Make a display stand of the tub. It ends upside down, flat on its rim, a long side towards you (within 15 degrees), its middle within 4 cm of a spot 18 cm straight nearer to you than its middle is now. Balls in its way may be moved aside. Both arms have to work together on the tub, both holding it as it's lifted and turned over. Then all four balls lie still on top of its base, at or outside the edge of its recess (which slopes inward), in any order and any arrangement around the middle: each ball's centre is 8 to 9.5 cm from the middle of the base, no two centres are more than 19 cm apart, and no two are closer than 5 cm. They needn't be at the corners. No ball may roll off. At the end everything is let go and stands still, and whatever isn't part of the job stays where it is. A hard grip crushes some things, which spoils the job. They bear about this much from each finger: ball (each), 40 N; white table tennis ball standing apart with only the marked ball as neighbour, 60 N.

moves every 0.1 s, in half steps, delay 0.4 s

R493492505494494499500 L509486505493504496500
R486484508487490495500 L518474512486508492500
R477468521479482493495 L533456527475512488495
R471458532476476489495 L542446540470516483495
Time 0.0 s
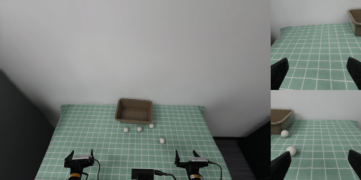C545 R579699319505529595600496496100 L425698319488534593599512508100

R465462542475474491492 L550448553468516484492
R466466548477474492493 L555458561467516486492
R475474541483480493495 L545472550473512487493
R476476546486482492494 L547484551475508491492
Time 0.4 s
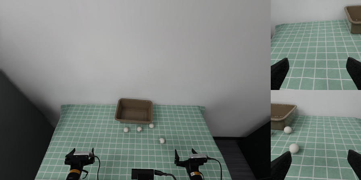C545 R576697321500538592600494503097 L428694321493544590599510503097

R474484550485480494495 L551490556473508494494
R473486552485478494500 L554492560474508493500
R471492557485476494495 L554498562475508495494
R469498560484476496495 L560508561476508498495
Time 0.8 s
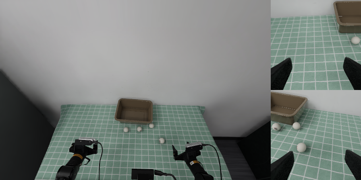C545 R571693327490551586598491517088 L435687330504559581600502493086

R469504563484478496500 L564512558476508498500
R466510566484478496494 L565518557478506499495
R462518568484476496495 L564524554478506502495
R460522567484476496500 L564528549480506503500
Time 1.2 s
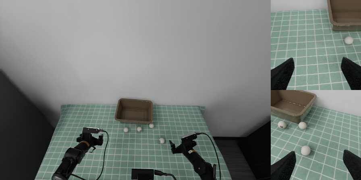C545 R567691335482559579595490530082 L444687340509570571599499488079

R459528564486476497495 L564532545480506503495
R459534564487476499495 L565538543482506504495
R459536562489476499500 L564540541482504504500
R458542559489478499495 L567544535484504505500
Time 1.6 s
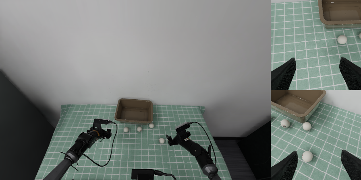C545 R562694346474567570591491542076 L454691349512580559599497484074

R457546556489478499495 L567548533484504505500
R459548553489480499500 L565548527485504506500
R462548548490480501500 L561550522485504506495
R464544540493482501500 L555546517488502505495
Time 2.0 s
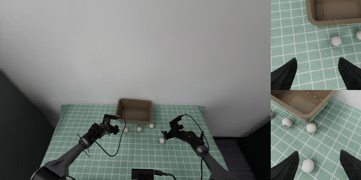C545 R556701357467573560585494553071 L464698356512586550598497481070

R468540533493484501500 L545540514491502504495
R472532526495486502500 L538534510493502505500
R478522520496490503500 L529524509494502503500
R481518514497492501495 L524518506
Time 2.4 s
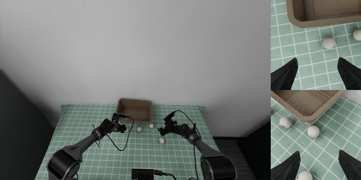C545 R551709365463577552579497561067 L474707361510590542598499479067

R482516513497492501495 L520516505496500503500
R483514509497492501500 L520514502
R486512508499494502500 L519512504496500503500
R484510507499494502500 L517512503
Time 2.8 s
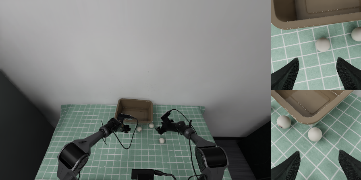C545 R548715369460578547575499566066 L480712363509592537597500478063

R485510510499494502500 L517512503
R485510510499494502500 L515512502497502501500
R487506507 L512506502
R489502503 L510500503
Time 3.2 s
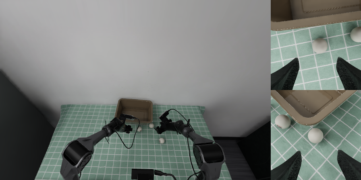C545 R546718371459579545574500567063 L482715363508593535597500477063

R493498501 L507498499
R493498501 L507498499
R493498501 L505500498
R493498501 L505500498
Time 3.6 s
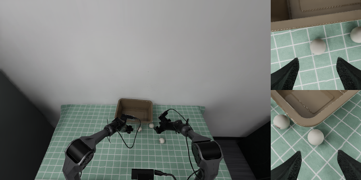C545 R545720372459580544573500568063 L484717364507594534597501477063

R496498500 L505500498
L503500499
hold
hold
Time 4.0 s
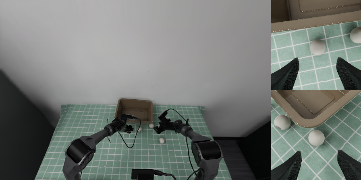C545 R545719372458579544572500569063 L484717364507594534597501477063

hold
R489516512 L505520507500500500495
R477532521 L507540516500500500495
R469546531500500500495 L510556524500498500494
R468550537501502498495 L512560532
R471548539502504497493 L511554534506498497500
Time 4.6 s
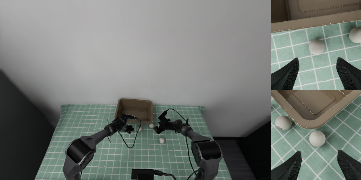C545 R544719372457579544572501570063 L484717364507594534597501477062

R474544538504504497495 L510550535506500497500
R487528527504504497492 L508530527506500497495
R497514517504502497492 L504512518505500498495
R504502509502502497492 L501498514505498498492
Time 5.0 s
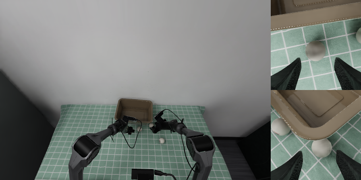C545 R538727376455579541571503571058 L486727365506595531597502476056

R506500506502502497492 L501494514506498497492
R507500504502502497492 L500494512505498496492
R509502505502502497492 L499496511504498497492
R508502502501502498492 L498496508503498499492
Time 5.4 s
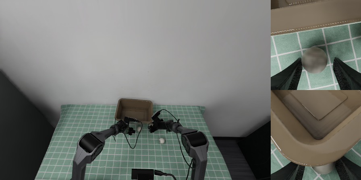C545 R534732379456579542571502570047 L487733367506595532597502476051

R504500500501502498492 L497498505503500499492
R503500499501500498495 L500498504501500498492
R503502499500500500495 L499498502501500498495
R503502499500500500506 L498500499500500500495
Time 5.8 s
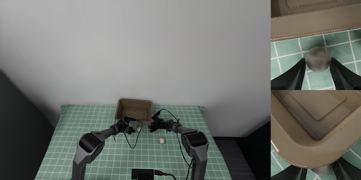C545 R534731380456579543571501570039 L487732368507594533597501476040

R512488491 L491478491500500500506
R521474482 L485456482
R541468480498502499500 L457456492
R554466482497502498500 L429470499
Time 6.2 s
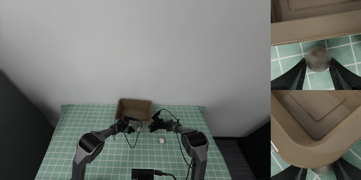C545 R534731380456579543571501570039 L487732369507594534597501477038

R551470483 L423488503
R555480483494502499500 L419496505494500503500
R559488485493502501500 L419498510
R560492488493502501500 L423500510
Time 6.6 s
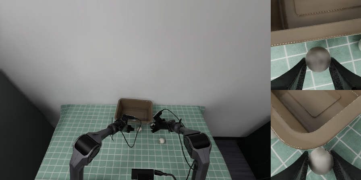C545 R539729378459580544572499569039 L484726370508593537597501476038

R561494488494502499500 L422500512
R564494488494502499500 L423500514
R560494488494502499500 L427498516
R550500489494500499500 L435502514
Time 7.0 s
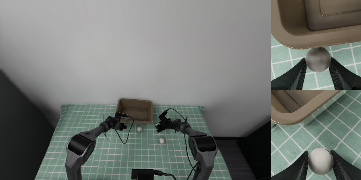C545 R549726377461581543573499568039 L470725373507593535597501477038

R538504489 L446506511
R529504493496500503500 L457508508
R524506495 L465510506
R515508494 L477512501
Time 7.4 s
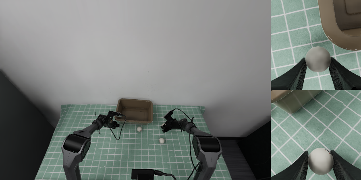C545 R560726376464583542575499567039 L457725376507594534597501477038

R506512494 L486518497
R501514494 L493522496
R499516493 L496526495
R499518493 L497528494
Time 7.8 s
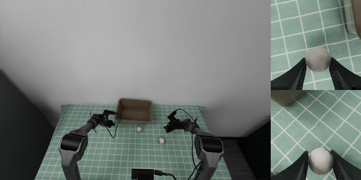C545 R565727376465584542575499566039 L450725378507593535597501476038

R501518494 L497528494
R500518496 L497526494
R502514497 L498522495
R502510497 L499516493
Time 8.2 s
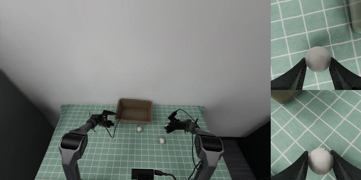C545 R566728376464584541575499566039 L448727379508593535597501476038

R504506497 L499512493
R504504497 L500510491
R504504497 L500510491
R504504497 L500510491
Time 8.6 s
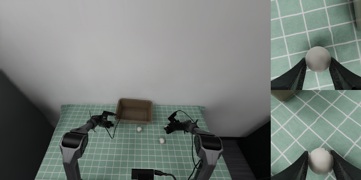C545 R566730375463584540574501567039 L447730379508593535597501476038

R501504498 L501506494
L502504497
hold
hold
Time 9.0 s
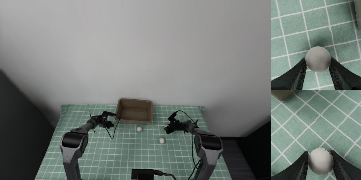C545 R566731375463584540574501567039 L447731379508593535597501476038

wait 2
R500500500498500499517 L500500500500498500516
R500500500498500499517 L500500500500498500516
R500500500498500499510 L500500500500500500510
hold
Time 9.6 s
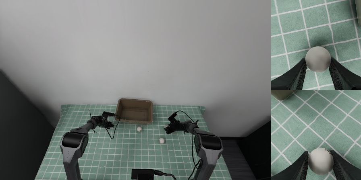C545 R566731375463584540575501566039 L447731378508594534597500476038

hold
hold
R503484499 L498470495
R505468496 L497442489
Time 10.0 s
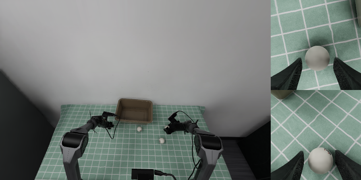C545 R566731375463584540575502566054 L447731378508594534597500476053

R508448486 L527412481503498499500
R511430481 L554396477
R511440467500500500500 L574406482505496498500
R510456457497500498500 L579422485504496500500
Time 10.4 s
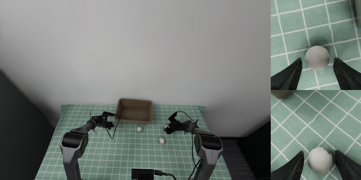C545 R567731375464584539575502566054 L448730378508594534597500477053

R509472448495500497500 L577436486504494500500
R504484456 L552454490
R503490454495500497500 L553456491504496500500
R503492449493500496500 L563458489504496500500
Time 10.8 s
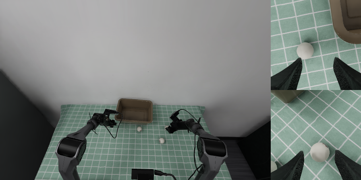C545 R568723372464585540575500566054 L456717375508593535598500478053

R505492441493500496500 L576452487507494499500
R505494455495500497500 L558460491504496500500
R499494453495500497500 L558470491504496500500
R493494448493500496500 L566480489504496500500
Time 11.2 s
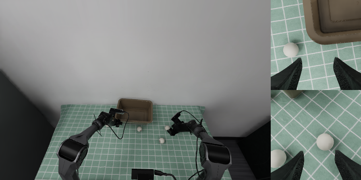C545 R569720365466586538575500566054 L466712373507593536598500481053

R490492440491500495500 L579488487506494501500
R490494453493500496500 L559492489503494502500
R481494455493500496500 L556502490503494502505
R473494455493500496500 L562512491503494502505
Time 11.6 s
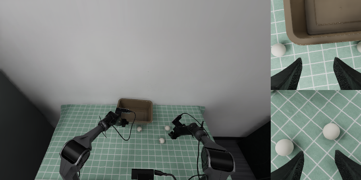C545 R570719358469588535575500566054 L477708371507592538598500482053

R467494447493500496500 L572518490504494500500
R477496460495500497500 L555512492
R477496467495500497506 L552512493504496500500
R476496473495500497506 L553512495506496501500
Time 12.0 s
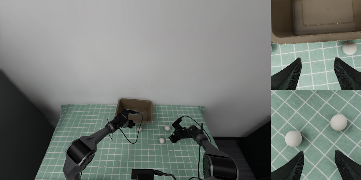C545 R569718351472590533576500565054 L488708369506591540599501485056

R474496472 L555514496506496501500
R478498474495498497500 L548514497504496500500
R483498477 L535508499
R485498478 L528504499
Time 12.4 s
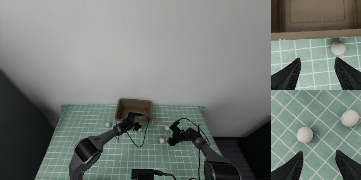C545 R565717346474592530576500565058 L498713366505591541599501487057

R486498481 L525500500
R487498482496500500500 L522498501
R488498484 L518498501503498502500
R490498485 L516498500
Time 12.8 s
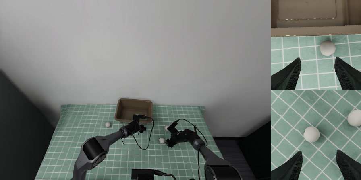C545 R562717344476593529576500565060 L505717365504590543599501488057

R490498485 L514498499
R492496486 L513498501
R493498487 L508494502
R496498491 L505492503
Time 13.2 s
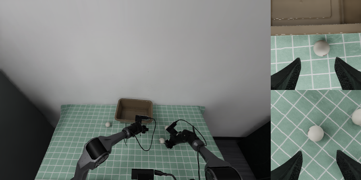C545 R560717342476593527576501565060 L509718365504590543599501489057

R496500491 L503490504
R498500492 L501490503
R498500492 L501490503
R498500492 L501490503
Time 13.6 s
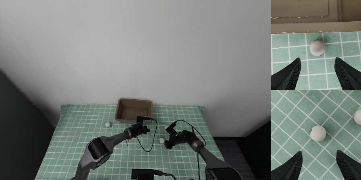C545 R559717341476593527576501565060 L511719364504590543599501489057

R498500495 L501492503
L499494502
hold
hold
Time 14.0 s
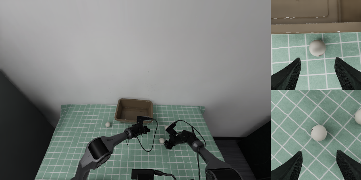C545 R559717340476593527576501565060 L511719364504590544599501489057

hold
hold
R488516518 L504516509
R475534536 L505534519
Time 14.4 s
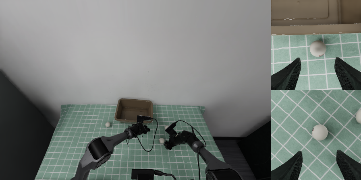C545 R559717340476593526576501565060 L511718365503590544599502489057

R469554551 L508552527
R470560559 L509560533
R475562553504504500495 L511556534502500497496
R480560544505502498495 L511550534
R487538532505502498492 L509530525505500496492
R494518524504502500492 L506514517503500495492
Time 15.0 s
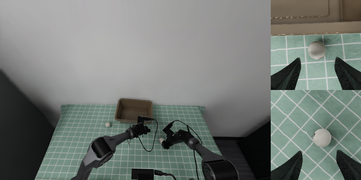C545 R556723343476594524575502566060 L512724366502590543599504489057

R498504520504502500492 L503502511503500495492
R500502516504500500492 L502498508502500497492
R500500516504502500492 L502498508502500497492
R501500514504502500492 L502500508502500497492
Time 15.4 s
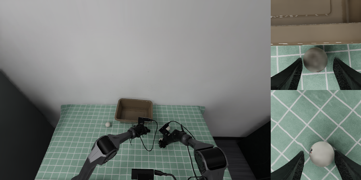C545 R552731347477594524576502566051 L513732369501590544599504489050

R500500512504502500492 L502500505502500497492
R501500507503500499492 L501500503501500498492
R500500504500500500495 L500500500500500500495
R499500502500500500495 L498502499499500502495
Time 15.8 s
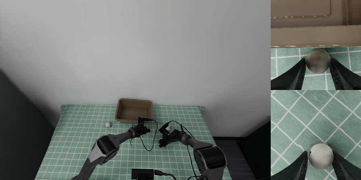C545 R552732348477594525576502566040 L513732370502590544599503489039

R502488497500500500506 L492480482499500502506
R502476492 L486458464
R503468483 L466458446
R499464472498502499500 L449468435497500501500
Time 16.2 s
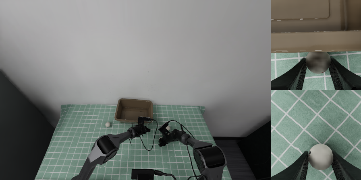C545 R552732349477594526576501565039 L513731371503589545599502489038

R499466465 L440484427495500502500
R497478452494504499500 L441494430
R495490444492506498500 L442494431496500500500
R493498439490506497500 L444496432
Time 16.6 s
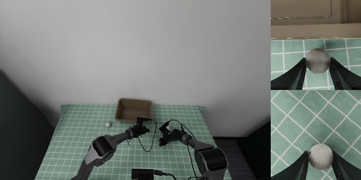C545 R552729349477593528576500565039 L510727367503589545599502490038

R496500454493504496500 L465496453
R498500455493504496500 L463496452498502499500
R496502450493506496500 L457496446
R494502442493508496500 L445498435497502498500
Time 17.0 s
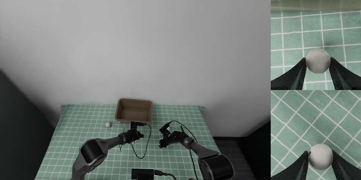C545 R552725345478594527577500563039 L500726357502590543599503490038

R498502455495506497500 L462498453
R499502456495506497500 L462500453
R498502451495506497500 L454498447498502499500
R495502442493508496500 L442500436496502500500
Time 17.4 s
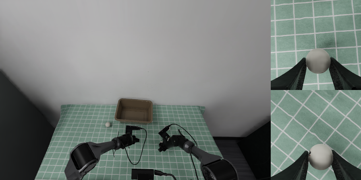C545 R550725337481595525579500561039 L491725347502591541600502490038

R499504456493506496500 L460500453
R502504460493506496500 L460500453
R501506457496504495500 L455500445497502501500
R499508449494506494500 L441502433496500500500
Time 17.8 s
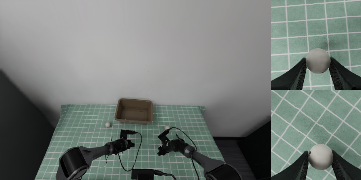C545 R549725332482595525581500559039 L485725341502591540600502490038

R503506463496506495500 L458502452
R505512471495504497500 L461506455
R505514478 L465508455496500500500
R505516480 L462508453
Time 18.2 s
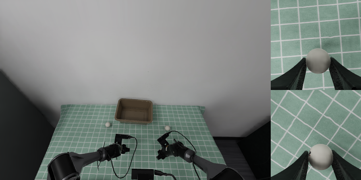C545 R548725325485596523583500556039 L476724332502592539599502490038

R503516483499502497500 L466508458
R502514488 L473506467
R505514491 L481514476
R506516494 L489518482
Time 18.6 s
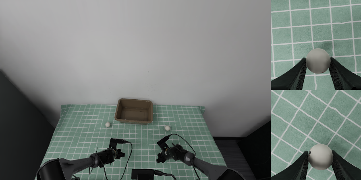C545 R547727321486597521584500555039 L469725325502593538599502490038

R506516494 L493520487
R506514494 L495520488
R504514493 L492522489
R504514493 L491524488
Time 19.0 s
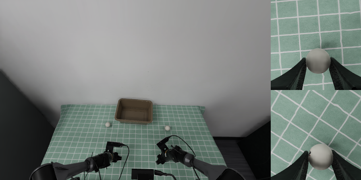C545 R547728320487597522584499554039 L465726321502593537599502490038

R506514494 L491524488
R506510494 L492518489
R506508494 L494512490
R506506494 L495508493
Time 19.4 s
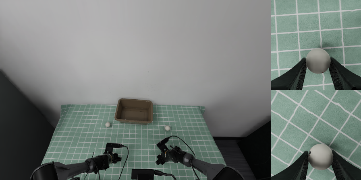C545 R547730320487597522584499554039 L465728320503593538600501490038

R506506494 L493508492
R506506494 L493508492
R505506496 L493508492
R504504497 L495506493
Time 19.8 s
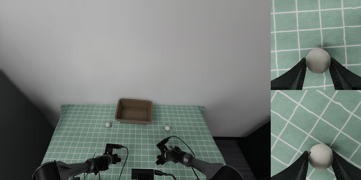C545 R547731320487597522584499554039 L464730320503592538600500490038

L497504496
L499502497
hold
hold
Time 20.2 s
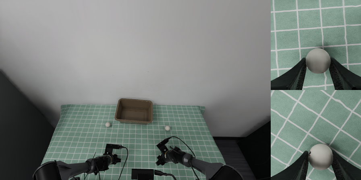C545 R548731319488597521584499554039 L464730319503593537599501490038

hold
hold
R500500500500500500517 L498500499500500500516
R500500500500500500517 L498500499500500500516
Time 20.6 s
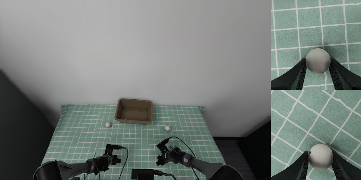C545 R548732319488597521584499554039 L464731319502593537599502490038

R500500500500500500510 L498500499500500500510
hold
hold
hold
R502470497 L499476497
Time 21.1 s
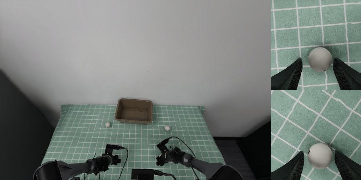C545 R548732319488597521584499554054 L464731319502593537599502489053

R504442493 L499452493
R503424515499506511500 L500430512499500493500
R502422538496512519500 L499420534499498486500
R499438559496518528500 L501434560501498478500
R494454568497518530500 L501452576501500473500
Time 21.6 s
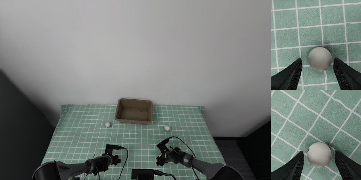C545 R548730319487597522584499554054 L464729318503593537599501489053

R494468563498516529500 L504468578503500474500
R493476565496516528500 L510468588507500472500
R493476570495516529500 L510470593508498470500
R493476565496514528500 L509472590507498472500
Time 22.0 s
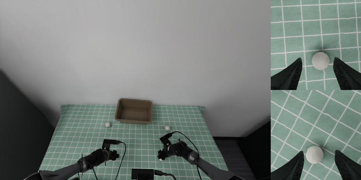C545 R549720325480596522588507547054 L462720323509593535599494491053

R492474567497514530500 L507470593507500472500
R491474569497516530500 L505470597507498472500
R492474567497516530500 L503472589506498473500
R492472567497516530500 L505474585504498472500
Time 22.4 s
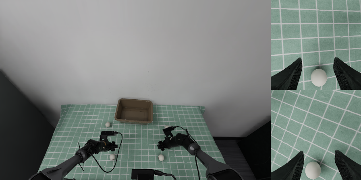C545 R548717336468592523590522538054 L462717335522591534598480491053

R492470571499516531500 L504472587503500470500
R492472567498514529500 L504472583504500472500
R491470569499516531500 L503472584504500472500
R492470571498516533500 L504470587503498470500
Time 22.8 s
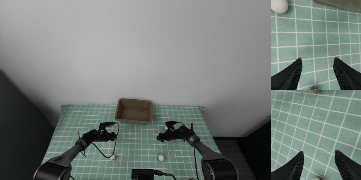C545 R548714348458587525589535528054 L463714349535586537594466492053

R492470567499514531500 L503472582504498472500
R493468570499514531500 L503470584505498471500
R492468571499516531500 L502470586503500470500
R492470567500516530500 L502470583504500472500
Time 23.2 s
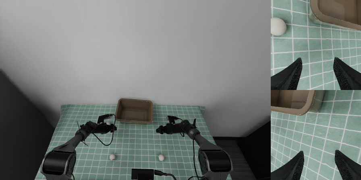C545 R547712359448581529586548518054 L463711363546580539588453493053

R493472570499516531495 L502472583504500472500
R493472574498518533495 L502474586503500470500
R495474571499516531500 L503476582503498470500
R495476566499516531492 L501478576504498472495
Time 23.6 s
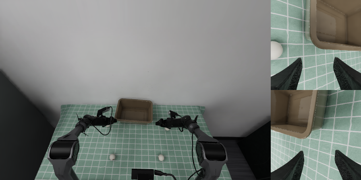C545 R547709371440573533579561509054 L462709376556572540580440495053

R496478560501514528495 L500480569505500475495
R496480553501512526494 L501482560505500478492
R496478544502510522500 L499482550504500481492
R498478533501506519500 L499482538503500486494
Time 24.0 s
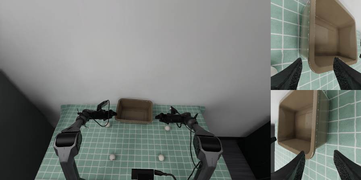C545 R546709382434565538570571500049 L462708389565564541571430496052

R498478529502504517495 L500482532503500486492
R498478524501504514495 L501482528502500488493
R497478521502504513500 L499482527502498488500
R497478521502502513500 L500482525501498489500
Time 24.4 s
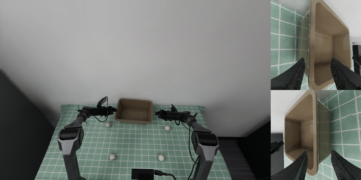C545 R546709390431558543562578494041 L462708398571557542564423496043

R497480521504502514500 L498482524503500490500
R498480520504502514500 L498482524503500490500
R498478515503502511500 L498482520503500490500
R499476511505500507500 L499482513502500492500
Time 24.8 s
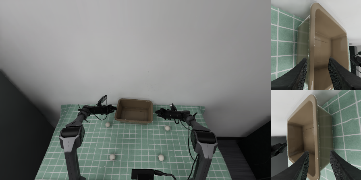C545 R546709394430556544558581491037 L462708402573554542561421496036

R499476506503500506500 L501482507502500492500
R497478505503498506500 L499482506503500495500
R498478503503498506500 L500482504503500495500
R498478503504498505500 L500482504
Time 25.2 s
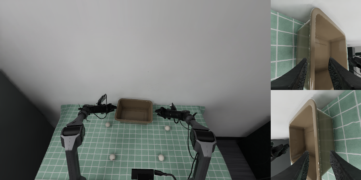C545 R546709396429553546555583490037 L462708405574552543559419496036

R499482502 L500484504
R499488502 L500488504
R499490502 L499494502
R500492500
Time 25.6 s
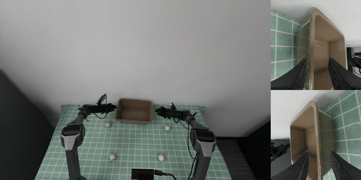C545 R546708396428552546554583490037 L462708405575551543558418496036

R500496500
hold
hold
R490506506 L503512499498498499500
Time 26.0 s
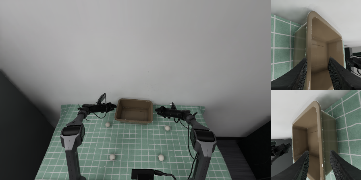C545 R546707397427551546553584491037 L462706406575549543557418495036

R479516513 L504526500
R470524517503498499494 L509536500497498498494
R465536522501498498494 L512544502496498500494
R473534515499500497495 L510536503
R479532513499502497494 L513528505498498503495
R479530513500502496495 L515522506498500503495
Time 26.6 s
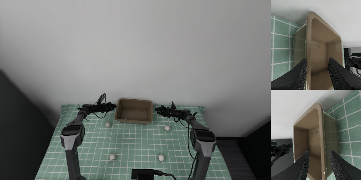C545 R545707398427550547553585492036 L462706406576548544555417496034

R481532514 L517520507
R486528513 L512516507
R485526510 L510514508
R486526508 L509512509
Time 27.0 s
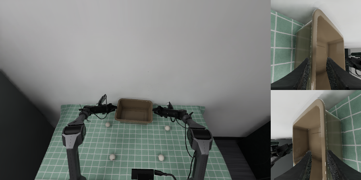C545 R540710400426549546552585493028 L463710406576548543554416498028

R485526510 L509512512
R485528510 L510512510
R486526508499500497500 L510512510
R490522506499500497494 L507510508501496503494
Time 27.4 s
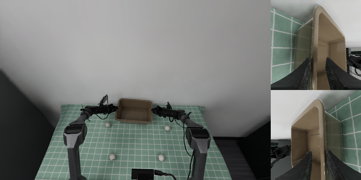C545 R539712401427549547553585493027 L465712407576549542555416498026

R494520503499500497494 L505508507501496503494
R494518503499500497487 L502506505501498503487
R495516502497500496488 L503506504501498503487
R495516502497500496490 L503504502501500503490
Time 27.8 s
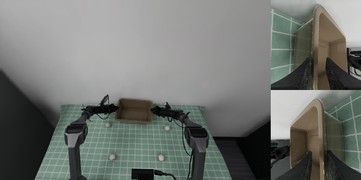C545 R537713403427549547553585494025 L467713408576549542555416498025

R493510501499500497493 L506502501502500501493
R494510499499500497495 L506502501502500501495
R494510499499500497495 L504502500502500501495
R494508499 L504502500
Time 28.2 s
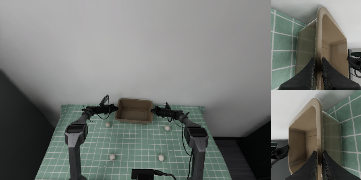C545 R537714403427550547553584493011 L466714408576549543555416499011

R494508499 L504502500
R494508499 L504500500
R494508499 L504500500
R495508497 L504500500
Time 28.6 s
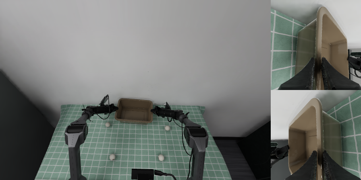C545 R537714403427550547553584494011 L466714408576549543555416499011

R495506497 L504500500
R495506497 L504500500
R495506497 L504500500
R483506497 L514500499
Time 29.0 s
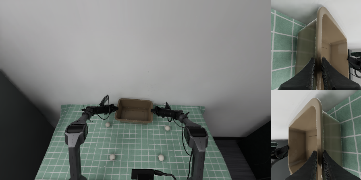C545 R537714403427550547554584494011 L466714408576549544555416499011

R473506499 L524500498
R474492493496498500490 L524486490499500502490
R477478485495500502490 L523470483496502500490
R475464470488502505490 L523456471489500496490
R477452460481502510490 L520444461483498493490
R479440447473506515490 L520434444473492487490
R481432439469510519490 L521430434463490480490
R483430436464512523490 L519434428456486476490
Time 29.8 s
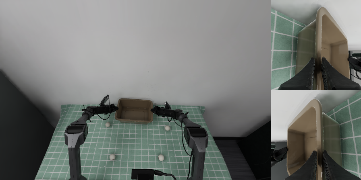C545 R537714404429552549555583492011 L466713408574550545556417500011

R482432433461514524490 L518438427453486474490
R483438436460516526490 L516448426451484473490
R484444438460516526490 L515456428451484473491
R486454444462516527491 L513468432453484474491
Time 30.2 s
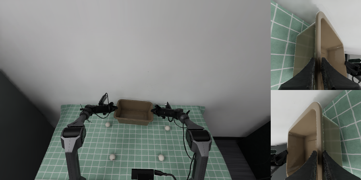C545 R537708397431555546551583477011 L466705403572553545553416514010

R485462448462516527491 L513474436455484475492
R487470449461516524491 L511480440455484475492
R488472452461518524492 L512482442455484475493
R490474453461518524492 L511484444456484473493
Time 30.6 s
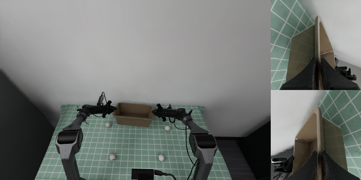C545 R536700390430557544537581454010 L466698395572554544538417540008

R490478453461518524493 L509484443457482474494
R490480453461518524493 L508484445457482474494
R490478456460522526494 L509484448457482474494
R490480456458522527494 L509484450456480473494
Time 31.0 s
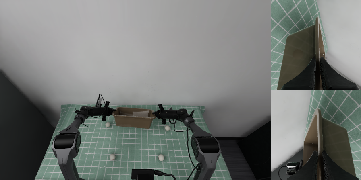C545 R536698384430558542522573435008 L466696389572555542521425562006

R490482456458522527514 L508482452456478473514
R490484456455522527495 L509482455454476472495
R490484456455522527494 L508482457454474472494
R489482457458522527495 L507488458453476474495
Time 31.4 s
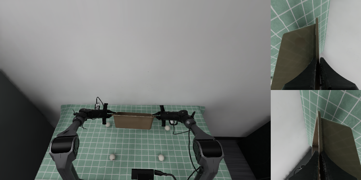C545 R536697380430559540506561421006 L465696383572556541505437577005

R489484457455524527495 L507490458453474474495
R489486457452526528495 L508488461450470470495
R489486457451526530495 L507488463450468470514
R490486460448530531514 L507488467449464469495
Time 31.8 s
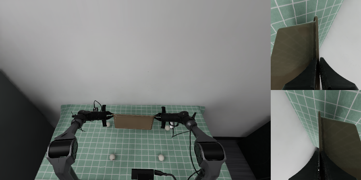C545 R536696376430560538490544411005 L465695378572557540488454588005

R490484465450534532495 L508490465449466469494
R493480468454532529494 L510500462452472471495
R489490462455526527495 L510496466453470469495
R489492466449532529495 L509498468450468467495
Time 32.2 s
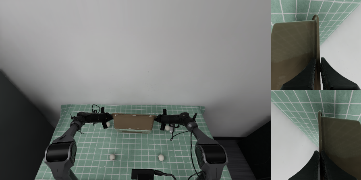C545 R536697371430562535475524406007 L465694374571558540470474592008

R489492471448536531495 L510500469449466465492
R490494474447538533493 L511502472449466465492
R490498474447538533493 L511504472449468465492
R489502475448538531493 L512506475451468465492
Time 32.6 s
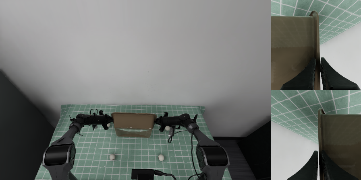C545 R536698367430563533460502409007 L464696370570560538456494590008

R488502477448540531492 L514510476449468465492
R488510480448542531492 L515518477447470468491
R489516482449542529492 L515524477443470471491
R489526487452544528492 L516536475439472473491
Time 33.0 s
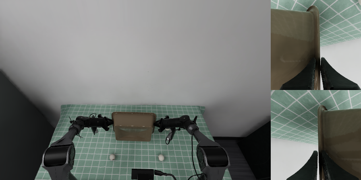C545 R536701364430564530446480418009 L464699367571560537444516581009

R488534489453544526492 L517544473436474476491
R487542490457544524492 L519554470435474477491
R489548491457544524492 L522558469436472480491
R489556491461544521491 L521564471443468479492
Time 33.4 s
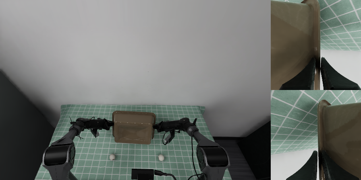C545 R536705361430565529436459436009 L464702366570561536434535567009

R490562490461544521492 L521572471447464480492
R489540491471532518492 L523552471461472480492
R488534493475528516492 L522544478465472480493
R487530495478524515492 L522538480470474481494
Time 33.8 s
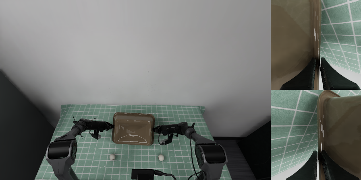C545 R536714359432566531427444460009 L463712365568567531428552546008

R485524494480520516493 L522532480475480484494
R485522494481518517493 L522530480478484483494
R483518493484516516493 L524526481479488484494
R483516493484514516494 L525526480481490485514
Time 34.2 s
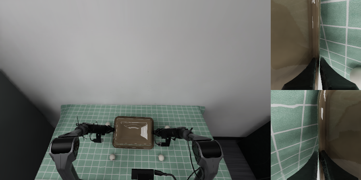C545 R537723359436569534423439480008 L463722363564570531424559525006

R483510490485512515494 L526518478484494487495
R483508490488508514514 L524516477485498485494
R483506490489508515495 L524514477487500486495
R486506492490508513494 L519516478486498488500
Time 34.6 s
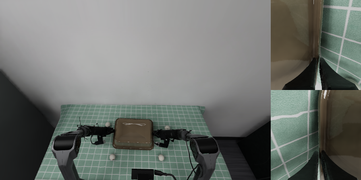C545 R537729360438570535423437491006 L462727364562571534423562512006

R500500500500500500495 L500500500500500500500
R500500500500500500500 L500500500500500500500
hold
hold
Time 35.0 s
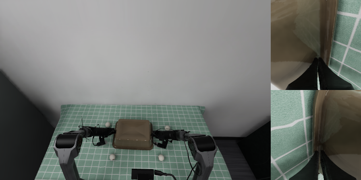C545 R535731359438570535425434498003 L465730363563570534424565507000

R498496499 L500498496
R497498496496502507500 L502502492494498494500
R497500494495502509500 L504506489491496491500
R497502494494504510500 L507510483488496489500
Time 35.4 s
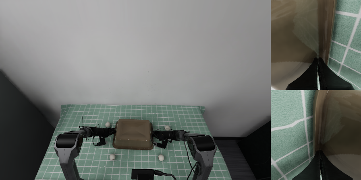C545 R535732359439571535424436498000 L465730363562571534423563508000

R496502491490504513500 L507514479484494487500
R494502490490506513500 L509518475483494486500
R494502490491504511500 L510518474484496488500
R494502490492504510500 L511514476487500490500
R494500490494502510500 L511510476489502491500
R494500490495502509500 L513510477489502491500
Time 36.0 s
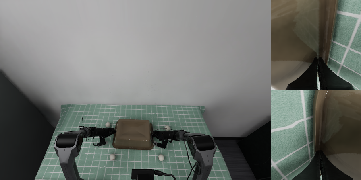C545 R535732360438570535425434500000 L465731364562570534424565505000

R494500490495502509500 L513510477490502492500
R492500489496500507500 L513510477490502492500
R494500490496500507500 L512508479492504493500
R494500490 L512506484494504494500
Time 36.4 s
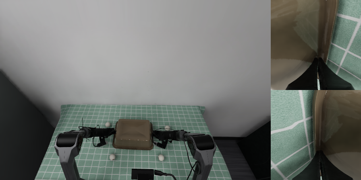C545 R535733360438570535426433502000 L464731363563570534425566502000

R493500492 L511504485496504495500
R492500493 L511502488
R492500493 L511502488
R492500493 L511502488
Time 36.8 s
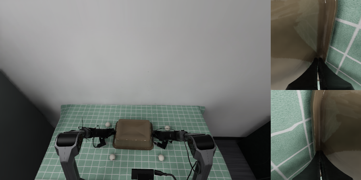C545 R536733359437569535428431504000 L464732362564570533426568500000

R505494491499496502514 L499498486497504498514
R516490488499496502506 L488492484497504498506
R530482487499498502511 L463478484497504496520
R543482485499498497508 L439466486500504500517
R540482495502502497506 L445468497503500502511
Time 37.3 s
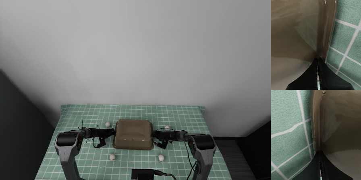C545 R536733359436569535428431505001 L464732362564569533427568499001

R552478501505500491512 L454474509511510513506
R561470506506500490512 L463478521516520520505
R564464513512492484506 L467476530522530526506
R559464522516488479500 L470474538525534530500
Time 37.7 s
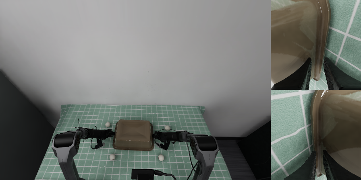C545 R537731355433567531430428503013 L461730358568568528429571499022

R555462528520484477500 L471472539526536531506
R554460530521484475500 L475472541526536531505
R554460530521484475500 L475472541526536531506
R554462530523484476500 L477474542526536531500
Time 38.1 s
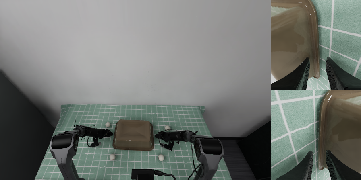C545 R543727354434569529428431498024 L457728358566572522425565512028

R556464531523484476500 L477474542526536531506
R558466532524484474500 L476474544526536531500
R559470533524484474500 L476476544527536529506
R559472533524484474500 L476478544527538529500
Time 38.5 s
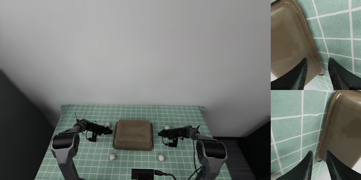C545 R549723356437573526423439483024 L456726361560579515423552536035

R557476534525484472508 L476478544527538529506
R555476533524484470508 L476478544527540529500
R555480533524484470512 L476476544527538529506
R555480533525486468508 L475476545527538529500
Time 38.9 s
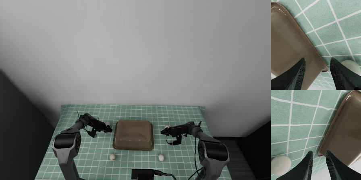C545 R554719358441577525420449469024 L454724365552585510426538556042

R555482533525486468511 L476474546527538529505
R557484537525486468508 L476474546529540530500
R558486539526488469511 L478474547528538527506
R555486540526490471508 L479474546528534525505
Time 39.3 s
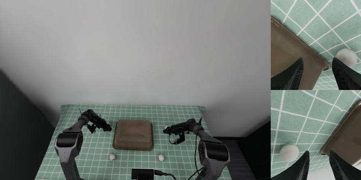C545 R559718360447582523420461455037 L453722368542590508438523575049

R552486538524494474500 L479476541523528520500
R548484538522496478506 L480476539522524517500
R546484537522496478506 L482476540522522517500
R546484537523496479500 L482476540522522517500
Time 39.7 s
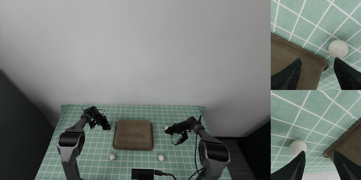C545 R564719361455586523422474444051 L451720371531595508454508588056

R546486537522496480500 L485476540522520514500
R543484538521498482500 L485476540521516512500
R538482535519502486500 L485478535518510508500
R534482533517504486500 L486480533516506504500
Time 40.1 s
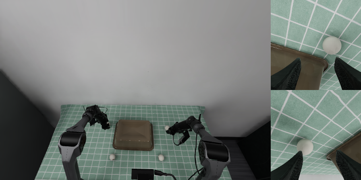C545 R567719362460588524424482438058 L450719373525596509466500594057

R533484532515506490500 L487480532514502503500
R531482531515506490500 L490480531515502502500
R529482530516506493500 L488478530515500502500
R529482530516506493500 L488480530515500502500
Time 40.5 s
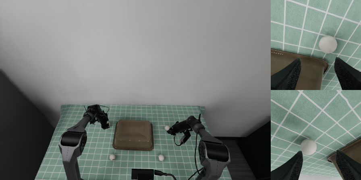C545 R569719363462589525426487434059 L450719374521597510474496596057

R523484524513506493500 L490482526512500502500
R514488517509504496500 L493484521511500501500
R507492508 L494488515508500502500
R503496502 L495492509
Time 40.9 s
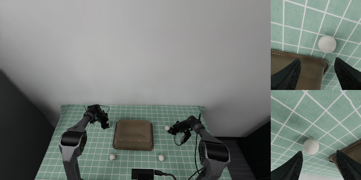C545 R570719364464590526426490434059 L450719375521597510475495597057

L497494505
L498496503
hold
hold
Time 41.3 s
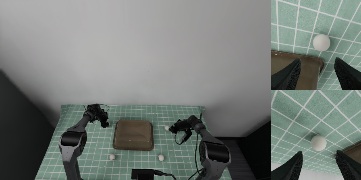C545 R573718366467589531424495435059 L449717377520597514476491597057

hold
R491520509 L491518504
R481540517 L482538511
R473558524 L483558514
R465570526 L491578511
R464570523497500501495 L504580505495498497496
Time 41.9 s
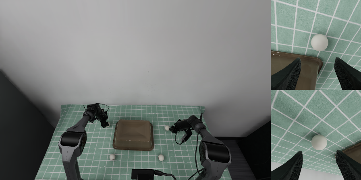C545 R573717367467589532424495435059 L449717378520597515476490597057

R465566522497500501495 L513578501493498496500
R476544514497500501492 L512556495495498497492
R484524507499500502492 L509536491495500497492
R489510503499500502492 L509522489495500497492
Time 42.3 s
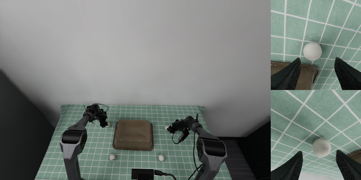C545 R570725370468589532424496435058 L446723381519597517477487596056

R492508502499500502492 L509518489495500497492
R493508501496500503492 L509520489492498498492
R493508501496500503492 L507520488492498498492
R494508499498500503492 L507516488494498499492
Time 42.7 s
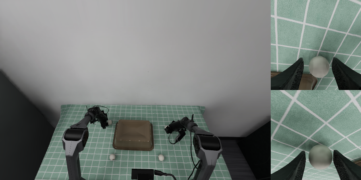C545 R567731372468589532424497435047 L446729383519597518476487596047

R495506497499500502492 L508510490497500498492
R496506495497500501495 L506504494498500499495
R498506495497500501495
R498506495497500501506
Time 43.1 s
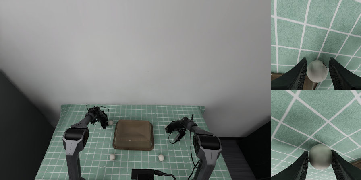C545 R567731373468589532424497435039 L446730382519597517476488596036

R500506496
R500506496
R499478493 L498474495
R499448490 L497446489
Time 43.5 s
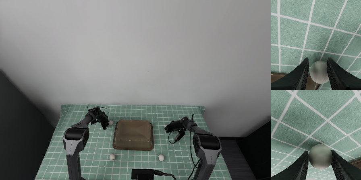C545 R567731374467589533424496435039 L447731381520597515476490596030

R474414497501490503500 L510416466499504497500
R448386510506480506500 L521394445498508495500
R421378522511472509500 L534392427498512495500
R409382523510470510500 L545400415497512494500
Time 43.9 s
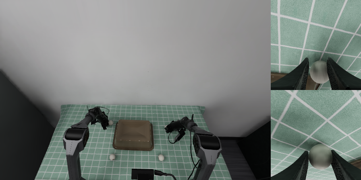C545 R567731373467589532424495436039 L447730381520597516475489596030

R408406517509474509500 L554424420495512493500
R412428510509476509500 L559444427495510493500
R415444505508478507500 L559456435497510494500
R414460502508480507500 L564470439497508494500
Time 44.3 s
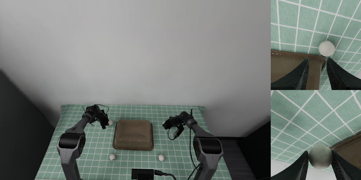C545 R558717375462587530431494428039 L451715374523596516479489597030

R410470500507482508500 L568478444497508494500
R409478499506482510500 L572484444498506492500
R439482503505488507500 L548488463498504495500
R442480505505490507500 L545490468500504496500
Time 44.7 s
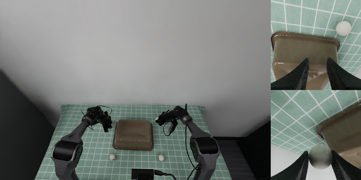C545 R544707377454585527442495418039 L460706363527595513485491598030

R444480505506490506500 L545490473500504496500
R442480506508488507500 L548490472503502495500
R445482504508490507500 L543490476503502495500
R456482505506492506500 L533490482
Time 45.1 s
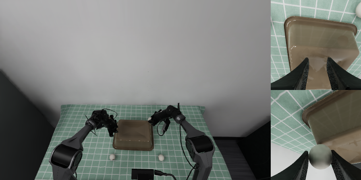C545 R531707376449583523450494413039 L471705355530595509489494599030

R465480506506494506500 L526490487
R472480509507494504500 L522490489502500497500
R476480507507496504500 L518490492
R477480508507496504500 L516490493
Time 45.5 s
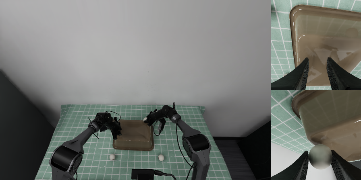C545 R522707376446581521456493411039 L478705350532594508491494599030

R478480506507496504500 L516490493502500497500
R479478509507496504500 L516490493
R482478508507498504500 L515490494
R488480509507498504500 L511490497
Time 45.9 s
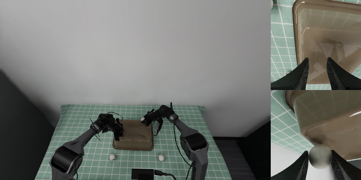C545 R518707376444581519459493409039 L481705348533594508492495600030

R493480508505500503500 L505490498
R495480509505500503500 L502490501
R497480510505500503500 L501490503
R497480510505500503500 L501492503
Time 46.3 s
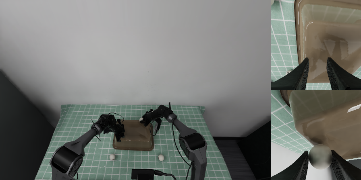C545 R515707376444580519461494408039 L484705347533594507493495600030

R497484505 L501492503
R498488503 L502492501
R499492502 L500494500
R500492500
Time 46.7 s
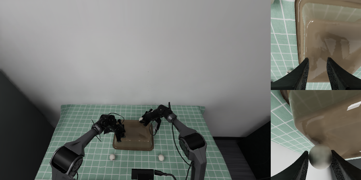C545 R515706376443580519461494408039 L484705347533594507492495600030

R500494500
R500496500
R500496500
R498496499
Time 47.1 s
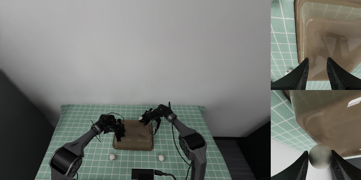C545 R514705377443579520461495408039 L484704347534594509492494599030

hold
hold
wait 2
R505506496
R508510493
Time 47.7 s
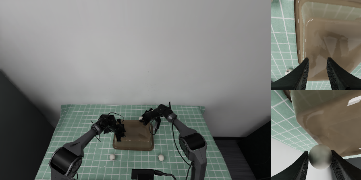C545 R514705377442579520461495408039 L484704347534594509492494599030

R510514490
R508514490
R507518495
R507520499
R506522501
R506518501
R506514501
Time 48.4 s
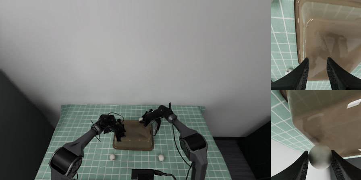C545 R514705375442579520462495408039 L484704347534594509492494599030

R506512501
R506512501
R508514502
R506512501
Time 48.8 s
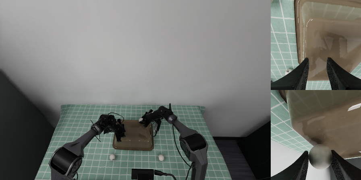C545 R515707375442579520462496408039 L484704347534594509492494599030

R506512501
R506510501
R504508500
R502506501
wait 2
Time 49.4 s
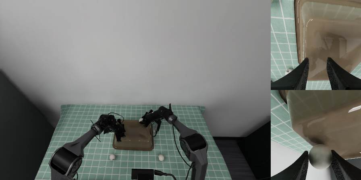C545 R515707375442579520462496408039 L484704347534594509492494599030

hold
hold
R500500500500500500517
R500500500500500500517
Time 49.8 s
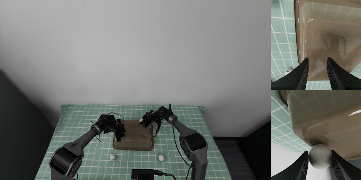C545 R515708375442579520461495408039 L484704347534594509492494599030

R500500500500500500510
hold
hold
hold
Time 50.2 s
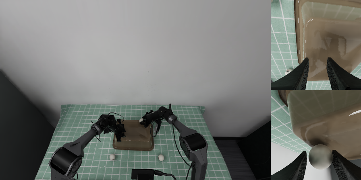C545 R515708375442579520461495408049 L484704347534594509492494599030

R509472496 L489500512503506504500
R518446492 L479500525503510506500
R534444468501494494500 L467498539504514509500
R543448444503488490500 L457500549504516514500
R540468440502486488500 L459504541503516515500
R541494431501484487500 L459508541503516515500
R542512425501480482500 L456510542503518515500
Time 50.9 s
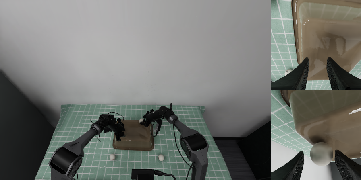C545 R517705375442579521461496408054 L483703349534594510494492599030

R544520417502478480500 L453510547503518515500
R545522415502476480500 L451512546502520517500
R546520418504476481500 L453516547502520517500
R545520420504476481500 L451518546502520517500
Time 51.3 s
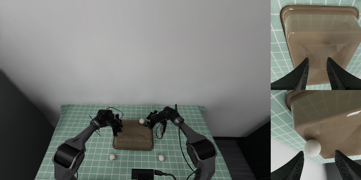C545 R523701366446582519466499406054 L478703356530595510501489599030

R547520421505478480505 L451520546504518518512
R547522421505478480505 L451522546504518518512
R546522422506478481500 L452524544504518518507
R546522422506476481500 L454526545503518515510
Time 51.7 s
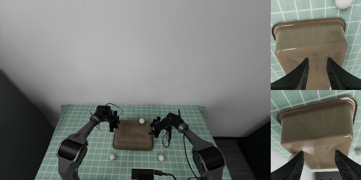C545 R530705353452587513477502403054 L471704364524597510511487599030

R545522424506476481500 L454528545503518515510
R545522424506476481500 L454528545503518515505
R530514450505484487500 L465520531502514513500
R527512456504484489500 L469518526502512513508
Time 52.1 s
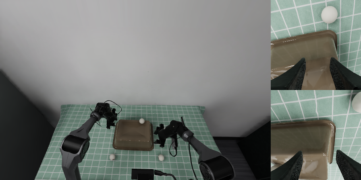C545 R537708340459591508489504401059 L465707371518598511520485597043

R524512456504484489500 L473518524501510510508
R525512455505484487500 L474518527501510510500
R523512458504486489500 L475518525501510510500
R520510468505488491500 L477514521501508510500
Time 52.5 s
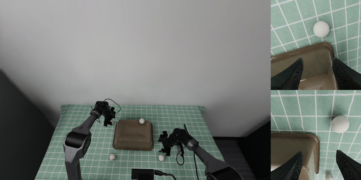C545 R544712329466594506499506400059 L459711376513598512529485595051

R514506478504490493500 L482510515501506507500
R512504484504492493500 L484508516502506505500
R509502484503492495500 L484508516502506505500
R510504483503492495500 L484510516502506505500
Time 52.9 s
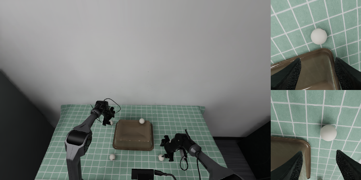C545 R547714322470595505505507400059 L456714379510599511533486593057

R511504481503492495500 L484510516503504506500
R511504481503492495500 L483510518503504506500
R512504484503492495500 L482508520503504506500
R509502489503494495500 L486508517502504505500
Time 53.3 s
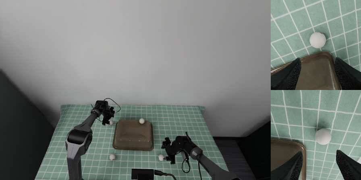C545 R549715319472596505508508401059 L455715380509599511535486593057

R506500494503494495500 L488504514503504504500
R502500497 L490502510
R502498497 L491502509
L492502510
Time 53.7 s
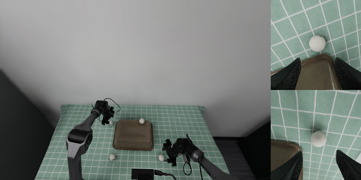C545 R550716317474596505511508401059 L454716381508599511537487592057

L492502510
L492502510
L494502506
L498500503
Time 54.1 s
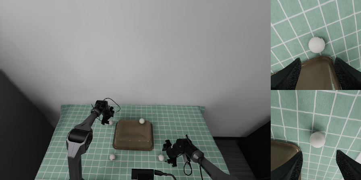C545 R551716317475597505513508401059 L454716382507599512538486592057

hold
hold
hold
hold
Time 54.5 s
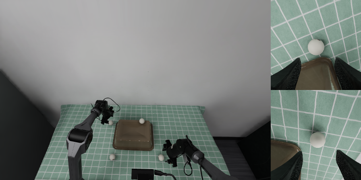C545 R551715316476597506513509401059 L453716383506599512538486591057

R495524502 L501520503
R490546506 L502542505
R483564509 L502560508
R480572512 L503572504
R479570513501500503495 L502570501497500501496
R480566512501500503495 L503566499
R485544510501500503492 L502542497497500501492
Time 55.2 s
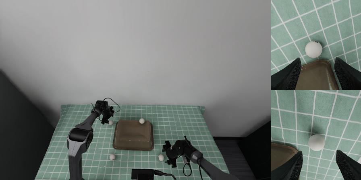C545 R550719316476597505514509401059 L453719385506599514538485591057

R492522507502502501492 L503524495498500499492
R495508504500500500492 L502510492498500499492
R499506502500500500492 L502506492498500499492
R500506500497500501492 L503506490496500500492
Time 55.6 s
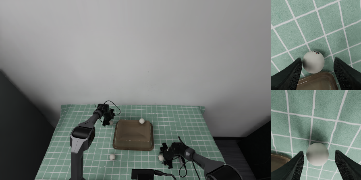C545 R548730317476597505513509401054 L452729386506599514538485591053

R500506500497502501492 L503506490496500500492
R500504500498500499492 L501506489496500500492
R500504500500500500492 L501506489496500500492
R500504500500500500495 L500504491496500500495
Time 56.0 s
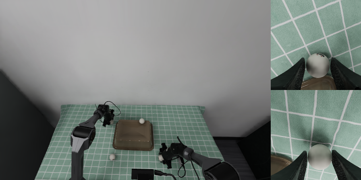C545 R547731318475597506514510401042 L452731387506599514538485591041

R500502500500500500495 L500504491497500501495
R502486501500500500506 L503476490497500501506
R503468499 L504448489
R498442503 L516426488503514504500
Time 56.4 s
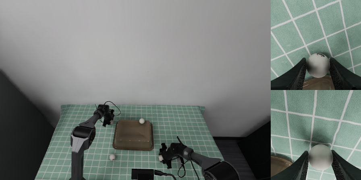C545 R547732318475597506514509401039 L452731387506599514538485591038

R493420508500498500500 L525408496510528508500
R483410514500496500500 L537402504516538512500
R472408517501494498500 L538404505518544512500
R463412521501492498500 L542406503520544513500
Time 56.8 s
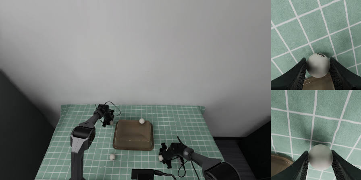C545 R547730318475597506514509401039 L452729384505599511539488591038

R460416523501492498500 L540408502520544513500
R453428531498492499500 L543416501519544515500
R447442537498492499500 L545424502517544514500
R465464526497494496500 L532444504515530511500
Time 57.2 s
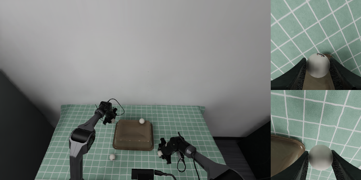C545 R543717321475597505516510402039 L458717383503599515557486581038

R461476529 L533452502516530509500
R454484536499496497500 L538454501516534509500
R463488530 L533460502514528508500
R459488532501494498500 L537466503514530508500
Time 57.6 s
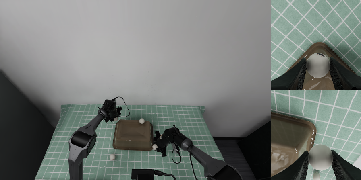C545 R534706328474596505520510403039 L465708381500598521575486564038

R458490534499494497500 L539472504516528509500
R461490533 L539472504517528507500
R466490529 L541476505518526505500
R471492523499496497500 L537482507516524504500
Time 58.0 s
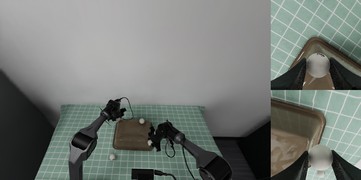C545 R527705333474597504522510403039 L471705380499597524585489551038

R475490520 L536486506514522503500
R482490515 L530486508514518503500
R487490511 L523486508512514502500
R491490509 L520486509511512501500
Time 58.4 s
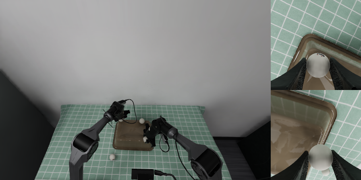C545 R520705339474597503525509404039 L477704378498596527592491537038

R491490509 L520486509511512501500
R491490509501498498500 L520488509511512501500
R491490509 L522490510511512501500
R494490506 L520492509510510499500
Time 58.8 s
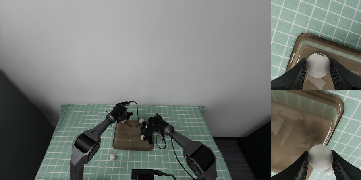C545 R516705342474597502526509404039 L481705377498595530596493528038

R498490503 L515490511510506499500
R502490501 L508490511508504498500
R503490499 L507486513508502498500
R504490497 L505484512508502498500
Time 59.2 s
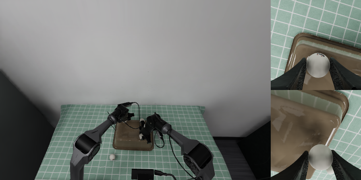C545 R514705344474597502526509404039 L483705377499595532597494523038

R504490497 L507484513508502498500
R503490499 L505484512508502498500
R503492499 L506486510505502498500
R500494500 L505488507
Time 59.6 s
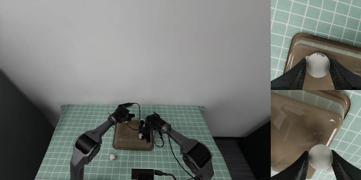C545 R514705344475597502527509404039 L484706376499595532598494521038

R500494500 L504488505
R500494500 L503490504
R500496500 L501492503
L501494503
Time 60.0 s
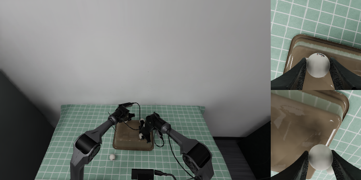C545 R514705344476597501527508404039 L484706377499594534598493520038

L500496500
hold
hold
hold
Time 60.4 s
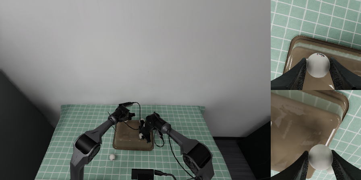C545 R514704344475597502527508404039 L485705378500594535598493520038

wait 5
R500508500 L501508498
R501514498 L503512499
R501518498 L505516498
R501522498 L507520499
R499520502 L507524499
R500522500 L508526502
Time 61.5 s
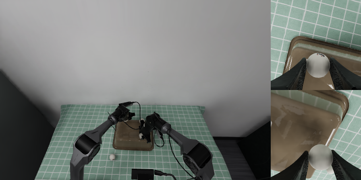C545 R514704344476597502527508404039 L485704378500594535598492520038

R499518502 L507526504
R497514501 L505524503
R497510501 L503520502
R497510501 L503518502
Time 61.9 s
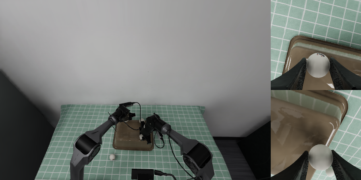C545 R515707343476597502526508404039 L485705378500594535598493519038

R498510499 L503518502
R498510499 L503516502
R498508499 L502514501
R499506502 L502510501
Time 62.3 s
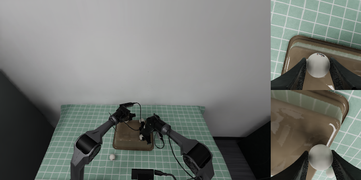C545 R515708343476597502526509404039 L486706378500594535598493519038

R498504499 L501504503
R498504499
hold
hold
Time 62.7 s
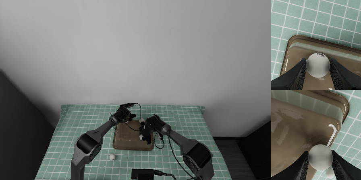C545 R515708343476597502527509404039 L486708378500594535598493519038

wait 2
R500500500500500500517 L500500500500500500516
R500500500500500500517 L500500500500500500516
R500500500500500500510 L500498500500500500510
hold
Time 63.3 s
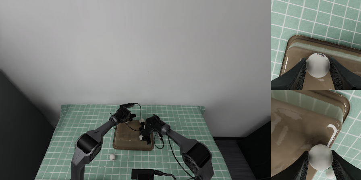C545 R514709343476597502527508404039 L486708378500594535598493519038

hold
hold
R504478497 L498472495
R507456495 L497446489
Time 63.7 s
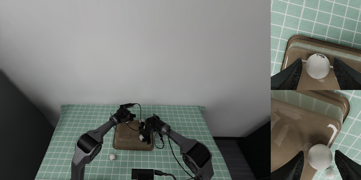C545 R514709343476597502527508404054 L486708378500594535598493520053

R524440493 L483440465
R543428492 L471442440498504499500
R545440493503500499500 L471460440
R558462495505502498500 L467490431495506502500
R569480495505502498500 L462512424492506502500
R579492494505502498500 L462520421493506501500
R583498496505500498500 L465518423495506497500
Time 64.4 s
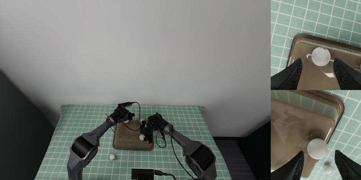C545 R517702342475597502527508404054 L483700374500593537598492519053

R581498495507500499500 L468516422497508496500
R577496497509502500500 L470516426497508496500
R576496499509502500505 L472520423497508498500
R577496497509502500505 L475522422497506498500
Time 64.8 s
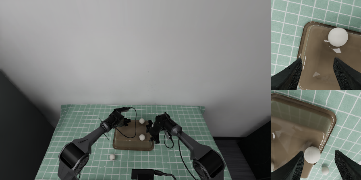C545 R528700341476597503527509404054 L477701362499594533598495517053

R574496498509502500500 L477522423497506498500
R575496496509502500500 L480524420497506498500
R577498497509502500500 L481526419497506498500
R575498496508500498500 L483526420495504497500
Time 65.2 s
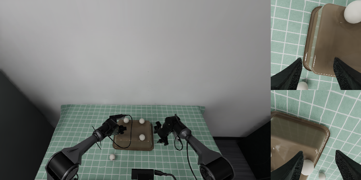C545 R540700340477597505526511404057 L471704350500595531599495514053

R568498497508500498500 L487526424495504497507
R560496499507500499500 L491524433497504498507
R551496499507500499500 L495522442
R541494500506500501500 L497518452
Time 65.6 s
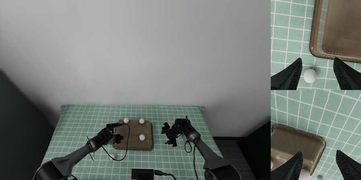C545 R552701338477597508525514404059 L467708337501596529599496509053

R531494499 L495514463499500497500
R526494499 L496510470
R522494498 L496508475498502499500
R519494499504502500500 L497508477
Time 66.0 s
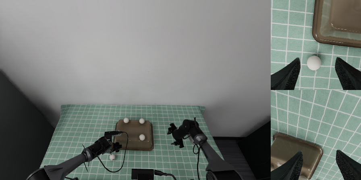C545 R562702338477597510525516405059 L466712326502596527600496507059

R517494498 L496508479
R517494498 L496508479
R517494498 L496508479
R514494499 L495508484
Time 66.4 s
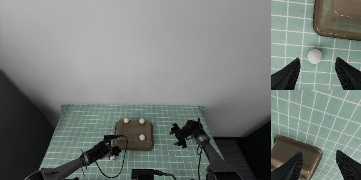C545 R565702338476596511525517405059 L465714322503596526600495507059

R510492499 L497504489
R507492499 L497502494
R505492498 L497502496
R503492499 L497502496
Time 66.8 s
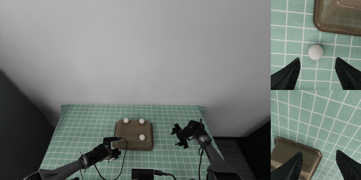C545 R567702338476596512525518405059 L465715319503597526600495506059

R503492499 L497502496
R503494499
R503496499
hold
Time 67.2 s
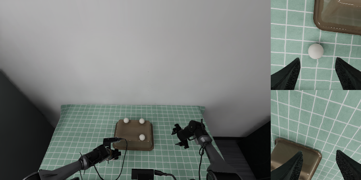C545 R568702338476596512525518405059 L465715318503596526600495506059

hold
hold
L501522503
L503544506
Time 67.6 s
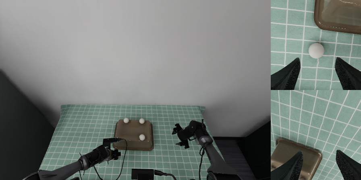C545 R568701338476596513524519405059 L465715318503596526600495506059

L505564507500502500496
L506572510
L506570510497500501495
L505566512
L502544508499498502492
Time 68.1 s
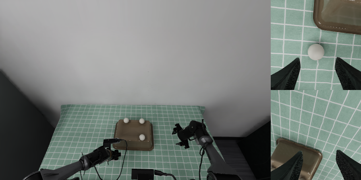C545 R568701338476596514524519405059 L465719318504596527600494506059

L500524504499498502492
L496510503499498502492
L496508500499498502492
L496508500499498502492
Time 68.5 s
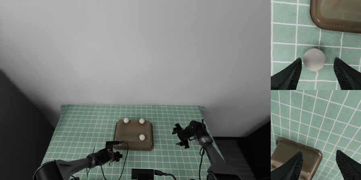C545 R568701338476596514524519405059 L466729320504596526600494505053

L494508499496498503492
L496506500497500501492
L497504498497500501492
L497504498499500502495
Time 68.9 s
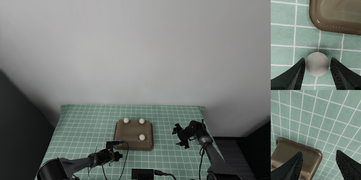C545 R568701338476596514524519405059 L466731320504596527600494505041

L497504498499500502495
L499476497497498501506
L501446498
L521412521499502502500
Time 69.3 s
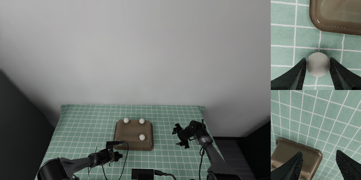C545 R568701338476596514524519405059 L466731320504596527600494505038

L539390545
L555388565
L562394574501504498500
L558422569
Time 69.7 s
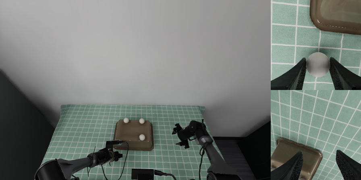C545 R568701338476596514524519405059 L467727320504596526600495505038

L548448557
L537464544
L531472535497502501500
L522476526
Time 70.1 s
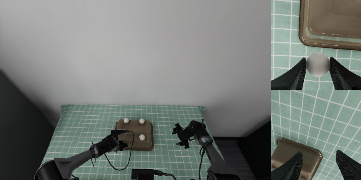C545 R568701338476596514524519405059 L476711331504596527600495504038

L520480522
L517482519
L516482516
L515484515
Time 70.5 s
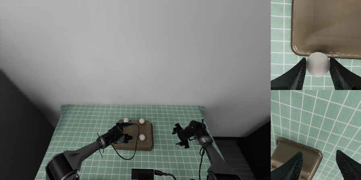C545 R568701338476596514524519405059 L482707339504596526600495502038

L513484514
L513484514
L514484512
L511484509
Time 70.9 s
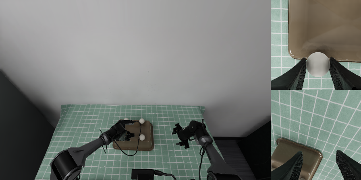C545 R568701338476596514524519405059 L485706343504597525600496502038

L507486504
L503486502
L503486499
L503486499
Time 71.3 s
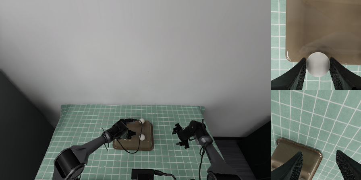C545 R568701338476596514524519405059 L486705345504597525600496502038

L503486499
L502488501
L500490500
L500494500
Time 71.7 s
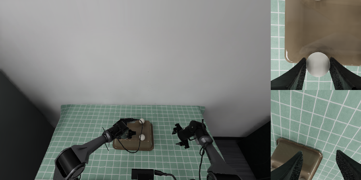C545 R568701338476596514524519405059 L487705345504597525600496502038

L500494500
L500494500
L500496500
hold
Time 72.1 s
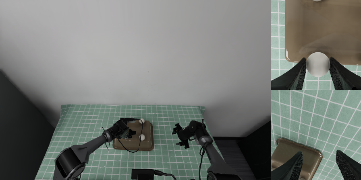C545 R568701338476596514524519405059 L487704345504597525600496502038

hold
hold
hold
L495508502
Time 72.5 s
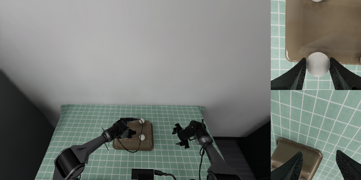C545 R568701338476596514524519405059 L487704345504597525600495502038

L491514504
L489518503
L492518502
L495520502
L497522501
L499524502
L500520500
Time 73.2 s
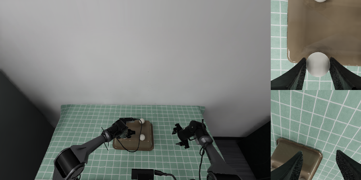C545 R568701338476596514524519405059 L486705346503597525600496503038

L500516500
L500514500
L500512500
L500512500
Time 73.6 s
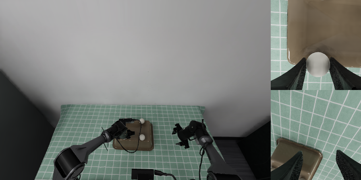C545 R568701338476596514524519405059 L485707346504597525600495502038

L500510500
L500508500
L500506500
L500504500
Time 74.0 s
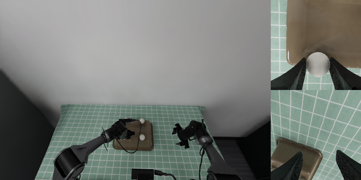C545 R568701338476596514524519405059 L485707346504597526600495502038

hold
hold
hold
L500500500500502500516
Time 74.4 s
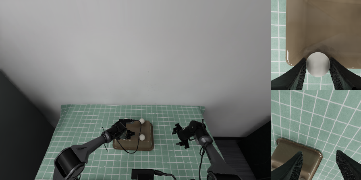C545 R568701338476596514524519405059 L485708346504597525600495502038

L500500500500502500516
L500500500500502500510
hold
hold
hold
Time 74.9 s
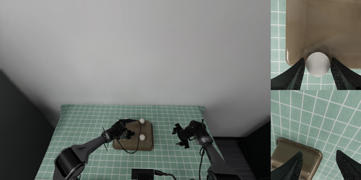C545 R568701338476596514524519405059 L485708346504597525600495502048

L497474496
L497450494
L483418481504500497500
L472392473507500495500
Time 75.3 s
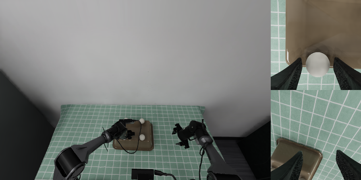C545 R568701338476596514524519405059 L485708346504597525600495501053

L463402468509500491508
L460420469509500491508
L473452478506500494500
L483478486
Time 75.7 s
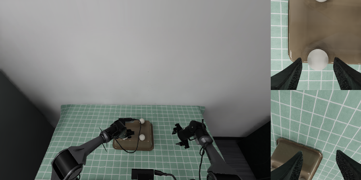C545 R568701338476596514524519405059 L484702345505596526600494501053

L490494490
L493496492
L493496492
L495494493
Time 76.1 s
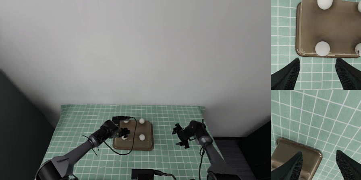C545 R568701338476596514524519405059 L479690341510595531599490500060

L495494493
L497496496
hold
hold
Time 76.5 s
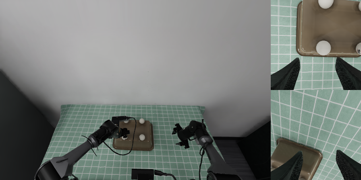C545 R568701338476596514524519405059 L479690341509595531600490500060

hold
hold
hold
hold
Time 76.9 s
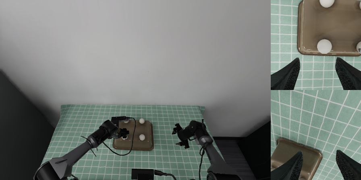C545 R568701338476596514524519405059 L478690340509595530600491501060

hold
hold
hold
hold
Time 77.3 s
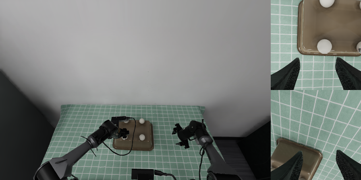C545 R568701338476596514524519405059 L478690340509595530600491501060

hold
hold
hold
hold
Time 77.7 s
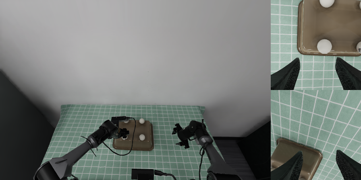C545 R568701338476596514524519405059 L478690340509595530600491501060

done
